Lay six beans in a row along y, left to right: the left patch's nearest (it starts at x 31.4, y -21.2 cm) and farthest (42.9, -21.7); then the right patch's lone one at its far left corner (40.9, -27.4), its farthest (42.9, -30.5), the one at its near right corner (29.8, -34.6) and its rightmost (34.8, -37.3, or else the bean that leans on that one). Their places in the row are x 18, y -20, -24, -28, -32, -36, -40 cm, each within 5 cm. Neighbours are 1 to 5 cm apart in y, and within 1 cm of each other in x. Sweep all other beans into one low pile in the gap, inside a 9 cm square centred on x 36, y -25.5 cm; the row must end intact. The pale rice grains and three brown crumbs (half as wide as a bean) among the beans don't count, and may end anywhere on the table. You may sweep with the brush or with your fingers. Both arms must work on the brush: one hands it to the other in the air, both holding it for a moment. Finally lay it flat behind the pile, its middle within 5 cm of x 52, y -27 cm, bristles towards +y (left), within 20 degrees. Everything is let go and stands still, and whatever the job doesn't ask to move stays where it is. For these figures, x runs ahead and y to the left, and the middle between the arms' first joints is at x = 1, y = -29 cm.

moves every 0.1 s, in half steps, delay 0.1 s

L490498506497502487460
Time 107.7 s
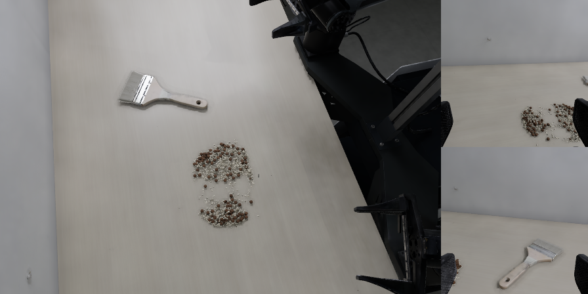C566 R520641389410513457457500590100 L554640270401510509508487599100

L481496512494504476460
L461494523489510454460
L446492534486514439460
L429506544483516428462
L420518550479518425478
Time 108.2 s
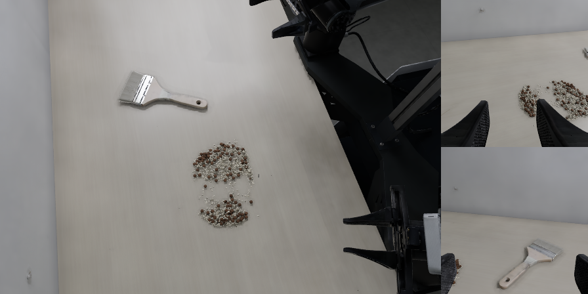C566 R520641389410513457457500590100 L546639274410542513510491599024

L412544556478520422493
L409562560476520422500
L411588567476522422500
L417604570477522424500
L432624568477522426500
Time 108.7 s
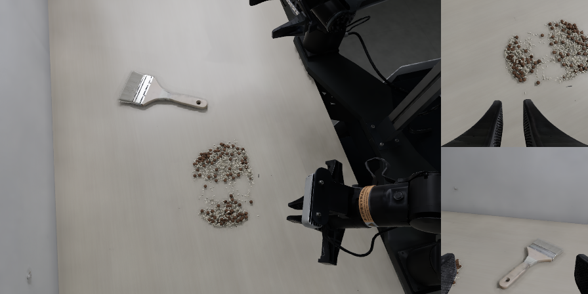C566 R520641389410513457457500590100 L527653286449585512521498598018

L442632566478522431500
L462640561479520435500
L476642556480520439500
L489618543483516451500
L496592534487514462500
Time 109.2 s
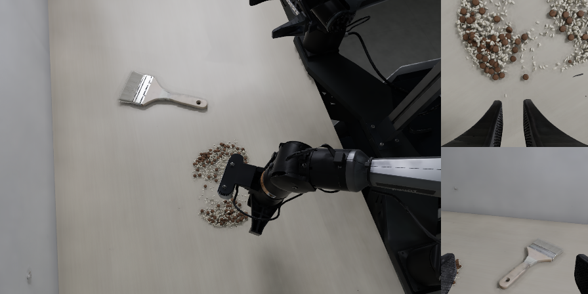C566 R520641389410513457457500590100 L518682297492600502533500594018

L502550519493508478500
L501518511497504489500
L505502505
L503498503
L503500503
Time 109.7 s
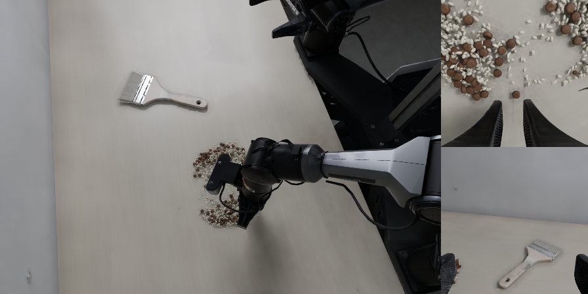C566 R520641389410513457457500590100 L517688299500600499536500593018

L505500503
L503500503
hold
hold
hold
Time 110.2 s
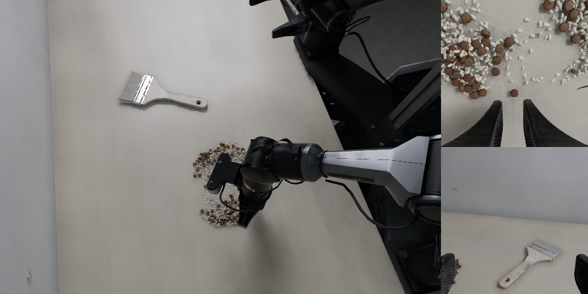C566 R520641389410513457457500590100 L518688300502600499536500593018

hold
L502514500
L504530501
L504538501
L504538499
L502534499
L500532498
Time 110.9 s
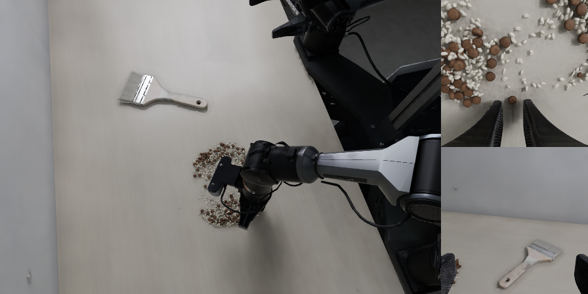C566 R520641389410513457457500590100 L519693300503600499537500593018

L500522500502500500488
L502516500502500500488
L502516499500500500495
L504516499
L504516499
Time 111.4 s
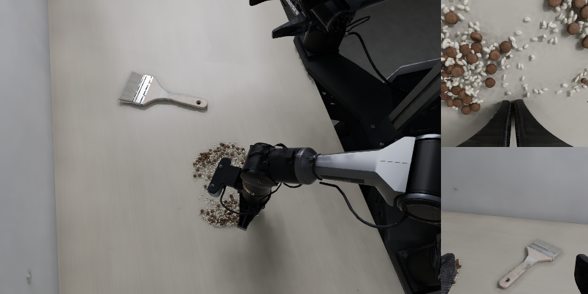C566 R520641389410513457457500590100 L518694300502600499537500593005

L504514499
L504514499
L504514499
L504514499
L504514499
L504492499
L504468499
L528450503500508500500
L547432510502516500500
L590446520501532502500
L623472526500544500500
L637496528500550500500
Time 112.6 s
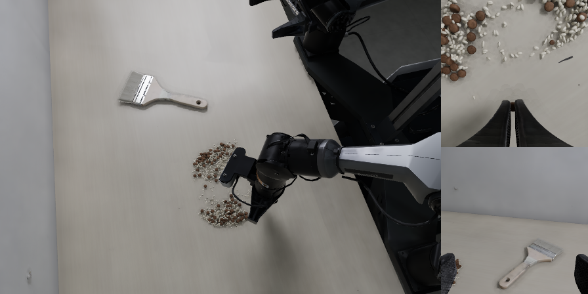C566 R520641389410513457457500590100 L531686302504600499550499587005

L629502528501548502500
L591512523503536505500
L560522517503524505500
L526528511503512505500
L507526504503506505500
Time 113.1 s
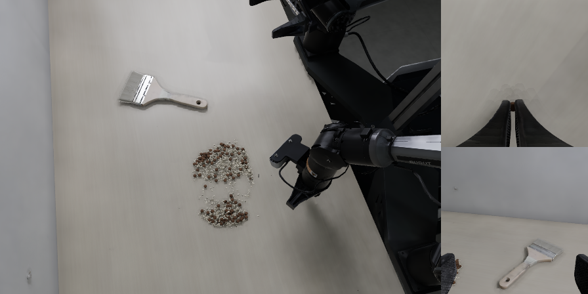C566 R520641389410513457457500590100 L551690306504600498570499572005

L498522501503502505500
L498522500
L499516498501500502513
L500508498500500502513
L500504498500500500508
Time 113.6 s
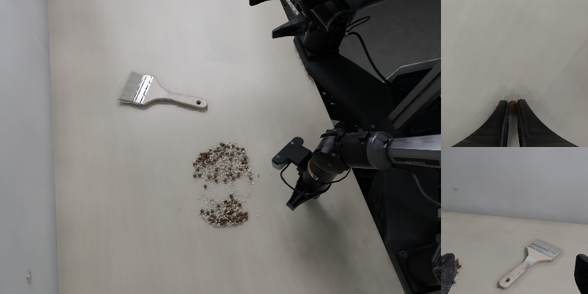C566 R520641389410513457457500590100 L551694306502600499570499571016

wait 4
L497474497
L494446499
L445442490501494502500
L396448480503486505500
L351468471502482507500
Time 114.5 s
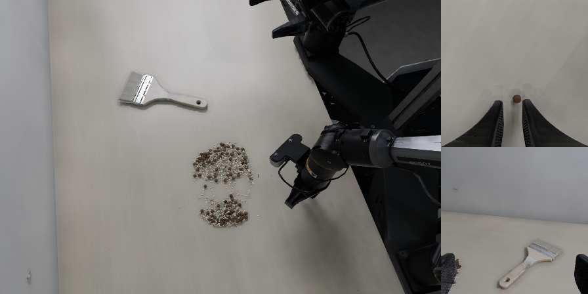C566 R520641389410513457457500590100 L544688306501600500568499573016

L335488465501480506500
L332498463499480504500
L331500458499480504500
L335500459499480504500
L339498460499480504500
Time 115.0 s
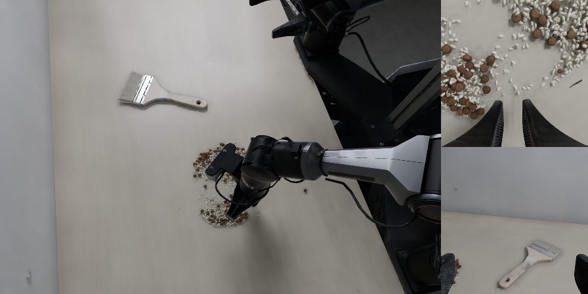C566 R520641389410513457457500590100 L509688301497600503556499583016

L368498465499484504500
L398496471500486502500
L444494478498492500500
L475492486
L494492490
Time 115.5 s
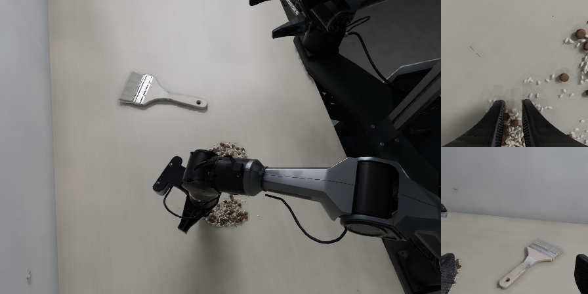C566 R520641389410513457457500590100 L490690297496600503549499587016

L498490493
L498490493
L496490493
L498492493
L497494495
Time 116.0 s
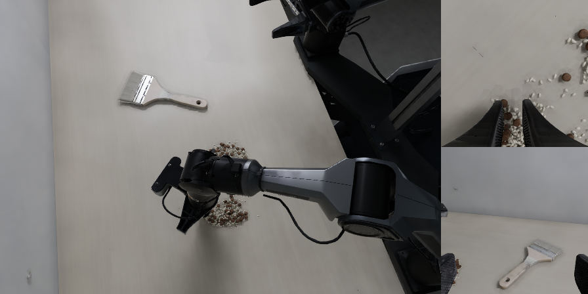C566 R520641389410513457457500590100 L489690297496600502549500587016

L499496496
L499496498
L499496498
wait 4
L497510497
L496524493499500498500
L496530493
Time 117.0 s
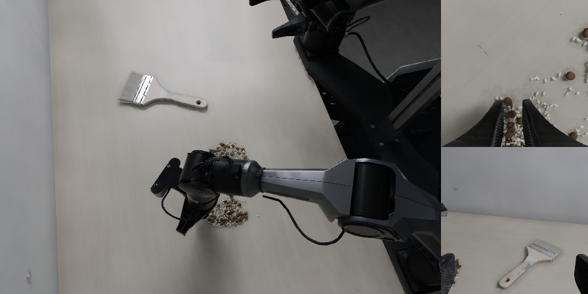C566 R520641389410513457457500590100 L489690296497600502549500587016

L498536493
L501538496
L498536500
L500530500500502500489
L502524499500502498489
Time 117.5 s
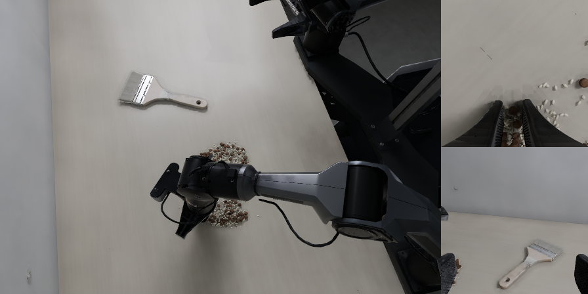C566 R520641389410513457457500590100 L489694295497600501548500587010

L504518499
L506518501
L506518501
L506518501
L504518499
L504516499
L504516499
L504516499
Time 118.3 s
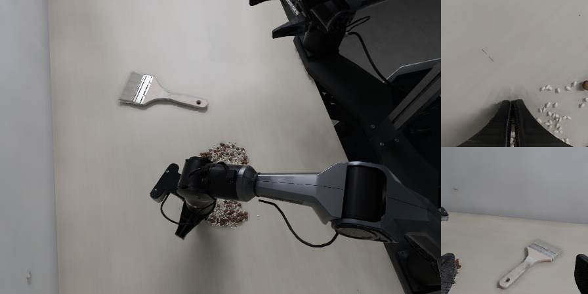C566 R520641389410513457457500590100 L488694294497600501549500587004

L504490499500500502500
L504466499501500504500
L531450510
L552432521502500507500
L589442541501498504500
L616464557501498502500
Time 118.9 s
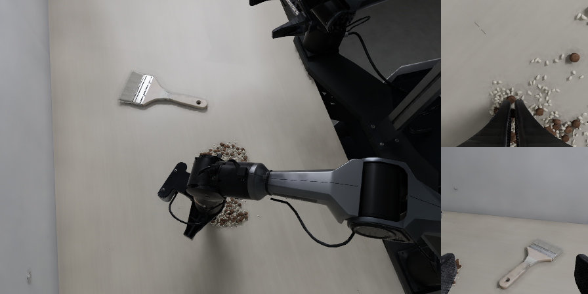C566 R520641389410513457457500590100 L497688295497600501548500588004

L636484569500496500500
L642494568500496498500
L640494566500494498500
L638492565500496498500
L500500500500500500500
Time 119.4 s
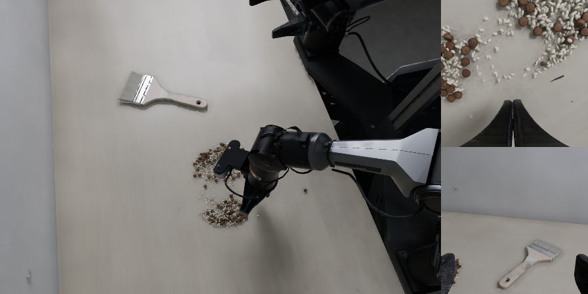C566 R520641389410513457457500590100 L527687307501600499547501588001

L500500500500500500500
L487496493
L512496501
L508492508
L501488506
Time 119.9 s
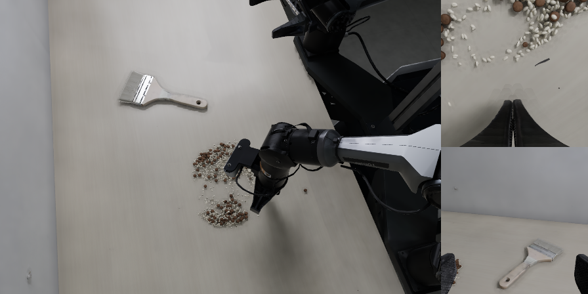C566 R520641389410513457457500590100 L527689306503600498547500588001

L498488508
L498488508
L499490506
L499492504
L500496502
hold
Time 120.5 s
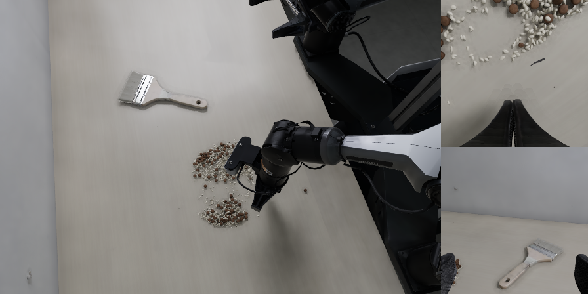C566 R520641389410513457457500590100 L527687307501600499547500588001

hold
hold
L472500489500502500514
L443498480500502500514
L402498463500504498508
L377504447499506496500
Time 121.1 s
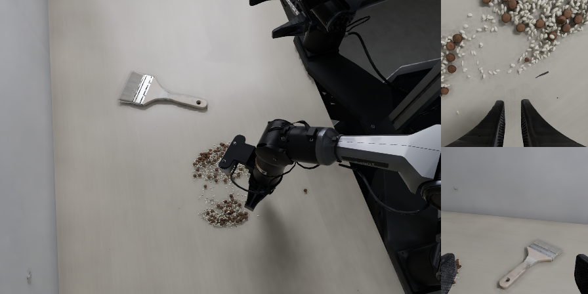C566 R520641389410513457457500590100 L519686307499600500547500588015

L383506446499508496500
L403508451499508494500
L448508471499506494500
L479508485499504494500
L500510492
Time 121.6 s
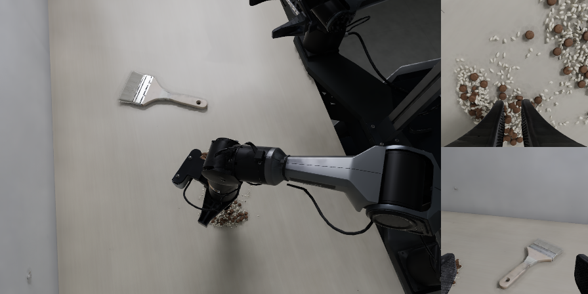C566 R520641389410513457457500590100 L500687299500600501549499587015

L503510497
L501510496
L501510496
L501506496
L501502496
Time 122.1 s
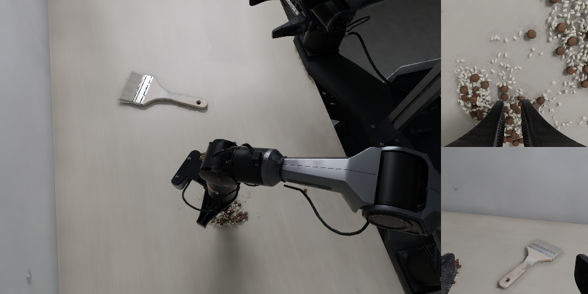C566 R520641389410513457457500590100 L501688299502600500551499586015

hold
hold
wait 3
L495516495
L492532490500502500500
L490538491
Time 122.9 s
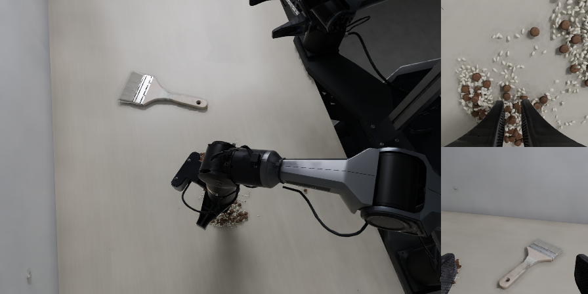C566 R520641389410513457457500590100 L501689297503600500551499586015

L491538494
L494534499
L498532500
L500524500500500502491
L502516500500500502491
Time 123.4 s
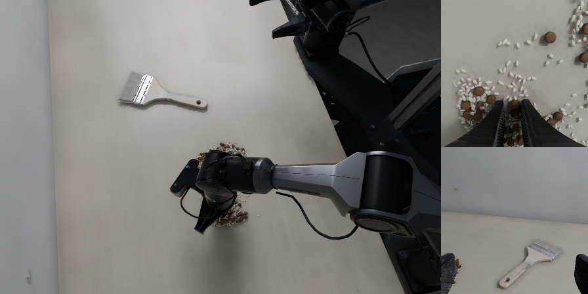C566 R520641389410513457457500590100 L499694296502600500551499586010

L504516501
L506516501
L506516501
L506516501
L506514501
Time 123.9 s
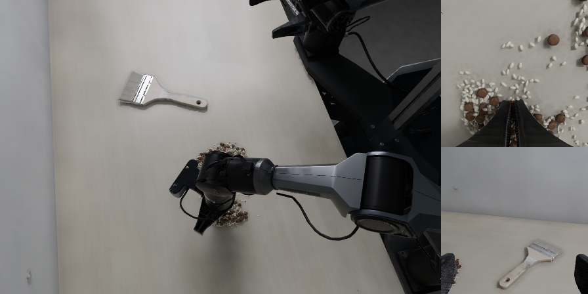C566 R520641389410513457457500590100 L499694296501600500551499586005

L506514501
L506514501
L506514501
L506496501
L506476501
L502472523
L499470545
L492476556
L494492556
L499506537
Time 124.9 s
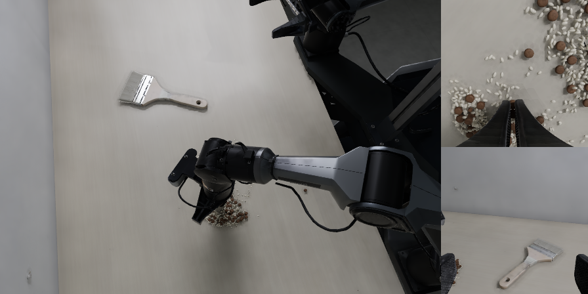C566 R520641389410513457457500590100 L498691303501600500552499585005

L502514519
L500514508
L499514504
L497508503500498500513
L497504503500498500513
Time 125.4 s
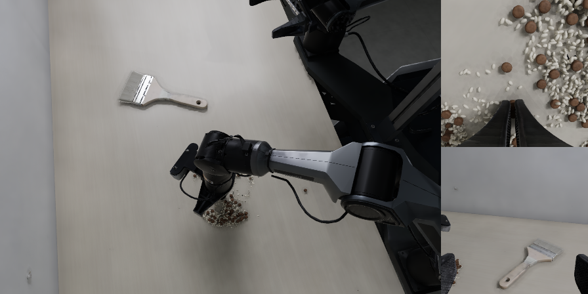C566 R520641389410513457457500590100 L499694305503600499552499585009

L497502503500498502508
hold
hold
hold
hold
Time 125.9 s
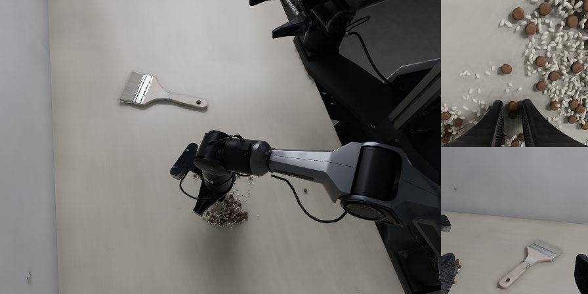C566 R520641389410513457457500590100 L499694306503600499552499586016

hold
L507494496
L515486487
L515496487
L515504491
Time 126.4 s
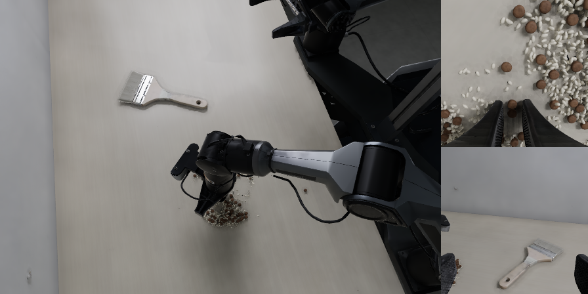C566 R520641389410513457457500590100 L500694305502600500551499586016

L508510494
L508516494
L508514494499502498489
L508514494499502496489
L510514494499502496495
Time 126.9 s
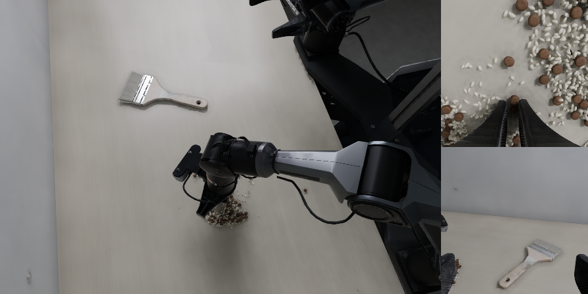C566 R520641389410513457457500590100 L500694304500600499551501586005

L511512497
L511512497
L511514497
L511512497499500496507
L511512497
L511512497
L511512499
L507498498
L502486499
L511476499
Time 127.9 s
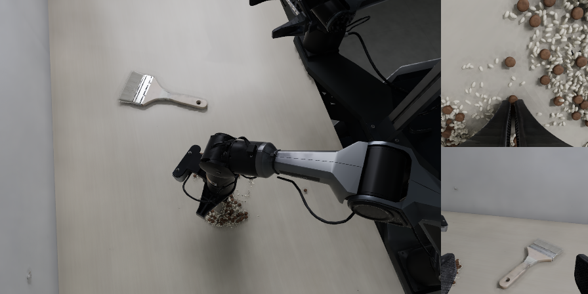C566 R520641389410513457457500590100 L500694304500600499551501586005

L515468499
L512470501
L508472502
L504474501
L504476501
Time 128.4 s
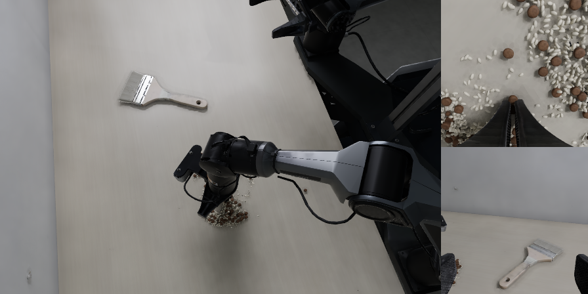C566 R520641389410513457457500590100 L501693304502600499551500586005

L504482501
L501490502
L502496500
hold
hold
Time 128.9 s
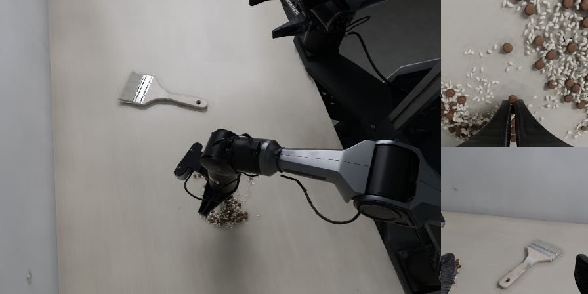C566 R520641389410513457457500590100 L501690304502600499551500586005

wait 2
L493510504
L485518509
L485524509
L488530505
L495524503500502498514
L493518502502500500513
L493510504502500500508
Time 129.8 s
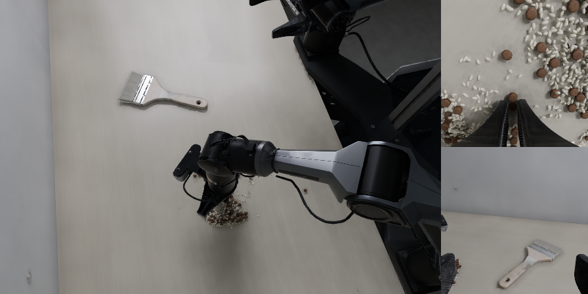C566 R520641389410513457457500590100 L501693305503600499551499586016

L493508504
L498504500
L505500495
L505500495
L503498497
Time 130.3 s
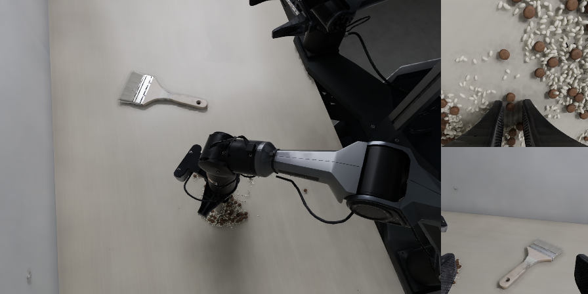C566 R520641389410513457457500590100 L502694304504600499551499586017

L496496499
L496496501
L496496501
L496496501
L496496501
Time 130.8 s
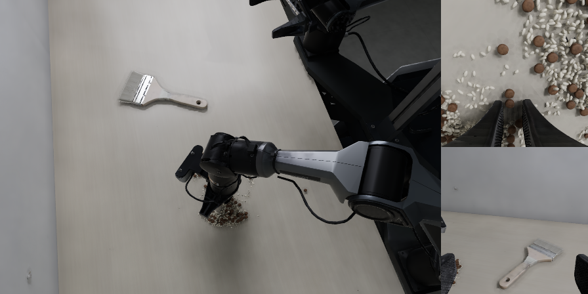C566 R520641389410513457457500590100 L502693304503600499551499586017

hold
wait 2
L503500495
L507502489
L507508489
L502514492
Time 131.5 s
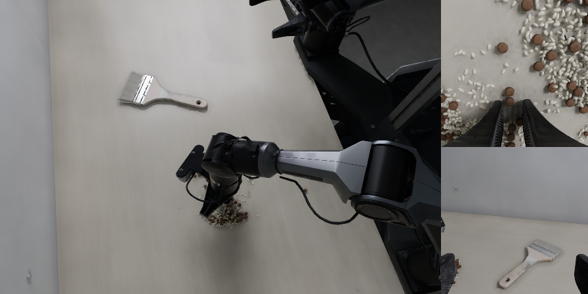C566 R520641389410513457457500590100 L503693304503600500552499586017

L499516496
L499518496
L501516496
L503516497
L503516497
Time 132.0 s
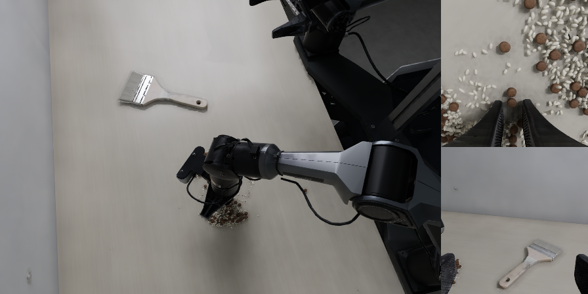C566 R520641389410513457457500590100 L502694304502600500552499586017

L503516497
L501516496
L501516496
L503514497
L501514496
L501514496498500500489
L503514497498500500489
L505512497499500498495
L506512499
L506512499
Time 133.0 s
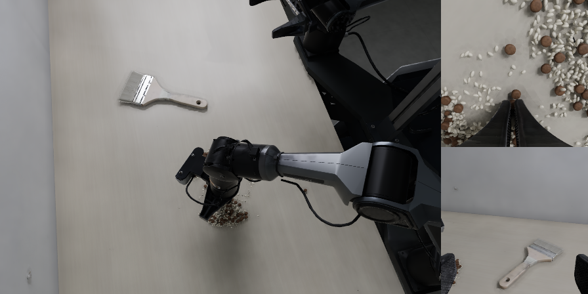C566 R520641389410513457457500590100 L502694303501600500551499586004

L508512500
L506512499
L506512499
L506512499
L508512500
L508488500499500498500
L506464499500500500500
L533448506500498502500
L560432515
L599444526501494502500
L626464539501490502500
L641484545500488502500
L645492548500486502500
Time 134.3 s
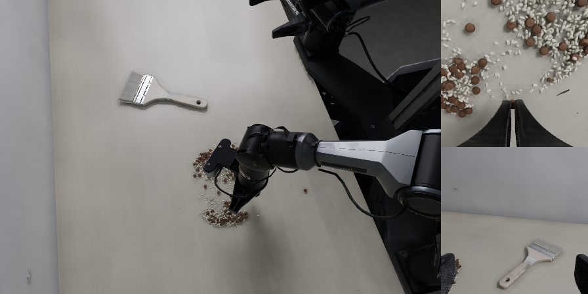C566 R520641389410513457457500590100 L523688307502600499549500587004

L637490546501486502500
L629490544501486502500
L597502534503488503500
L567514527503490503500
L533520518503494503500
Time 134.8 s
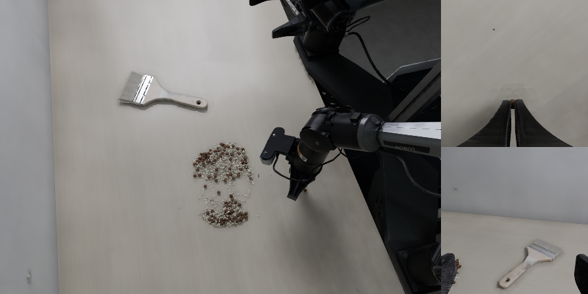C566 R520641389410513457457500590100 L548690314503600497543501590004

L509520513503496503500
L500516508
L499518506
L499512504500498500513
L499504504500498500513
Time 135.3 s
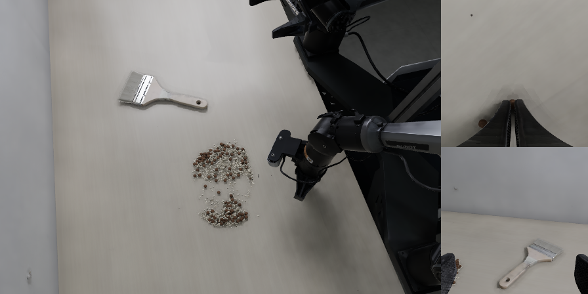C566 R520641389410513457457500590100 L549694315501600499542501591008

L499498504500498500509
hold
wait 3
L500474502
L498450501
L451442498501480502500
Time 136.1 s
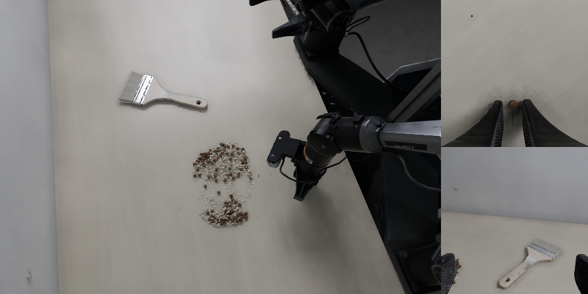C566 R520641389410513457457500590100 L549693315502600498541501591017

L407442493505462505500
L361462486506444508500
L343482478507434506500
L337496474505430505500
L335498474505430505500
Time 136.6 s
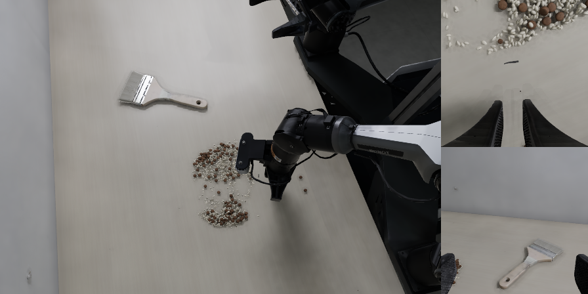C566 R520641389410513457457500590100 L523688314497600503507498600017

L341496475505432505500
L346496474505434503500
L376494478503444503500
L402494480501456502500
L448490485500474500500
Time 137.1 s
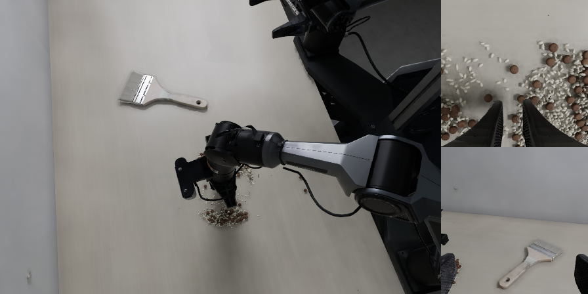C566 R520641389410513457457500590100 L494690311492600504465493593017

L478488490500488500500
L494488490
L496486493
L496486493
L496486493
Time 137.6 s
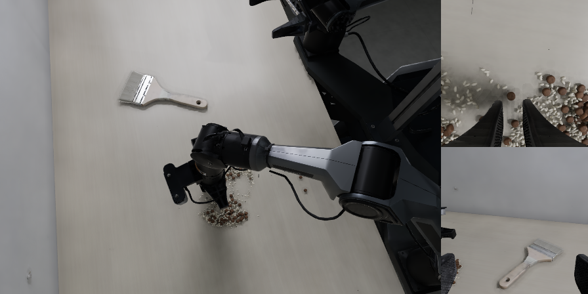C566 R520641389410513457457500590100 L492690311493600504460493592017

L495488495
L497490495
L499492498
L499496498
L498496500
L498496500
L500496500
L500496502
hold
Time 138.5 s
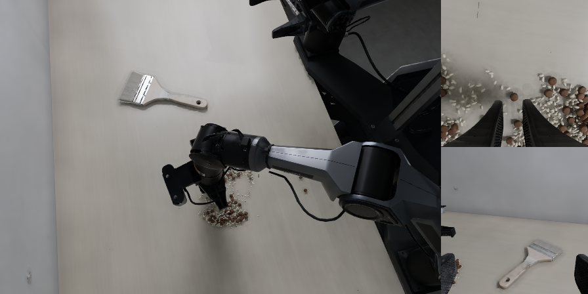C566 R520641389410513457457500590100 L491689310493600504460494591017

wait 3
L500514502499500498500
L499526504498500493500
L499532504498500493500
L503540503496500493500
L506542501497500495500
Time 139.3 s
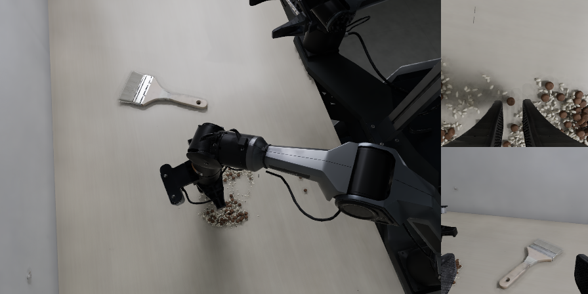C566 R520641389410513457457500590100 L490691310494600503459495591017

L505540503
L503530503499502498489
L505524503499502498489
L505520503499502498495
L505520503
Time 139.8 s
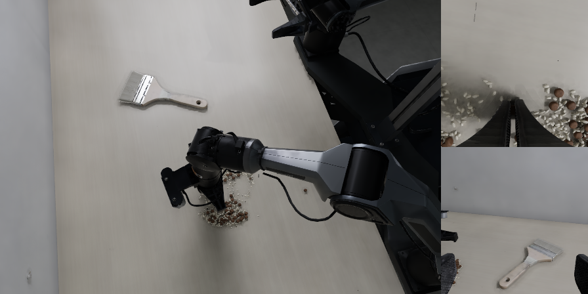C566 R520641389410513457457500590100 L491694310495600502459496591005

L505520503
L505520503
L503518503
L504518501
L504516501
L504516501
L504488501502500500500
L504462501503500505500
L536448511503512505500
L569434521501524504500
L610444539500542502500
L636464550498556500500
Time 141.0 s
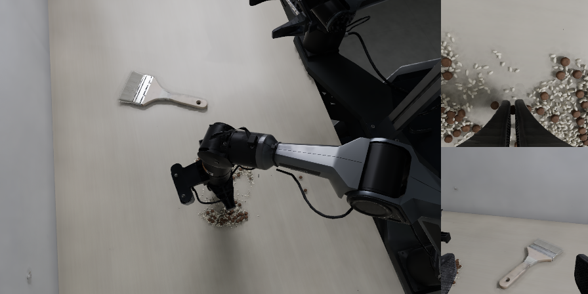C566 R520641389410513457457500590100 L501688311495600502468497595005

L653482554497562497500
L660490554497564495500
L656490553497562495500
L652490552499560496500
L623498543499548498500
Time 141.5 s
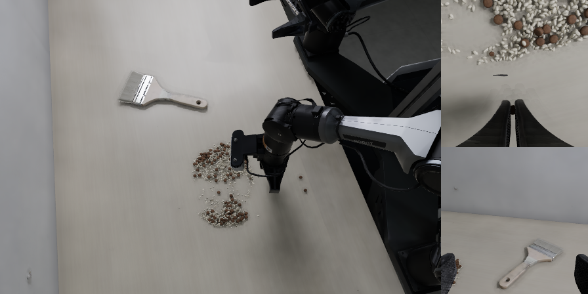C566 R520641389410513457457500590100 L534688321501600498511502599005

L597508534500538498500
L552518523502522499500
L521524514504510501500
L502520507
L501522506
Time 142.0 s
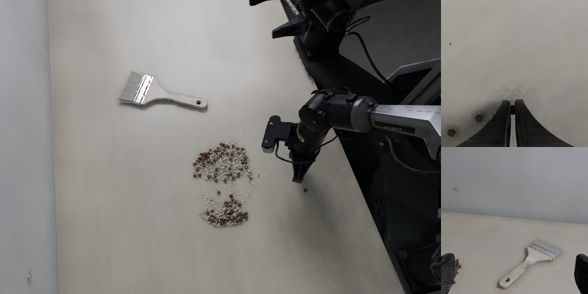C566 R520641389410513457457500590100 L546692325501600498528502596005

L501514502502500499513
L503504503502500499513
L503500503502500499508
L503498503
L503498503
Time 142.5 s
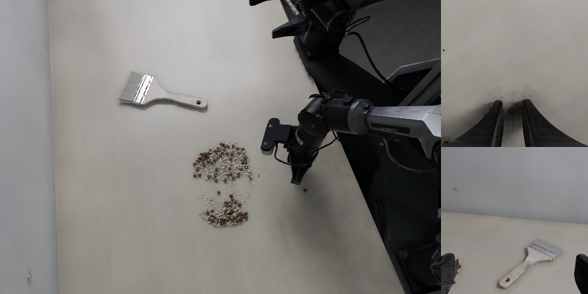C566 R520641389410513457457500590100 L546694325500600498529502596017

L503498503
L503498503
hold
hold
hold
hold
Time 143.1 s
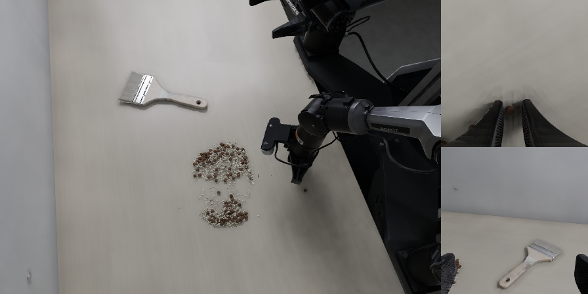C566 R520641389410513457457500590100 L546694325501600499528501596017

L498472500
L496446499
L445442490503484503500
L392446486506472508500
L345466476507460512500
L328486470507454512500
L325500465508450510500
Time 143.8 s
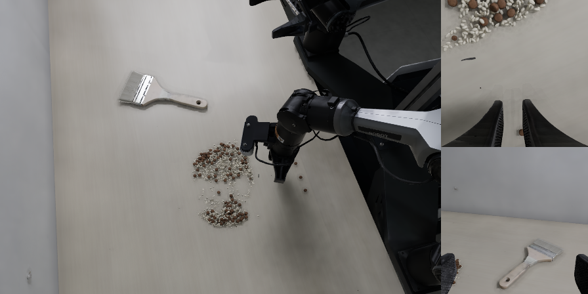C566 R520641389410513457457500590100 L526686324496600504511497599017

L323502465508450510500
L327500466508452510500
L331500466506452510500
L363498470504460507500
L391498473505466505500
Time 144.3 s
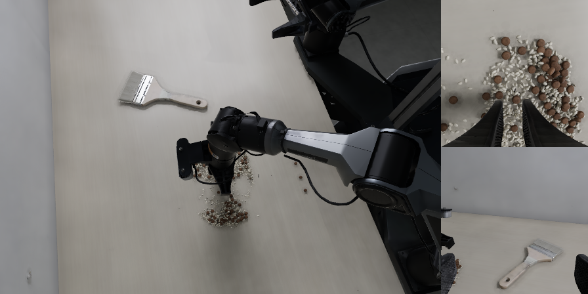C566 R520641389410513457457500590100 L491689319488599507479490597017

L439496481501480504500
L470494486500490502500
L490494491
L493492494
L493492494
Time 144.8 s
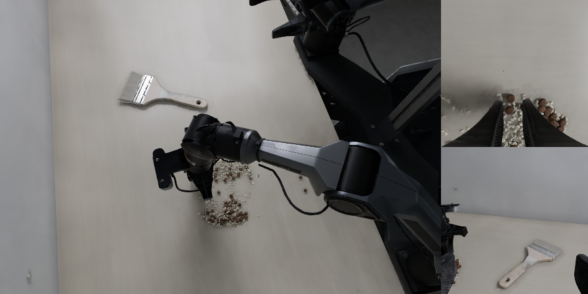C566 R520641389410513457457500590100 L484690317487599507472490596017

L493492494
L493492494
L496496493
L498498493
hold
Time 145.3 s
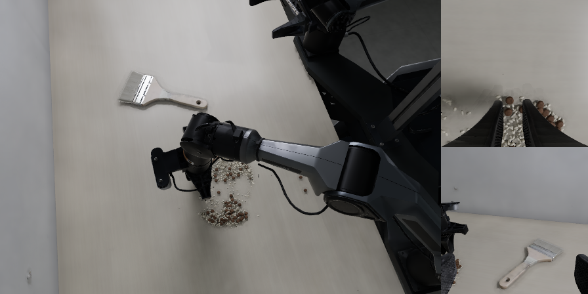C566 R520641389410513457457500590100 L483689316487599507472490595017

hold
hold
hold
L500514502499500498500
L497526503
L497532503
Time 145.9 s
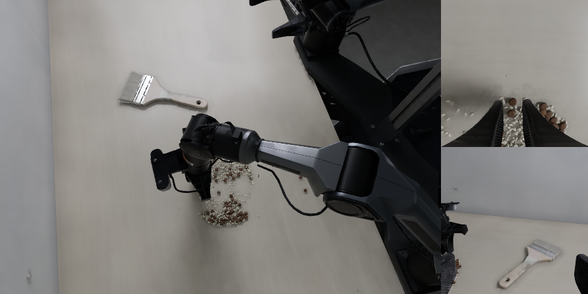C566 R520641389410513457457500590100 L483690316487599506471490595017

L499532504
L499526506
L497524505
L497518505500500500489
L499516504500500500489
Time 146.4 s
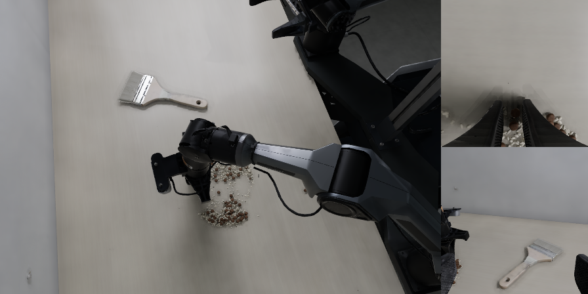C566 R520641389410513457457500590100 L483694316488599505471491595011

L501516504500500500495
L503516505
L503516505
L503516505
L503516505500502500507
L503514503
L504514501
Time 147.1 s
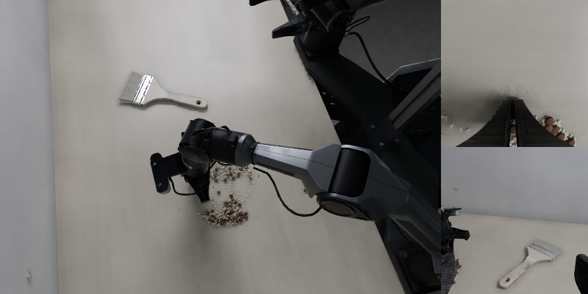C566 R520641389410513457457500590100 L482694316487599506470491595005

L504512501
L504512501
L502488500500500500500
L502464499501500502500
L529448507501508502500
L557432518501516504500
L594438536498532501500
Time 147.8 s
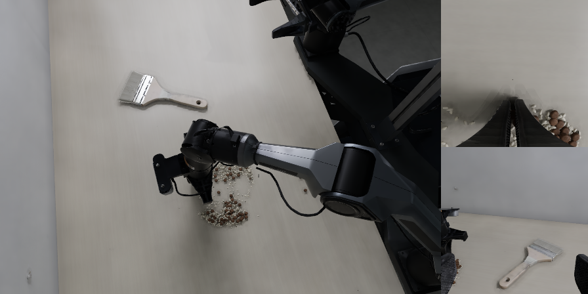C566 R520641389410513457457500590100 L487692315489599505472492596005

L619450552496542499500
L638468559495550497500
L646478559493550494500
L647480557494550492500
L645478556494550492500
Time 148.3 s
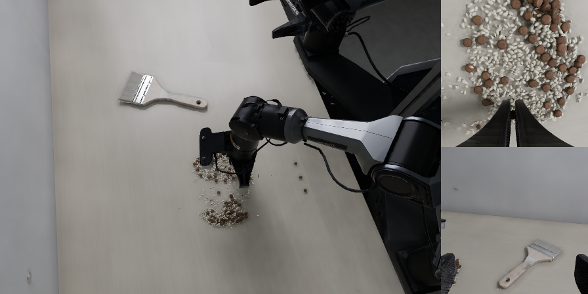C566 R520641389410513457457500590100 L516689325496600502502498600005

L637478553496548493500
L634480552495546495500
L601492541497536495500
L573506530499526498500
L536512519502514500500
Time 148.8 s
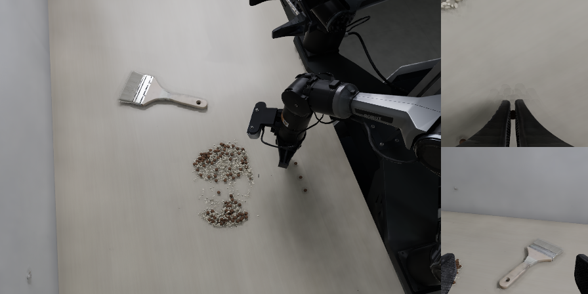C566 R520641389410513457457500590100 L541690333502600497530503595005

L512514509504506501500
L500510508
L499510506
L501504504502502500514
L501500504502502500513
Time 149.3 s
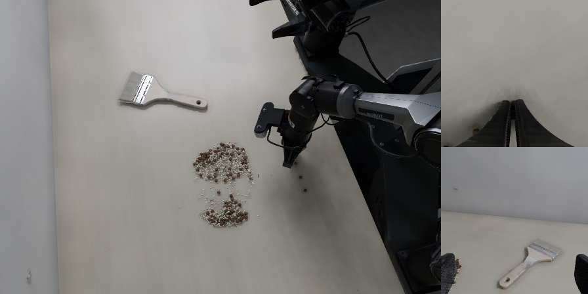C566 R520641389410513457457500590100 L543694334501600498532502595009

L501498504502502499508
hold
hold
L503498503
L503498503
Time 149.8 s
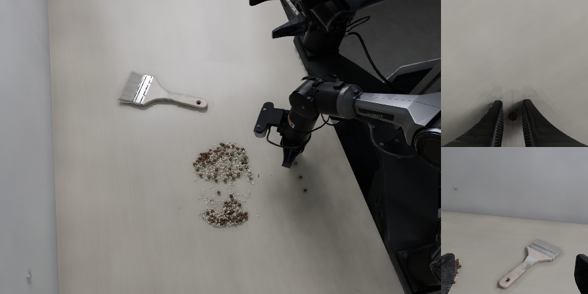C566 R520641389410513457457500590100 L542694334501600498533502594017

hold
hold
hold
L500476502
L500454502
L459446498501480502500
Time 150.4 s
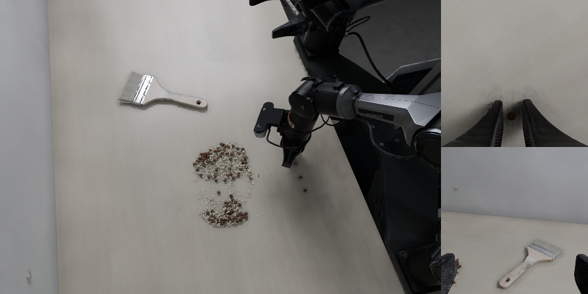C566 R520641389410513457457500590100 L543694334502600498533501594017

L418442498503460505500
L375458496504438507500
L357482487503428505500
L378498484501438502500
L405500485500450502500
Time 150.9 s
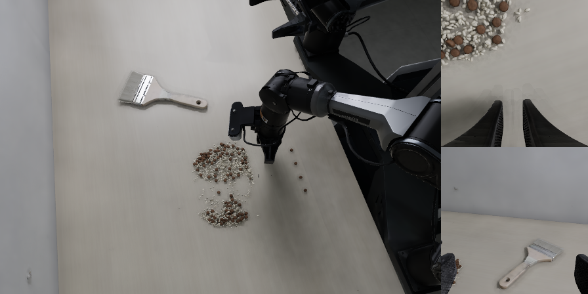C566 R520641389410513457457500590100 L522689335499600502499498600017

L447494489500470502500
L475488492498484501500
L489484493498492501500
L493484494
L491484494
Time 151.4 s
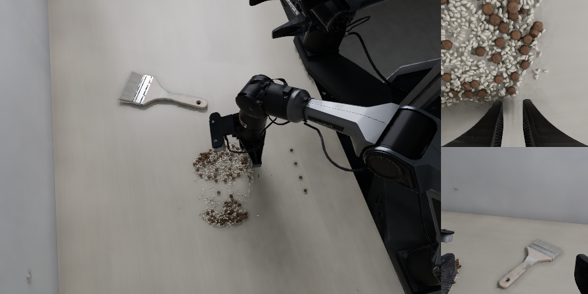C566 R520641389410513457457500590100 L516691335500600502486498599017

L491484494
L493486494
L493490494
L495492497
L496494499
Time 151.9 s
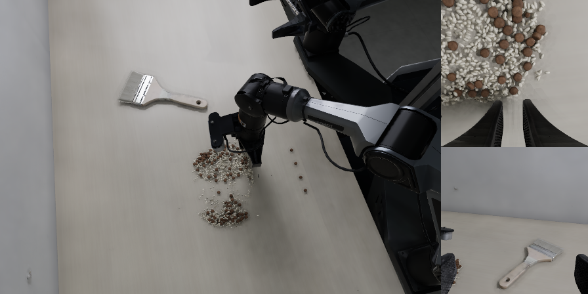C566 R520641389410513457457500590100 L515690334499600501485499599017

L498494500
L500496500
hold
hold
hold
hold
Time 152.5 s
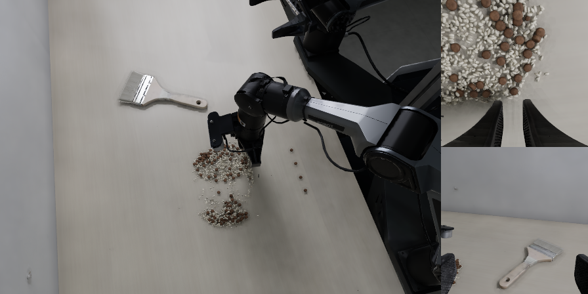C566 R520641389410513457457500590100 L515689334499600501485499599017

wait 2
L500514502499502496500
L499528504496502493500
L499534504496502493500
L502538500497500495500
L504538501
L502536500
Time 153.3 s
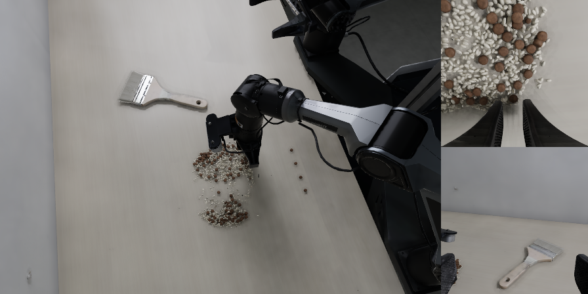C566 R520641389410513457457500590100 L515692334501600499485501599017

L501530502499502498489
L504524501499502498489
L504518501499502498495
L503516503
L504516501
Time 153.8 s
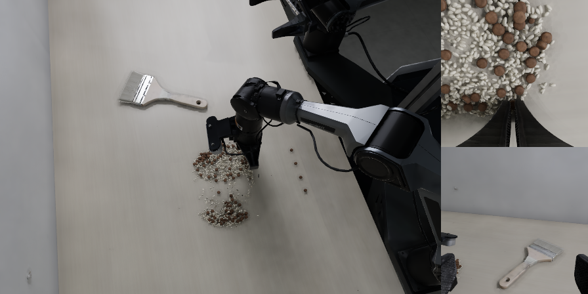C566 R520641389410513457457500590100 L515694334501600499485501599005

L504516501
L504514501
L501514502
L502512500
L502512500
L502484500503500503500
L504456501505500505500
L538446512505520505500
L570434524505540505500
L607448541503566503500
L633468555500582500500
L624490549498576500500
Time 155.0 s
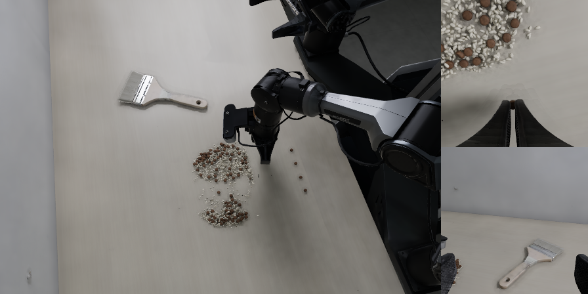C566 R520641389410513457457500590100 L529688337501600499514501599005

L605504540499564498500
L560514525502538500500
L523518514504516501500
L502516507505504503500
L499514506
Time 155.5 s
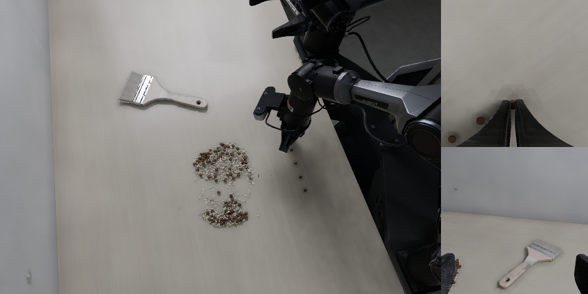C566 R520641389410513457457500590100 L543693342502600497541502591005

L501508502502500500511
L501500502502500500511
L501500502502500500507
hold
hold
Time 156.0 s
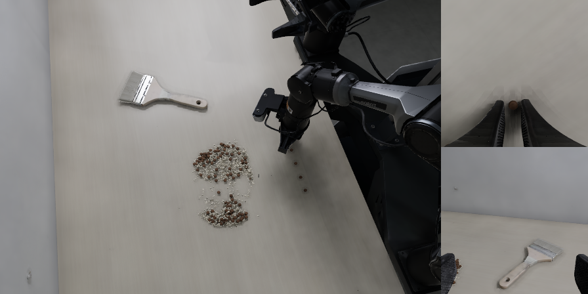C566 R520641389410513457457500590100 L543694342501600498541502591014

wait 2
L500476502
L500452502
L456444495503500503500
L409440492506502508500
L361452486509504513500
L338476479509504513500
L337492474505504512500
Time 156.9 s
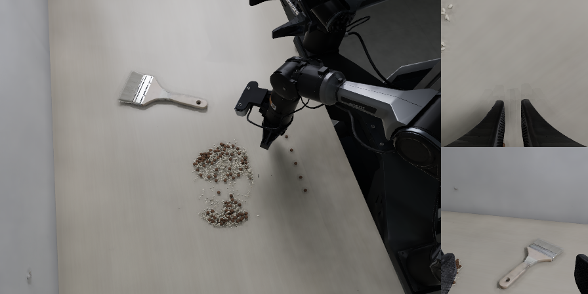C566 R520641389410513457457500590100 L524688342496600504542498591014

L344498472505506512500
L374492477504506509500
L400488481502504507500
L445484488
L477484494
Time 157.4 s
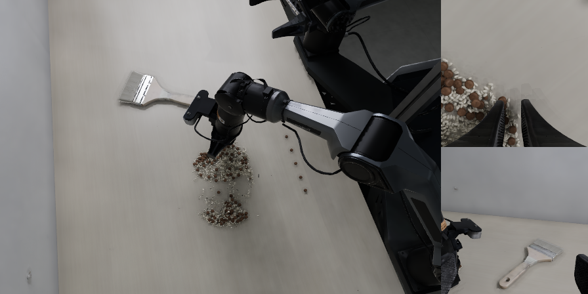C566 R520641389410513457457500590100 L499691339491599507544498590014

L495482497
L499482498
L499480498
L499480498
L496482499
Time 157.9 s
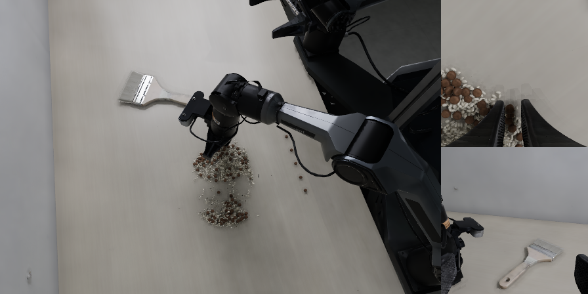C566 R520641389410513457457500590100 L499691338492599506545498590014

L496484499
L496488499
L499492498
L498494500
hold
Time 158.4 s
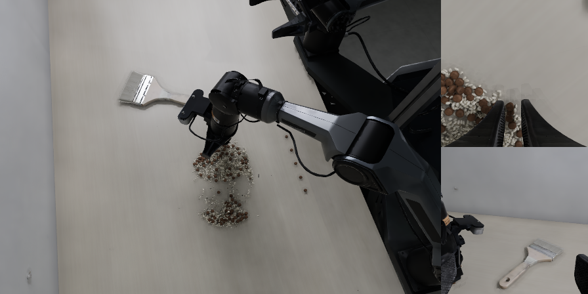C566 R520641389410513457457500590100 L499689338491599507545498589014

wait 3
L500514498
L499528496499500498500
L501534494
L499538498
L500542500
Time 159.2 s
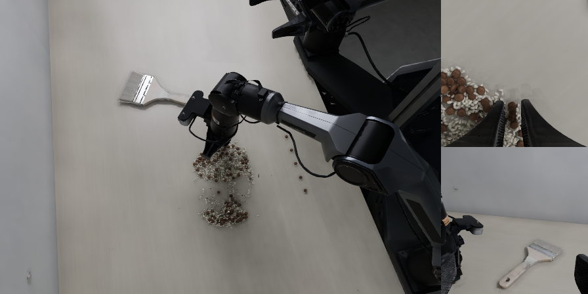C566 R520641389410513457457500590100 L499691338492599506545498590014

L500544500
L500534500499502498491
L500524500499502498491
L500518500
L501518502
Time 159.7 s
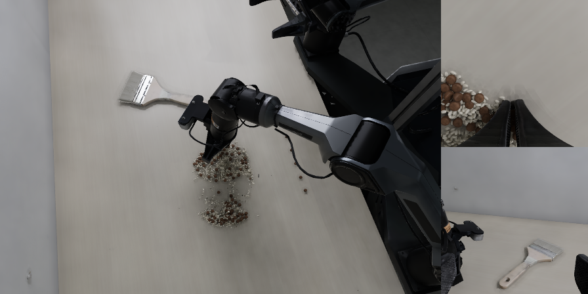C566 R520641389410513457457500590100 L499694337492599506545498589005

L501518502
L501518502
L502516500
L504516499
L504514499
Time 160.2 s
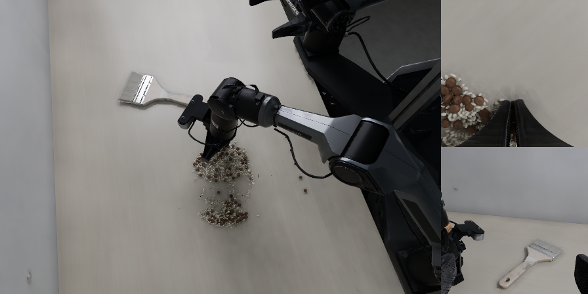C566 R520641389410513457457500590100 L498694338492599506545498589005

L502514499
R488488497501502486500 L502486499501500502500
R479478495500506473500 L502458499503500505500
R451460488502510449487 L536446513501506502500
R430452483502516433487 L568434525500514502500
R404466472503522422484 L610440548497526497500
R387484466502526418491 L639454569495534495500
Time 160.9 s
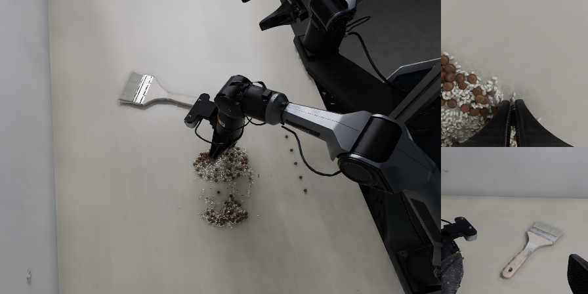C566 R510633386418543464465512593084 L507690339494600505549499587005

R375518465505528421488 L653470575492538492500
R371538464509526424492 L656480569490536489500
R377564465507528430489 L627488554492530492500
R384578467508528434492 L599494541495522495500
R398598473509528438492 L554504522499512498500
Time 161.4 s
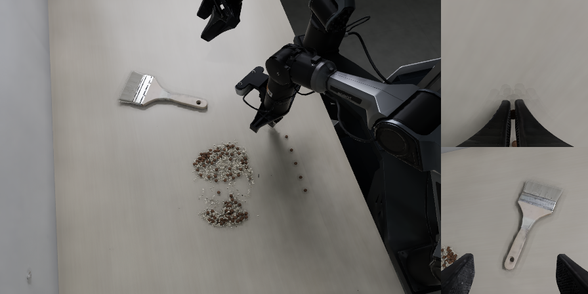C566 R484642377446582480491517598066 L535691352502600498570501572005

R406608479508528442495 L522510510
R419618484509528447495 L505508505
R427624488511528449500 L499510506
R440630491510526451500 L501502506503498503511
R451636496512526453500 L501502506503498503511
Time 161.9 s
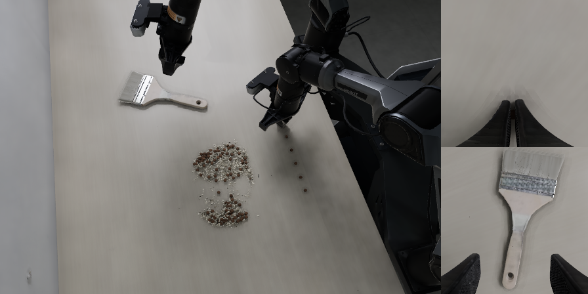C566 R466666372477597495513509599059 L539694353502600497571501570008

R467616500510522459500 L499502504503498503507
R477594502508520467500
R489552503505512481500
R499520506503508488500
R502502507501504494500
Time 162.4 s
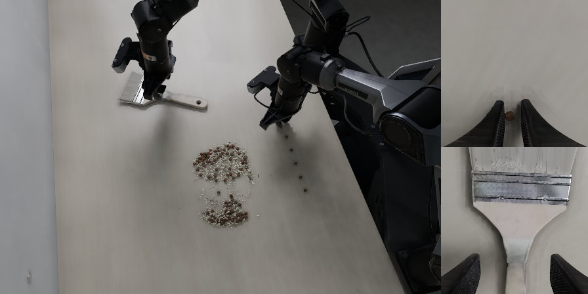C566 R461685372496600501523500597059 L539694353502600497572500570014

R503498505
R503498505
R503500505
R503500505
R501500504
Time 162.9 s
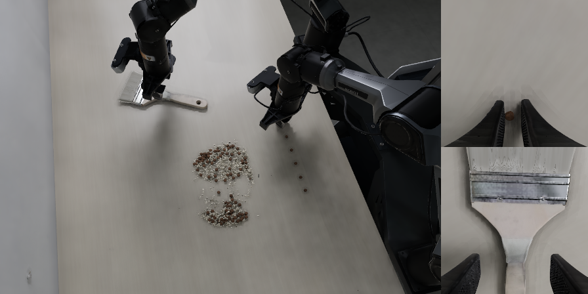C566 R461684372497600502524499597059 L539694353502600497572500570014

hold
hold
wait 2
R504520499 L498476500
R507540498 L498452500
R509554496 L482440498512470501510
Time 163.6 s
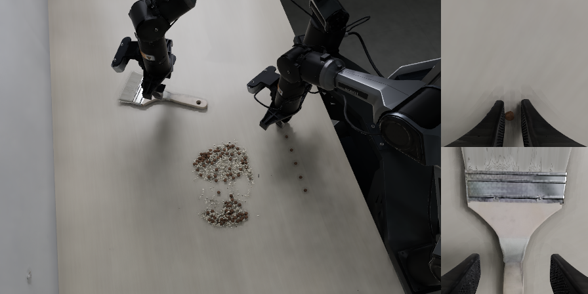C566 R462686373499600502525498597059 L539694353502600497572500570014

R507558496 L464430497522444501510
R503548495 L443424498533416500516
R499540494 L435428494539404499511
R498526493499498504478 L432432493542398498515
R497514495499498504478 L432434491542398498510
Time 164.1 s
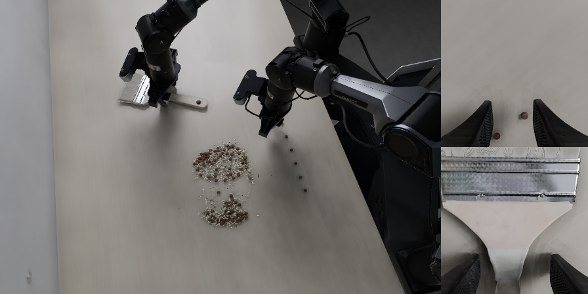C566 R463694373499600502526498597049 L529686351501599513529487595038

R499508496499498504470 L433432490540402496509
R503506497500498502480 L435430488540408496500
R503508497500498500489 L447436489534426496500
R502508499500498500489 L459442492527442498500
R502506499500498500489 L476454498518466500500
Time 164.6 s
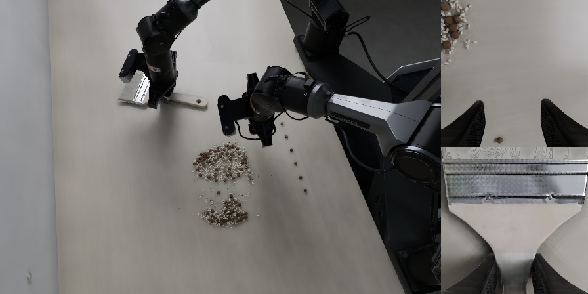C566 R462695372498600501526499597030 L517679348491595530472468591047

R502506499 L489462503512482503500
R502506499 L497466505507492504500
R502506500 L497468503507496504500
R502506500 L499468504505496503500
R502506500 L497468505505498503500
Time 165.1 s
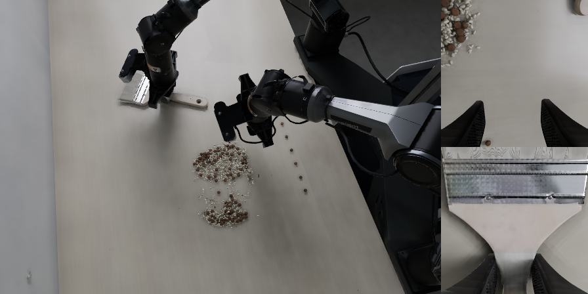C566 R462695372498600501526499597030 L516678348490594532466466588047

R502506500 L497472503505498503500
R502506500 L497482503
R502506500 L498490501
R502506500
R502506500
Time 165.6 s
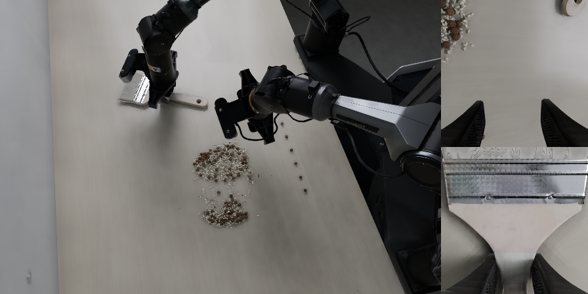C566 R462695372498600501526499597030 L515674349488593534466464587047

R502506500
R502506500
R502506500
R502506500
R502506499
R502506499
R502482499 L493498494504488499500
R502458500 L484494490509478496500
R505428487496508501490 L466486479518454494500
R505398470491516504490 L449480471527436492500
R510394428479538511490 L436474459535420490500
R518408393469554515490 L430470452540414489500
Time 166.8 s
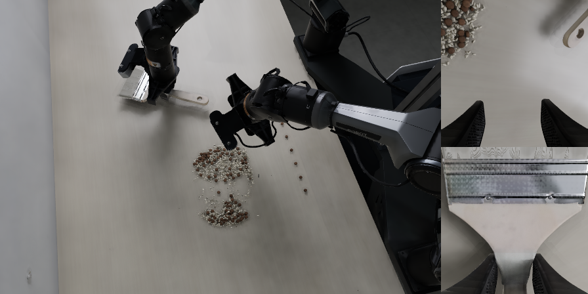C566 R464686369497600499533502594030 L508671345480589540440456567047

R526428370463566516490 L430468443542410488500
R527440365461572517490 L429466437545410486500
R523444366461574517490 L430466431547410487500
R520442369460572519490 L432466425547410487500
R514446392465560516490 L439468423544414488500
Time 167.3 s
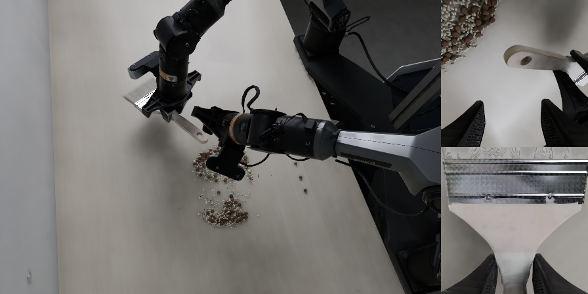C566 R470677343483597482572525565030 L493663332459579546412453503047

R509450416471548516490 L445470421544420490500
R499460452483528512490 L459478434535438492500
R493468480491514510490 L467484449528452495500
R489472495496504507490 L482494471515472498500
R490474498498500508490 L493500486507486498500
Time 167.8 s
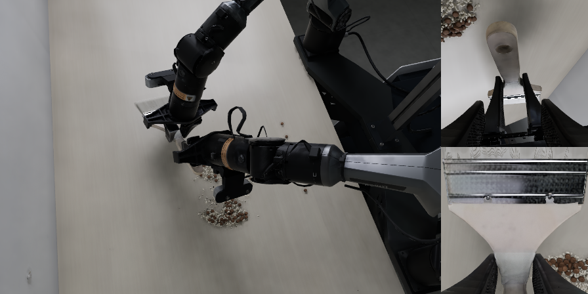C566 R472674332474594477583534545030 L484658320444571542418462457047

R490474498498498508490 L499504496502494499500
R490474498498498508490 L501504496
R492476498499498506490 L501504496
R495484497 L501504496
R495490497 L501504496
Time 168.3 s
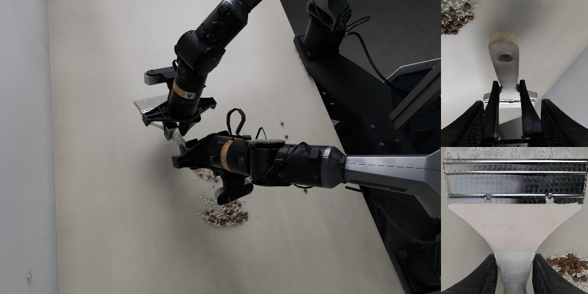C566 R472672332472593476581536545030 L484658320444571542419463455047

R499494498
hold
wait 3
L489512510
L477526517
L465540526
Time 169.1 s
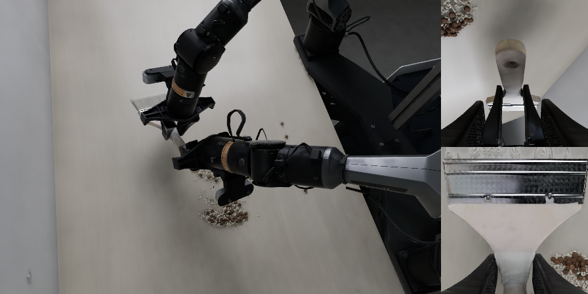C566 R471671332471593476581537545030 L483659319443571541420462454047

L459552533
L460554536
L464550536
L476534529498504501486
L487518519498504501486
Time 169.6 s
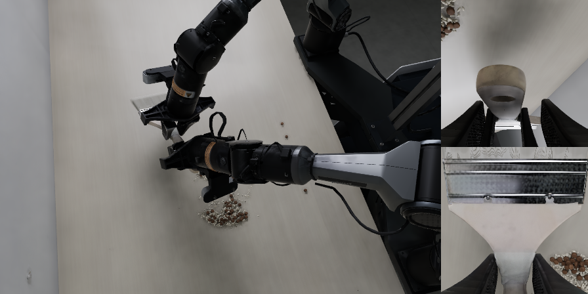C566 R471671332471593476581537546030 L476668324443571541420463452041

L495508513500502502460
L498504510500502502466
L496504507498502501478
R502504499 L496504507498502501478
R502504500 L497504505498502501478
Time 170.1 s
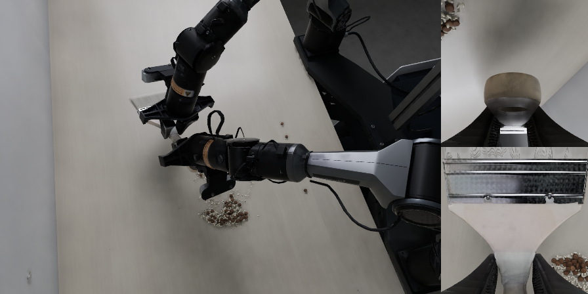C566 R470670332470593476581537545030 L476669325443571541420463453023

R502504499 L497504503
R505504497 L498504501
R505504497
R505504497
R505504497
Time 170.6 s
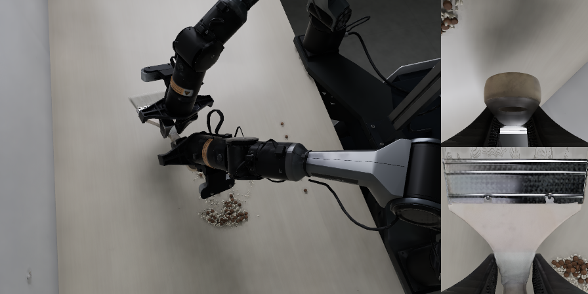C566 R470670333470593477581537545030 L475669325443571541420463453023

R505504497
R505502497499500498515
R503502497498500500515
R502502499498500500517
R496502507500502500508 L502492500
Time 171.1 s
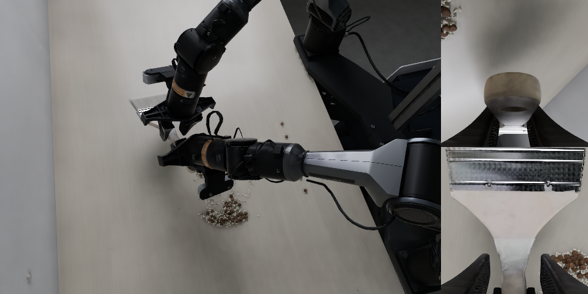C566 R472671331472593475581537546046 L475671325443572540420462454023

R501476515 L502488500
R507450520 L502490500
R522430545506492508500 L503490503
R535422566515482514500 L503490503
R543446593529462526500 L503492503
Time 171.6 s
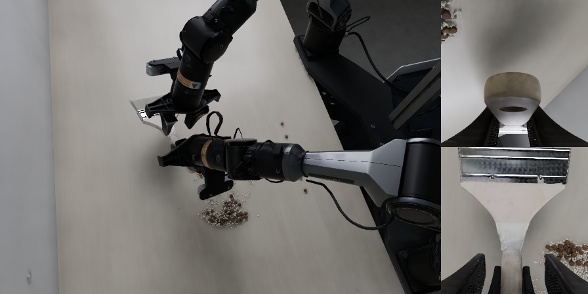C566 R476662335470592475578539549050 L475670325443572540420462454023

R542472611539448534500 L502494500
R543490620544438540500 L504492491490508500490
R537492616543434544500 L506488483477518502490
R533488615540432545500 L508478467457532508490
R532486613540432547500 L507472454441542514490
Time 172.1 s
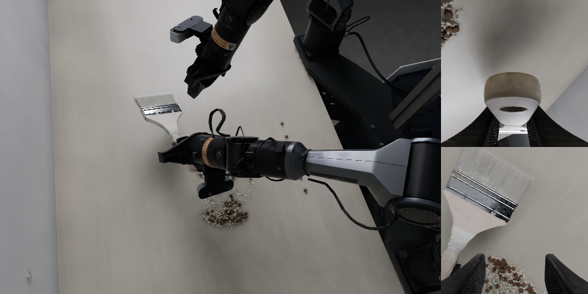C566 R488658358458589485541534584050 L477668324446575539416457466023

R532486611542432547500 L507466440428548517490
R535484610542432547500 L507464432420552517490
R535484608542432545500 L508462428415556518490
R536484604540432545500 L508462428413560518490
R529488583534444537500 L509460432413560518490
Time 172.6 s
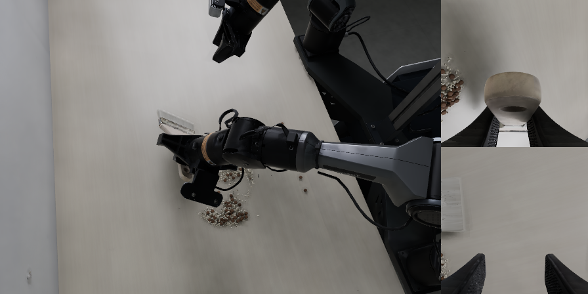C566 R497656382441579484489513599050 L479661312448584518420445523023

R523488563527454531500 L509460432413560518490
R510488535515472522500 L508460436413560518490
R499490514507486514500 L508460436413562518490
R493490504500496508500 L508464434414560516490
R491490504 L510468434414558516490
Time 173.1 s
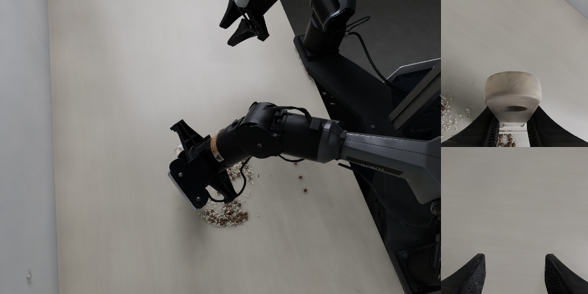C566 R501656390437574478468500595050 L481652300441580495448467579023

R491492504 L508478444424550514490
R491492502 L505486454435544513490
R493494502 L498512475459530508490
R496496501 L495536488478518507490
L494534499491510504490
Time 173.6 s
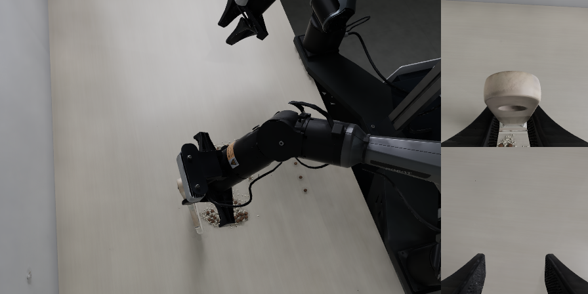C566 R500655390435573478468500595050 L483651291433572483473498596023

L496522501495506503490
L496512501
L496512501
L498512501
L498512501
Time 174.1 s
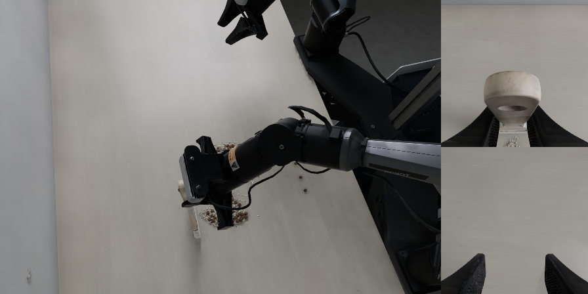C566 R500655390435573478468500595050 L482652291431571483475499597023

L498512501
L498510501
L500506500
hold
hold
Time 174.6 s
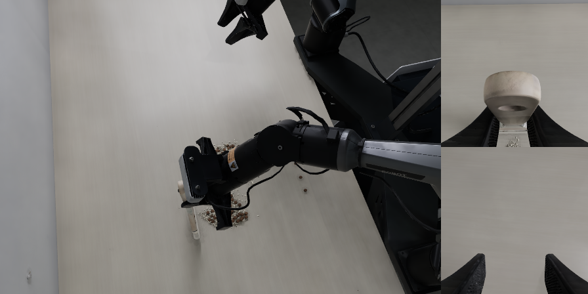C566 R500655390435573478468500595050 L482654291431571483476500597023

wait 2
L500506500
L500512500
L500512500
L500516500
L500520500
L500500500
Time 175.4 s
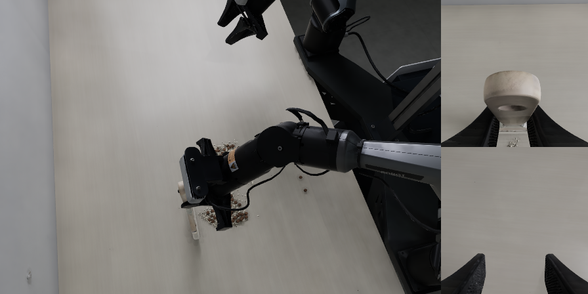C566 R500655390435573478468500595050 L482654291430570483476499597023

L500500500500500500490
hold
hold
L517502504
L533502506501500496490
L549502510
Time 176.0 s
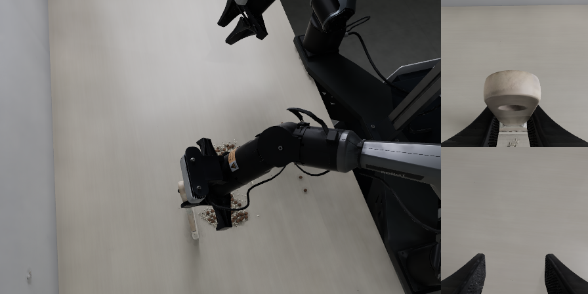C566 R500655390435573478468500595050 L483654291430570484477499597023

L557502510501498494490
L561500511501496494490
L562500507499496494490
L559498504501496494490
L557498504501496494490
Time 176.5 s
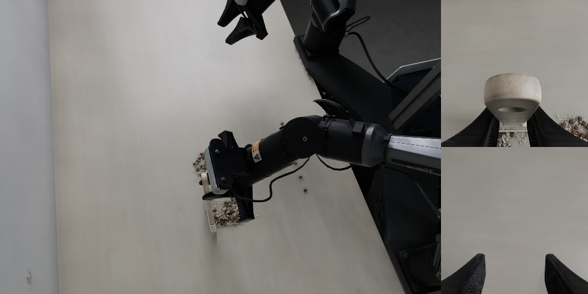C566 R500655390435573478468500595050 L494654295432572485478499598023

L539498499501496496490
L523498498
L502472492
L490448489
L462444521
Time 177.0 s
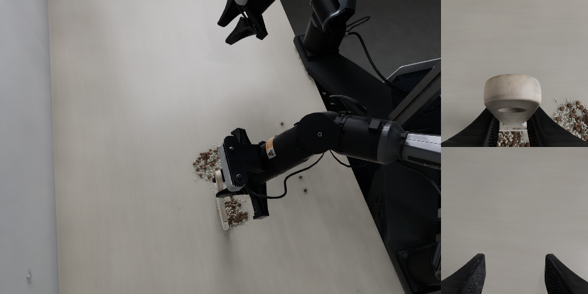C566 R500655390435573478468500595050 L498653296434573485477499597023

L436450552
L415474584
L406496606
L414512605
L426518591
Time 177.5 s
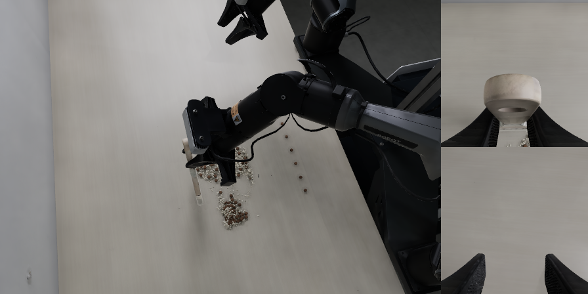C566 R500655390435573478468500595050 L480648313433573485476499597023

L456532555
L479544526
L495532505
L496514499
hold
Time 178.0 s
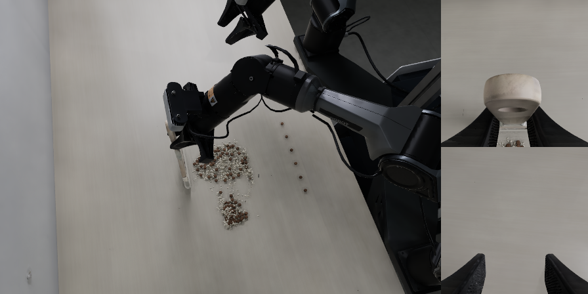C566 R500655390435573478468500595050 L475654321434574484477500597023

hold
L516502502500500498490
L532502506
L548504508
L559504512499498496490
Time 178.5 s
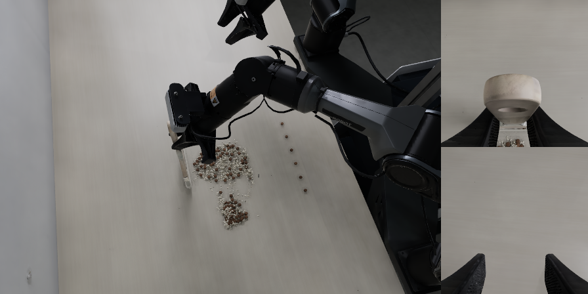C566 R500655390435573478468500595050 L477654321434573484476499597023

L562502515
L563502513501500494490
L562502509
L560502509
L540502504
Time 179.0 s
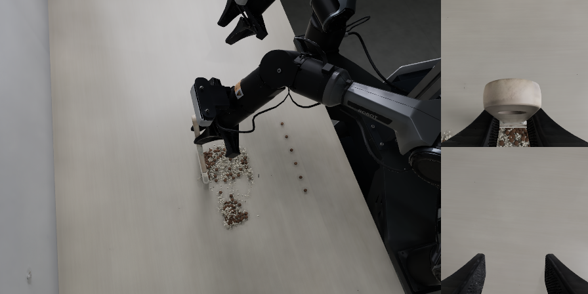C566 R500655390435573478468500595050 L489654324435575485477499597023

L525500500
L503476495
L494452492
L534450504498498501490
L576460517497498505490
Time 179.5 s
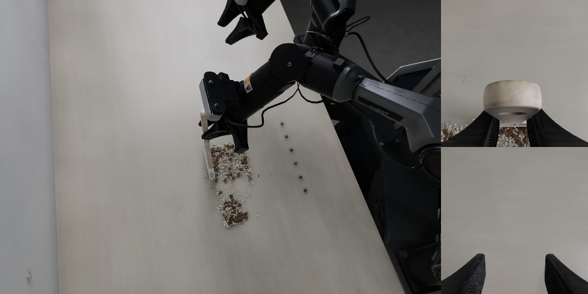C566 R500655390435573478468500595050 L491650325435575485477499597023

L621480526497496512490
L646490536498498516490
L636500532500496516490
L618506523499496514490
L572520508500494510490
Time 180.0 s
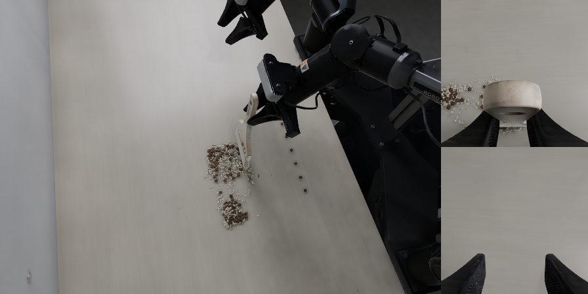C566 R500655390435573478468500595050 L518651334430569485479500598023

L536532495500494508490
L509520488501494506490
L500506490501496504490
L499500496
L499500496
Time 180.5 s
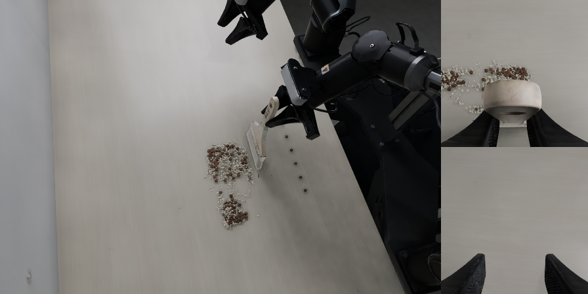C566 R500655390435573478468500595050 L522654334428567484477499597023

L499500496
L499500494
L499500496
L499500496
L485500492
L472498489498498501490
L458498486
L450498486
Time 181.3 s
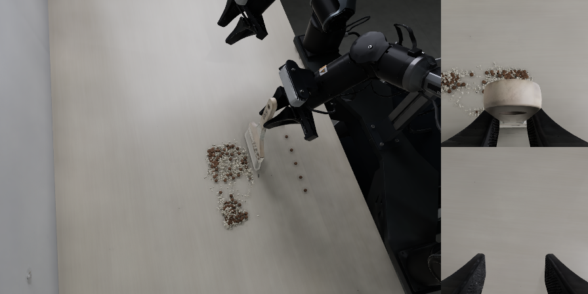C566 R500655390435573478468500595050 L520654332427566483476498597023

L446498487497502503490
L445498488
L447498489
L449498489497502503490
L465498493
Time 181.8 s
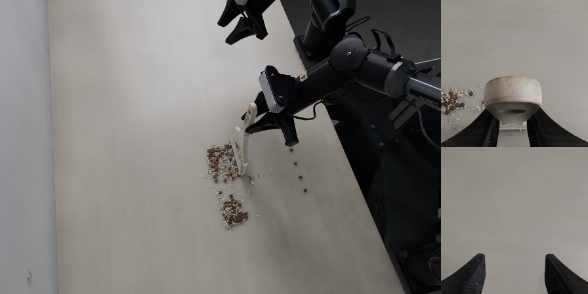C566 R500655390435573478468500595050 L510654329426565483476498597023

L478500497
L497476503
L507452506
L501448513496522499490
L493450519497544497490
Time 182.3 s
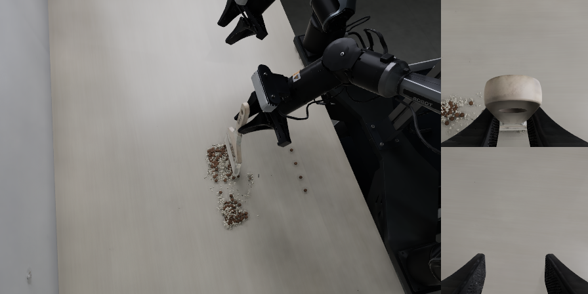C566 R500655390435573478468500595050 L509651329426565483478500598023

L478464532497574495490
L466480537495594495490
L466490539495596495490
L473488533498572500490
L480486530498562500490
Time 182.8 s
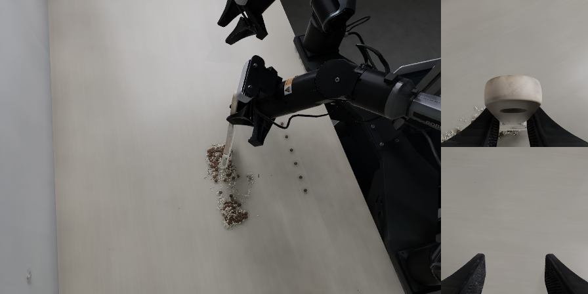C566 R500655390435573478468500595050 L503650334432570521532503595023

L482480524501552502490
L479482526500556500490
L474476529503554503490
L469478534501564502490
L476482529503554503490
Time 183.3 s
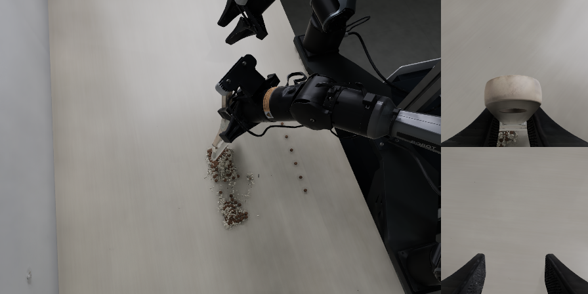C566 R500655390435573478468500595050 L500649338446573543564502577023

L473484533502570500490
L471486536501582496490
L471490536500586498490
L478496530500578498490
L493516521502550499490
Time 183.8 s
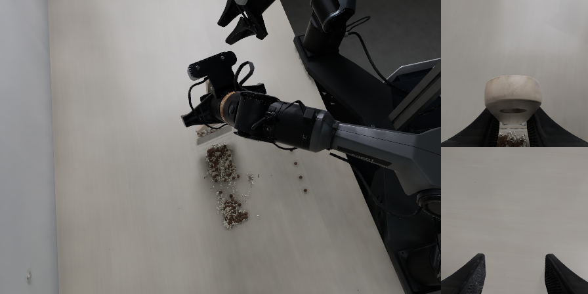C566 R500655390435573478468500595050 L494650343477575562594500535023

L499532514504528499490
L501522511506512501490
L498504508505506503490
L497498505
L495498505
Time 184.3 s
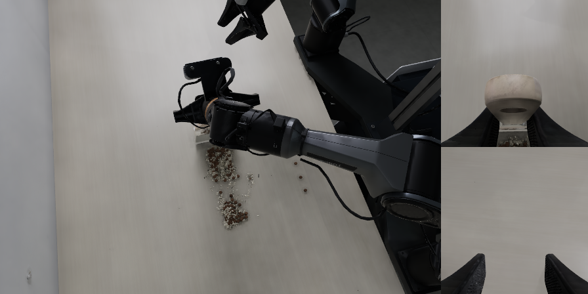C566 R500655390435573478468500595050 L494654344485575565597498524023

L499498485
L504498468
L508500451502498500490
L511500437
L513500431498498500490
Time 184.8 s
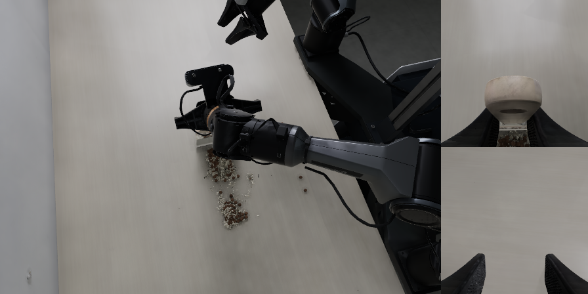C566 R500655390435573478468500595050 L496654338485574566597498525023

L513500431
L515500432498498500490
L517500430
L517500430498498500490
L517500430
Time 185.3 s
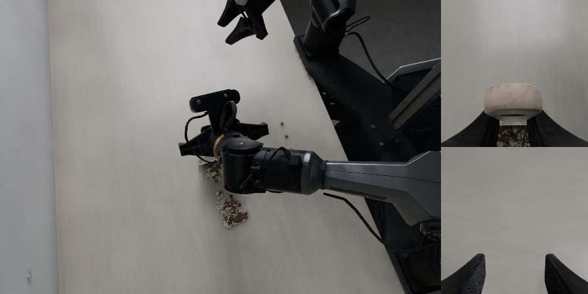C566 R500655390435573478468500595050 L498654325482575564596499528023

L518500436
L519498441498502500490
L516498461
L512498478
L507476498
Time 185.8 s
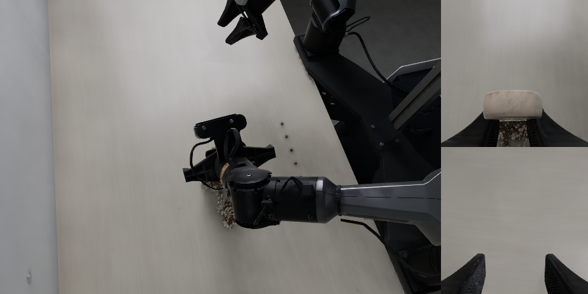C566 R500655390435573478468500595050 L500654315482575564596499529023

L504456509
L511448482500496500490
L515446454501490502490
L526460412503484503490
L534478381505478503490
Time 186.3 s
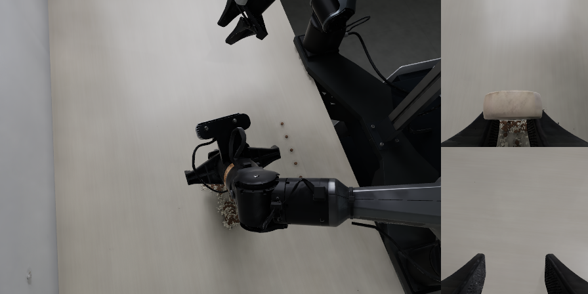C566 R500655390435573478468500595050 L502649309479576562594499533023

L537490365505476503490
L537492365507476506490
L529496390507480506490
L525502414507486506490
L515516454505492505490
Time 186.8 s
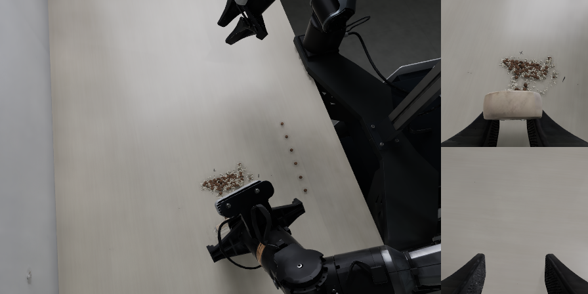C566 R500655390435573478468500595050 L509651281468575558587499550023

L509526482505498505490
L502514499503500505490
L497500503503500505490
L493494502
L496494501
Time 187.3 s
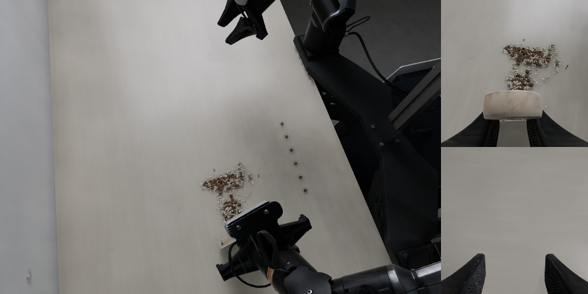C566 R500655390435573478468500595050 L511654279467574559587499550023

L496494501
L496494501
L496494501
L498496501
hold
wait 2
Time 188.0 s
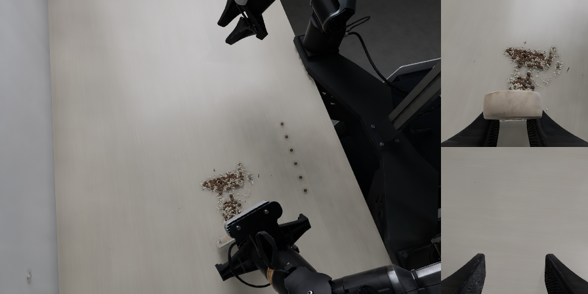C566 R500655390435573478468500595050 L510654279466573559587499550023

hold
L497498514502504500490
L493498527503506503490
L490498539503510503490
L488500547505512503490
L486500548505512503490
L486498548505512503490
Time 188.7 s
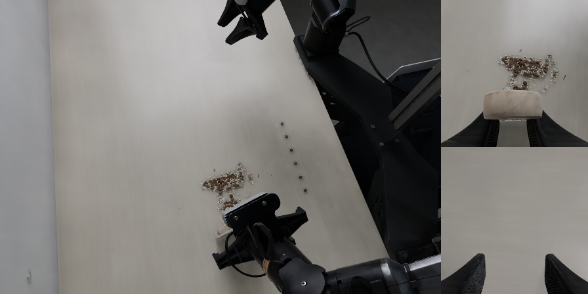C566 R500655390435573478468500595050 L509654285468571563589499546023

L486498550505512503490
L486498550505512503490
L486498548505512503490
L486496548505512503490
L490496533503508503490
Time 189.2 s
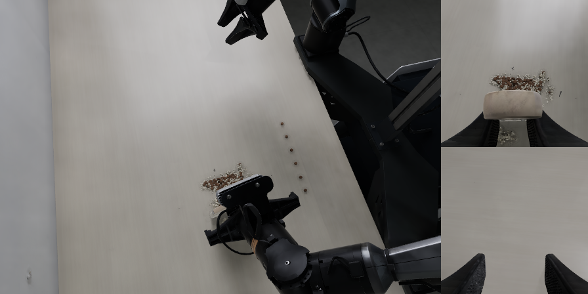C566 R500655390435573478468500595050 L507654294472568567592499539023

L493496521
L497474503
L500452492
L505442479509502504490
L513442464515504506490
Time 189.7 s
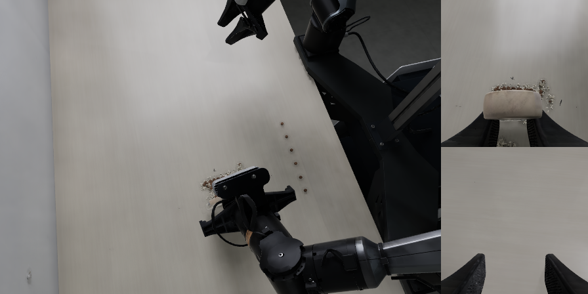C566 R500655390435573478468500595050 L506650294472566569593499538023

L511460472513502505490
L507472487507504504490
L504482501503504503490
L505486505
L504486507
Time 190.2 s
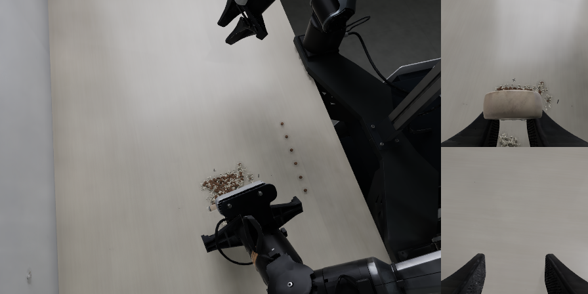C566 R500655390435573478468500595050 L506646290471562573592498538023

L504486507
L502488507
L501492504
L501496502
hold
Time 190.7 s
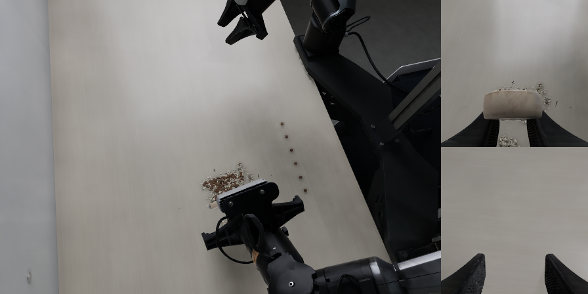C566 R500655390435573478468500595050 L507645290471562573593499537023

hold
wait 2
L505502512500484498490
L511504521499470498490
L519508538499444494490
L523512549498422491490
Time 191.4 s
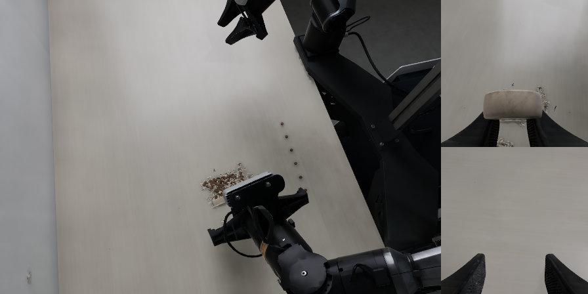C566 R500655390435573478468500595050 L509644294463562569588499548023

L525514556499404489490
L522518543497408487490
L512508528499424494490
L509512513497442495490
L503508505496454499490
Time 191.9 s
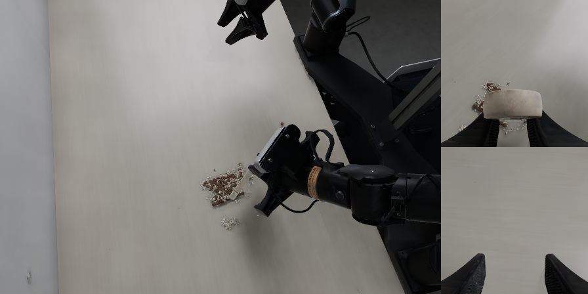C566 R500655390435573478468500595050 L516647306440569541552495585023

L500496510499458504490
L506502518498462501490
L504496524499458504490
L499488522500462508490
L503490532499446504490
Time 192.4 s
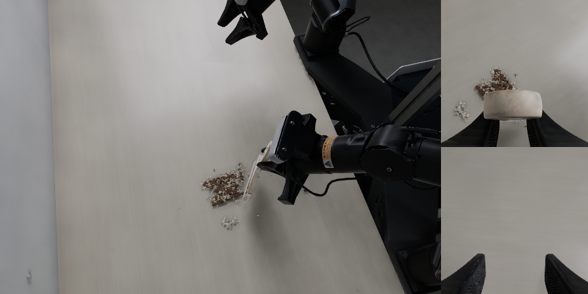C566 R500655390435573478468500595050 L520648309433571521526496597023

L500494527499456504490
L511502538498438500490
L513510538496438499490
L517516539496434499490
L509534523496456501490
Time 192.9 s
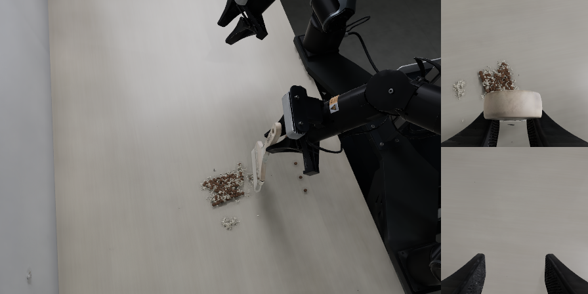C566 R500655390435573478468500595050 L523648318432573492486498599023

L500548508498476501490
L494536501497492503490
L492520500
L491510502497502503490
L491508504497504503490
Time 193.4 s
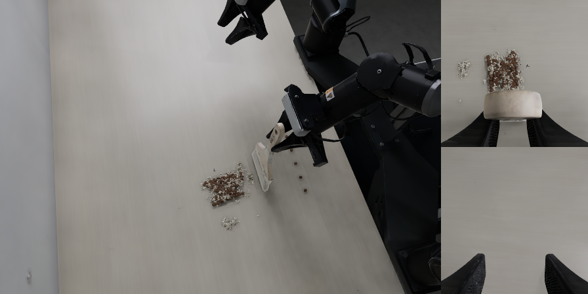C566 R500655390435573478468500595050 L524653319434573484474498597023

L491508504495504503490
L491508504495504503490
L493506502497504503490
L496504501
hold
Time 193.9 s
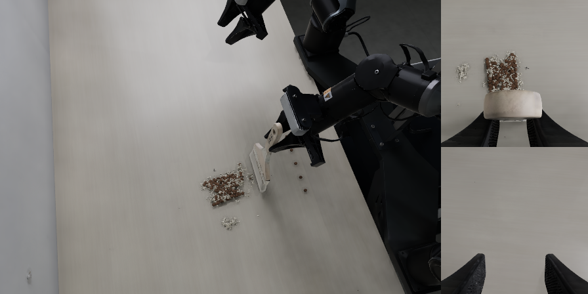C566 R500655390435573478468500595050 L523654319433572484476499597023

hold
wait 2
L488500497
L477500494
L467498494498500501490
L459500492
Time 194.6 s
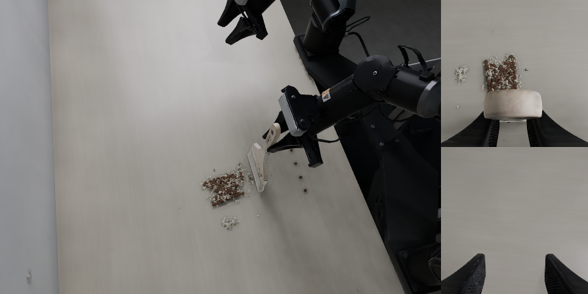C566 R500655390435573478468500595050 L521654319432572485476498597023

L459500490497500503490
L459500490
L473500493
L483500496
L500476500
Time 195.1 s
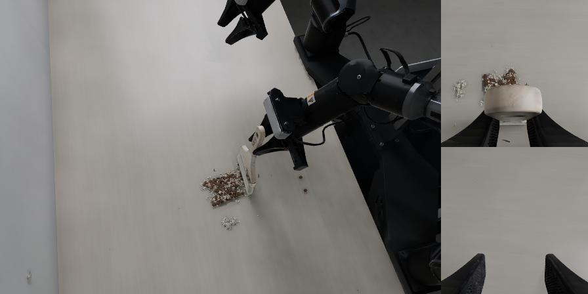C566 R500655390435573478468500595050 L515654318431570484476499597023

L510452502
L502448509499524498490
L495450513499544498490
L482466524497574497490
L470480528497592495490
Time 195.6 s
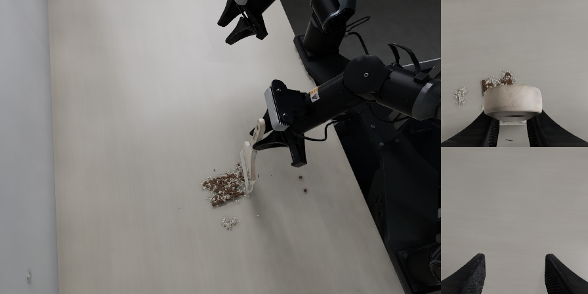C566 R500655390435573478468500595050 L514648319431572496495502600023

L471492526496594493490
L476488523499574498490
L480486522500566500490
L480480522503554503490
L476480523501560502490
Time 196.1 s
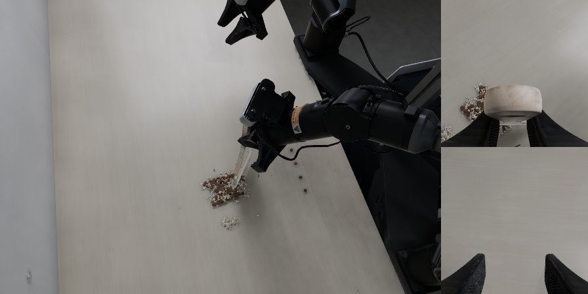C566 R500655390435573478468500595050 L511650321443577527546503588023

L475478525503552503490
L471482526502570500490
L468486529500584498490
L466486531501600496490
L472490530503592497490
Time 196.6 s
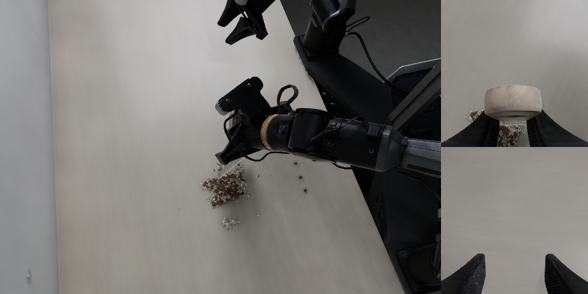C566 R500655390435573478468500595050 L504649325465579550583502556023

L481496526503580497490
L491516518502550499490
L497530512504528499490
L500520508506510501490
L499504506506504501490
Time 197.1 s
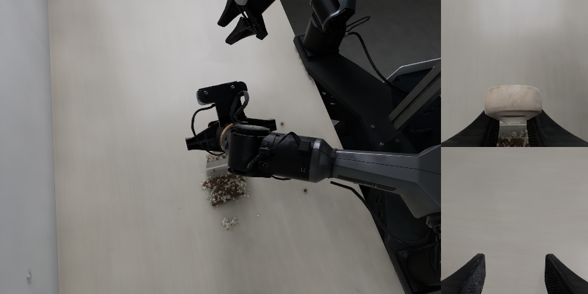C566 R500655390435573478468500595050 L501654328487580558597499524023

L499496506
L499496504
L501498488506500501490
L505498470508500502490
L509498455508500502490
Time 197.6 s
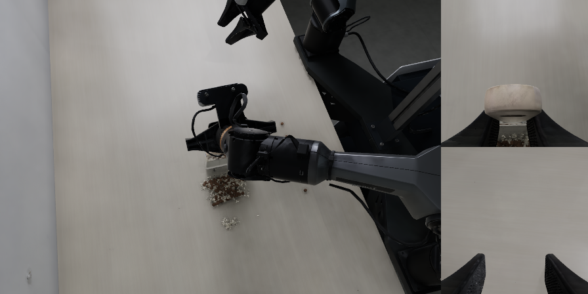C566 R500655390435573478468500595050 L502654327486579560597499523023

L514500444508500502490
L515500440506500501490
L514500442
L510498461
L507498479
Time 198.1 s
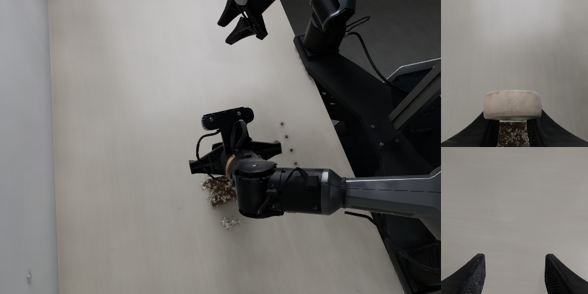C566 R500655390435573478468500595050 L503654316484576563597499525023

L504474499
L504450509502502500490
L492446506502480499490
L481446502504456499490
L467460490504426499490
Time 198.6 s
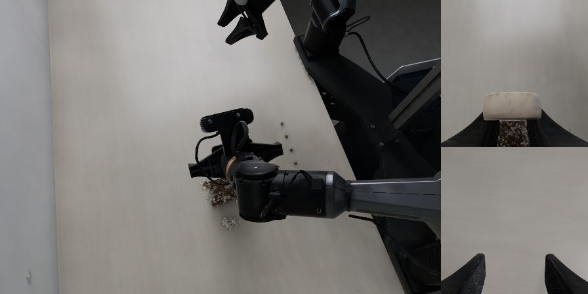C566 R500655390435573478468500595050 L502650316481577561595497532023

L457472481504408501490
L453480474502396500490
L452482470502394500490
L450480469503392503490
L454480470503396503490
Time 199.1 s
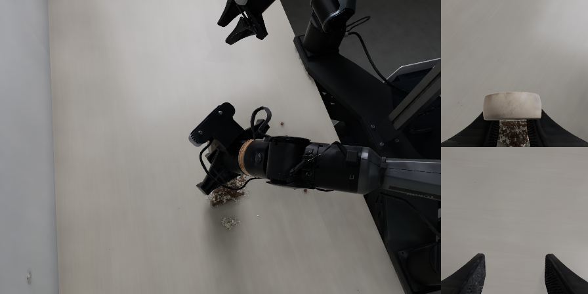C566 R500655390435573478468500595050 L495650311451580533554498584023

L465478477505424505490
L461476476504422507490
L459482475503416505490
L460490471503414503490
L467498475501422502490
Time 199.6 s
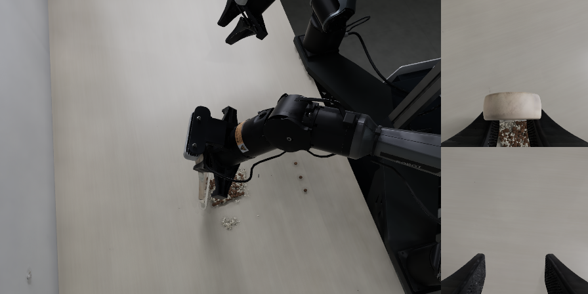C566 R500655390435573478468500595050 L487649306440580499498500600023

L480516483501450502490
L490532489501472502490
L495522497501490502490
L496508501
L497500503
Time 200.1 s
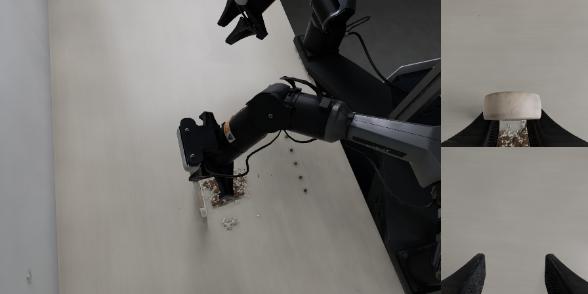C566 R500655390435573478468500595050 L485654304442580485476501597023

L497500503
L515500508
L532502512
L548502514
L558502516
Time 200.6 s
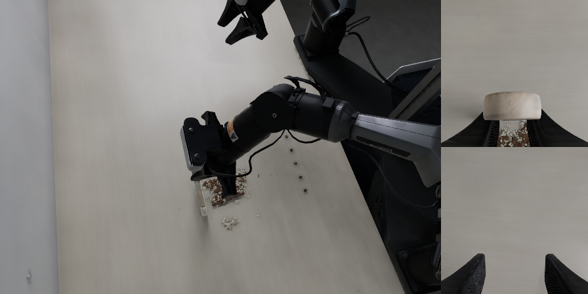C566 R500655390435573478468500595050 L488654305441579485476500597023

L542500513
L525500506
L506478501
L497458497
L484450482500514498490
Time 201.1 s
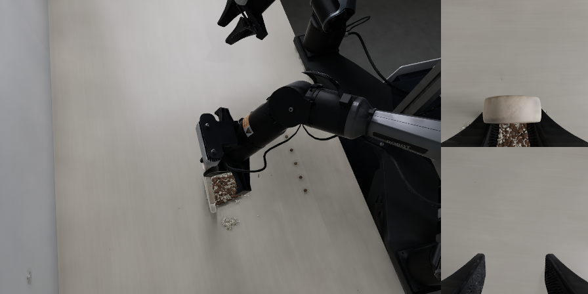C566 R500655390435573478468500595050 L492653306441579486476500597023

L469446468500530498490
L455460441498556500490
L446466427500572502490
L458468446501558506490
L462474447501560504490
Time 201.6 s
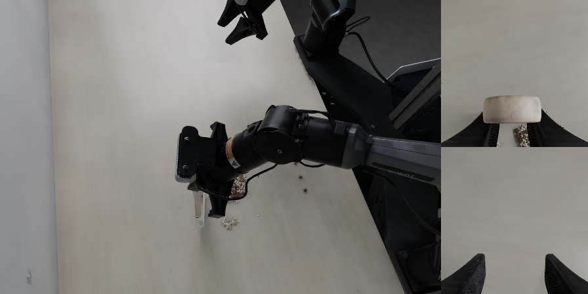C566 R500655390435573478468500595050 L484650294443582504509501600023

L473478469503544505490
L462476455501562504490
L453482441501570502490
L450484428500582502490
L460486438501572502490
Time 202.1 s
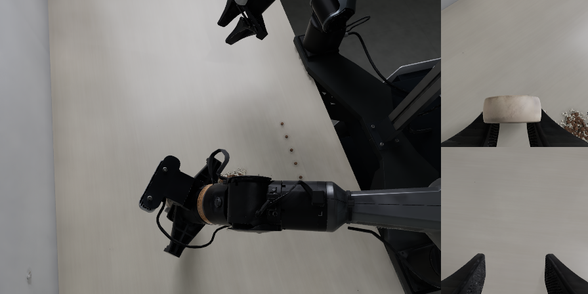C566 R500655390435573478468500595050 L476649283450582527548500588023

L474486456501560502490
L488484483501536502490
L498482501503520503490
L501482511503510503490
L500480510503506503490
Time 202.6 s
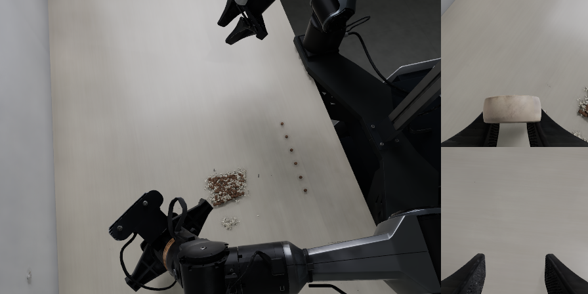C566 R500655390435573478468500595050 L472649275459583538567499574023

L500480510503504503490
L500482508503504503490
L501484506
L501488504
L501492502
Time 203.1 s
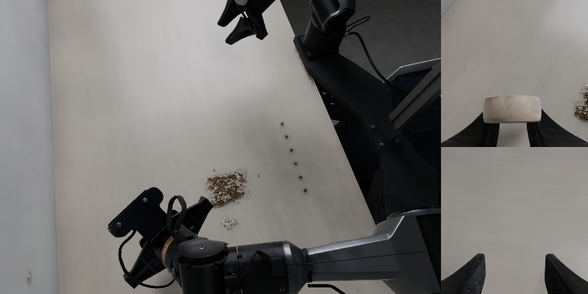C566 R500655390435573478468500595050 L472648277459582540568498573023

L500496502
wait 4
L519500515501488502490
L540500530501476504490
L569502554502458507490
L587502573504444509490
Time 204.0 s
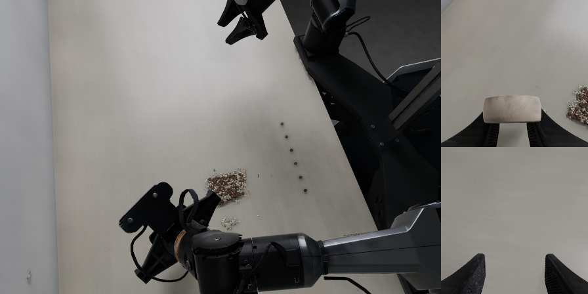C566 R500655390435573478468500595050 L479648281455581537561498579023

L601502583503434511490
L600502578503432511490
L566498551503450511490
L558498541501454511490
L540498529502466509490
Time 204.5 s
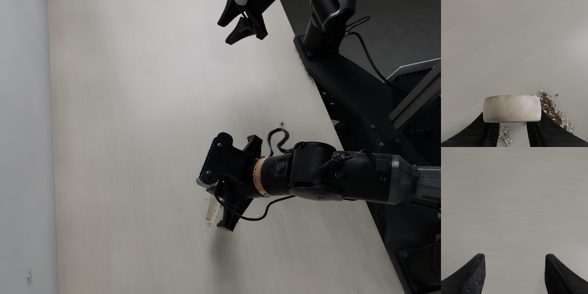C566 R500655390435573478468500595050 L498648297442579517527500596023

L556500539502458509490
L547498534501468511490
L568500550503454511490
L587502563501446511490
L590510561502442509490
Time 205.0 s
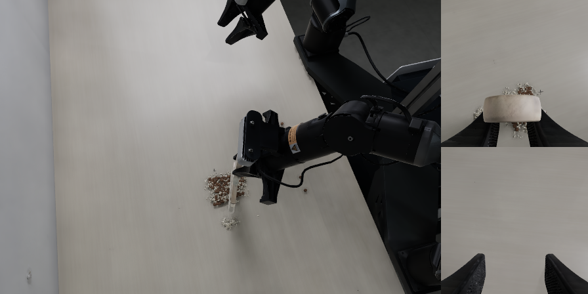C566 R500655390435573478468500595050 L511648308436577500500500600023

L580516551501446511490
L546534524498464508490
L519548507497480505490
L501538496495492503490
L498526493
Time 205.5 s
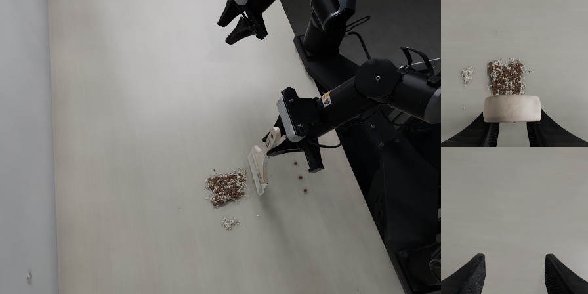C566 R500655390435573478468500595050 L522653315435574485476498597023

L495514497
L494508499
L494508499
L496508499
L496508499
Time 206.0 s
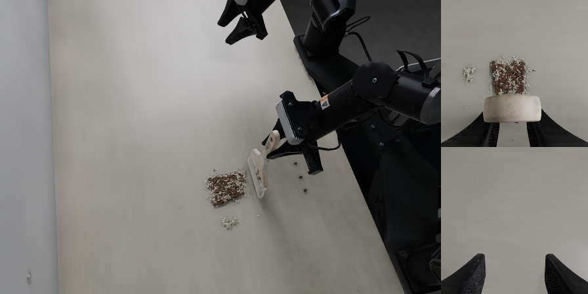C566 R500655390435573478468500595050 L522653315434574485476499597023

L499506498
hold
hold
hold
hold
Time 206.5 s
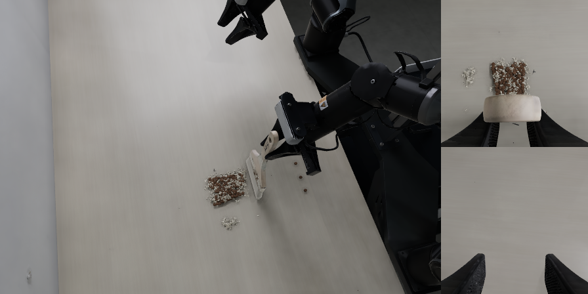C566 R500655390435573478468500595050 L521654315434573484476499597023

L486500497
L473500493500500502490
L463500491
L455500489
L467500492
L481500495
L500478498
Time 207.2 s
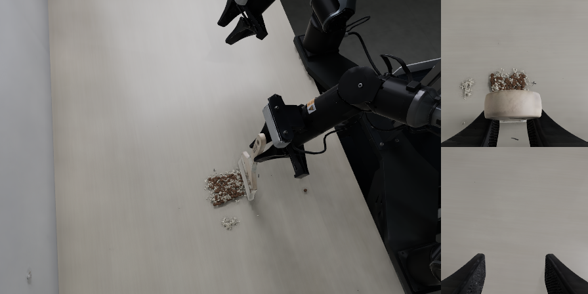C566 R500655390435573478468500595050 L516654314433573485476499597023

L510454500
L479448476499520498490
L447448448497540495490
L415462426498558493490
L428476443499550498490
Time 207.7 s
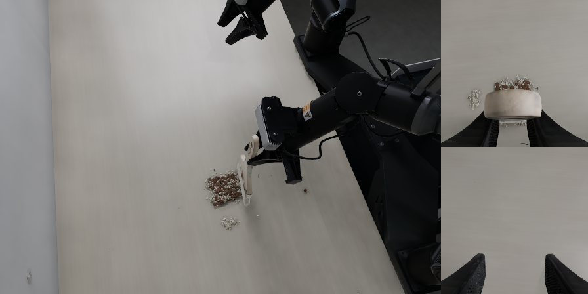C566 R500655390435573478468500595050 L509649307435576493492502600023

L432484450499550496490
L443482463502540499490
L432482457500548498490
L433482461502542500490
L416482448500552500490
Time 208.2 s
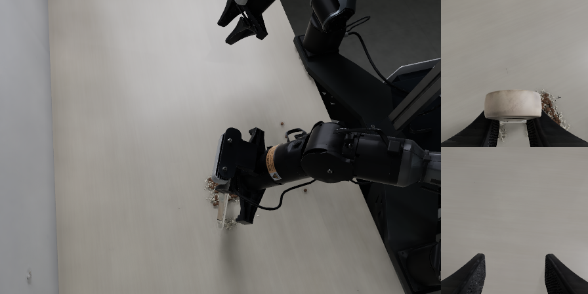C566 R500655390435573478468500595050 L497649295441580512523502597023

L431480462502542500490
L417482444500556498490
L404482431499564494490
L406484431499566496490
L422484440501558496490
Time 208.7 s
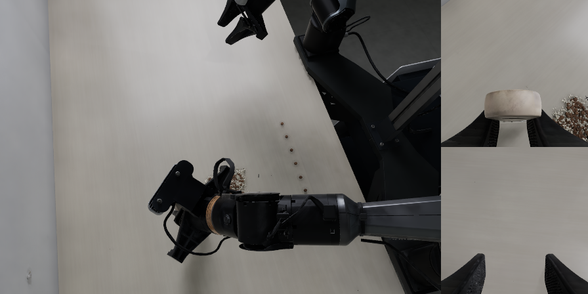C566 R500655390435573478468500595050 L477648281453582531556501583023

L460486470502538499490
L487484495504522501490
L500482510503510503490
L499480512505506503490
L497480512505504505490
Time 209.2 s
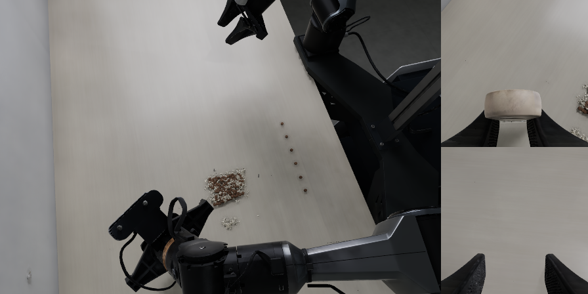C566 R500655390435573478468500595050 L473649275460584537567499574023

L497482512505504503490
L498484510
L499488504
L500494502
hold
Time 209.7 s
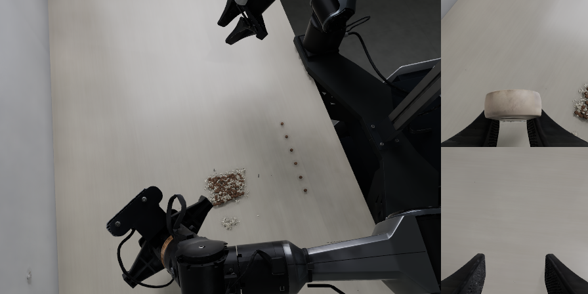C566 R500655390435573478468500595050 L472647277459582540569498573023

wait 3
L500522500500498502504
L500542500501498502500
L487546511503500505508
L471534524502502507500
L457520539504504507500
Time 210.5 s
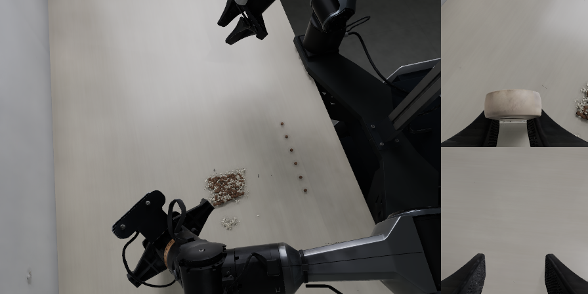C566 R500655390435573478468500595050 L471653278459581541569498573023

L451516550504506507500
L446518561506508508500
L444526567508512508500
L449538574510516509500
L456546578511520507500
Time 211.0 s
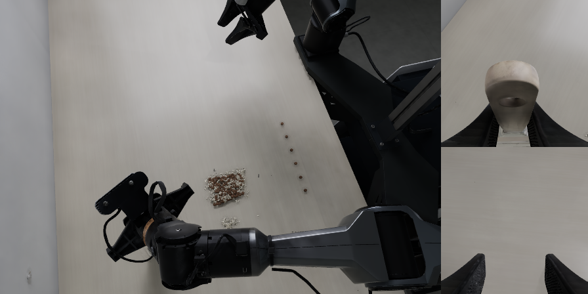C566 R500655390435573478468500595050 L460656290456576548574500567024

L470558579511524507500
L479568577511528505500
L490578574509528504500
L495586569506528501500
L504594561504528499500
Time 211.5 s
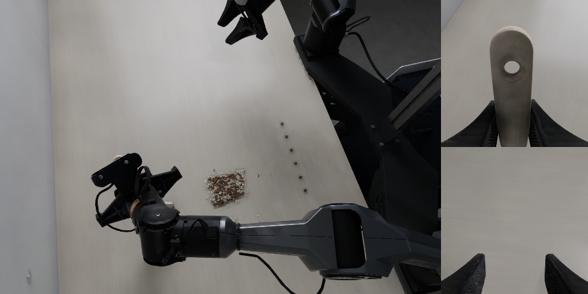C566 R500655390435573478468500595050 L454666305461568561584500554024

L509596556502526499500
L512588544500520498500
L510578533500516500500
L507566522500510500500
L502560517502508500500
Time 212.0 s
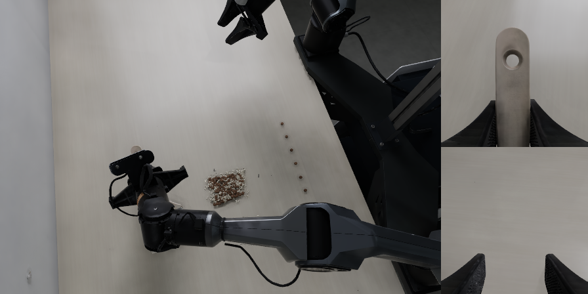C566 R500655390435573478468500595050 L457683315471568567591498541024

L501552513
L500548508
L501542504
L501542502
L502536500
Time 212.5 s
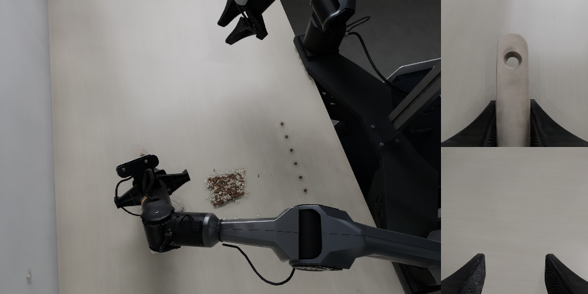C566 R500655390435573478468500595050 L457691316472567569592499539024

L502526500
L502518500499500498519
L502512500499500498519
L502510500499500498512
L502508499
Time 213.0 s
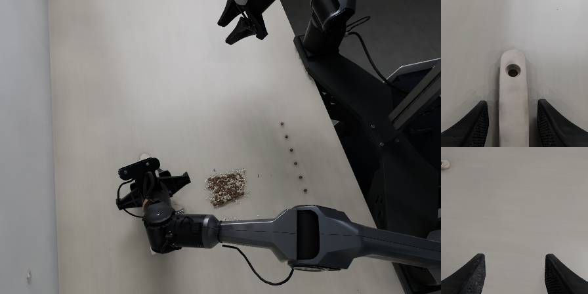C566 R500655390435573478468500595050 L457693316472567569592499539042

L502506499
L500506498
L500506498
hold
hold
L502474500
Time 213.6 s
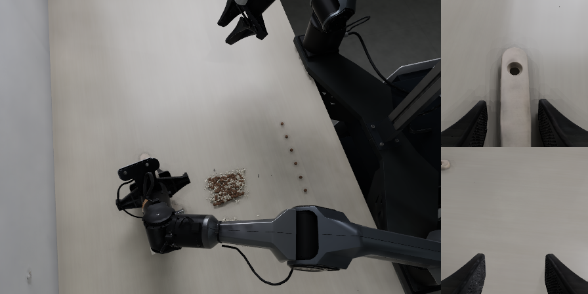C566 R500655390435573478468500595050 L457694316472567568592499539042

L502446500
L520414484500494500500
L535386467500488500500
L560400441498476501500
L546432439499476506500
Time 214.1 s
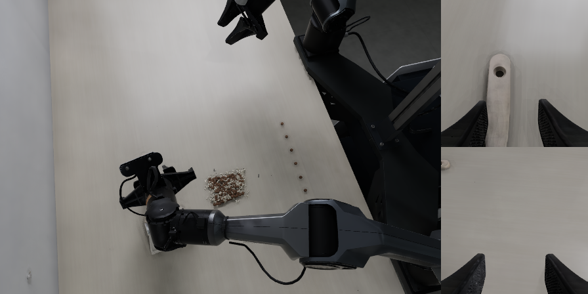C566 R500655390435573478468500595050 L464681313473570566590495543042

L567460412497466503500
L588472392496458501500
L609470375496452499500
L613464367496450501500
L614460365494448501500
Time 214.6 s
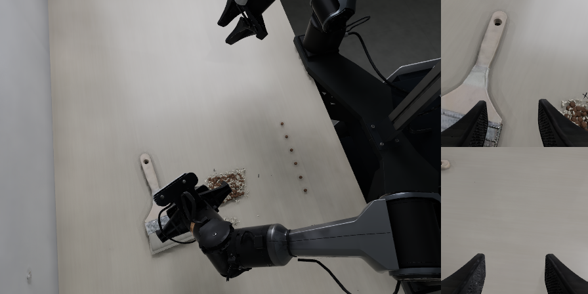C566 R500655390435573478468500595050 L484675293458573554575495566042

L618464366494448501500
L619466369494450499500
L619470371494450499500
L618472373495450497500
L598478394495458497500
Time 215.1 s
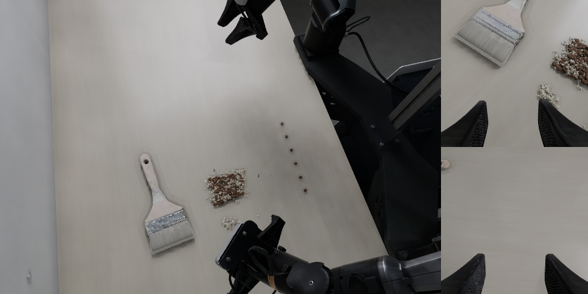C566 R500655390435573478468500595050 L509667267444576534548497588042

L581484415495468497500
L547492450496482499500
L525496475496490499500
L510498492
L507498498
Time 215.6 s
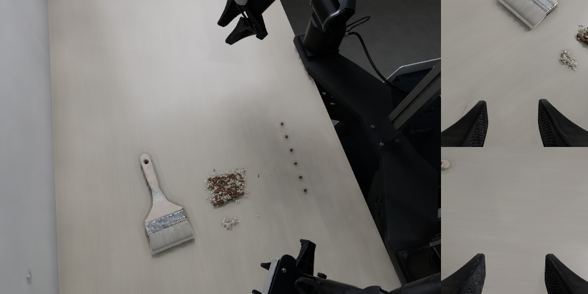C566 R500655390435573478468500595050 L518665257441577524535498593042

L507500498
L504498499
hold
hold
hold
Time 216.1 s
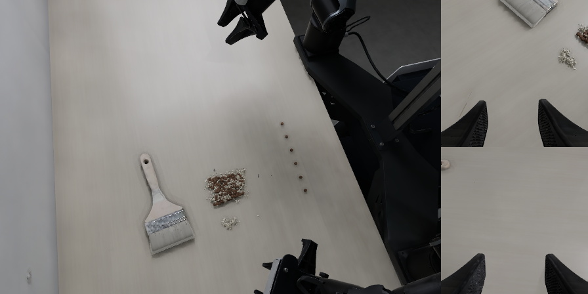C566 R500655390435573478468500595050 L519665257441577524535498594042

hold
hold
hold
hold
hold
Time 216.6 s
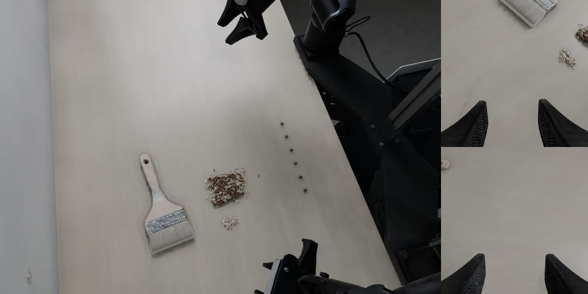C566 R500655390435573478468500595050 L519665257441577523535498594042

hold
hold
hold
hold
hold
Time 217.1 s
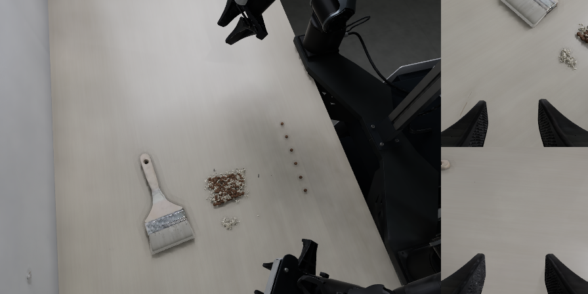C566 R500655390435573478468500595050 L519665257441577523535498594042

hold
hold
hold
hold
hold
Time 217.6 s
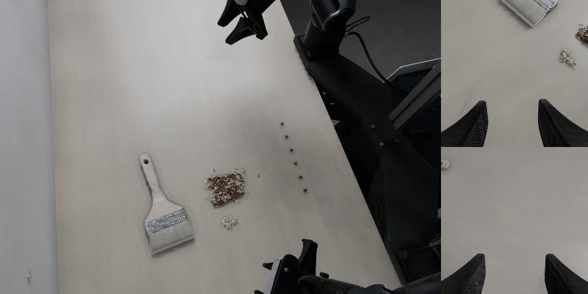C566 R500655390435573478468500595050 L519665257441577523535498594042

done
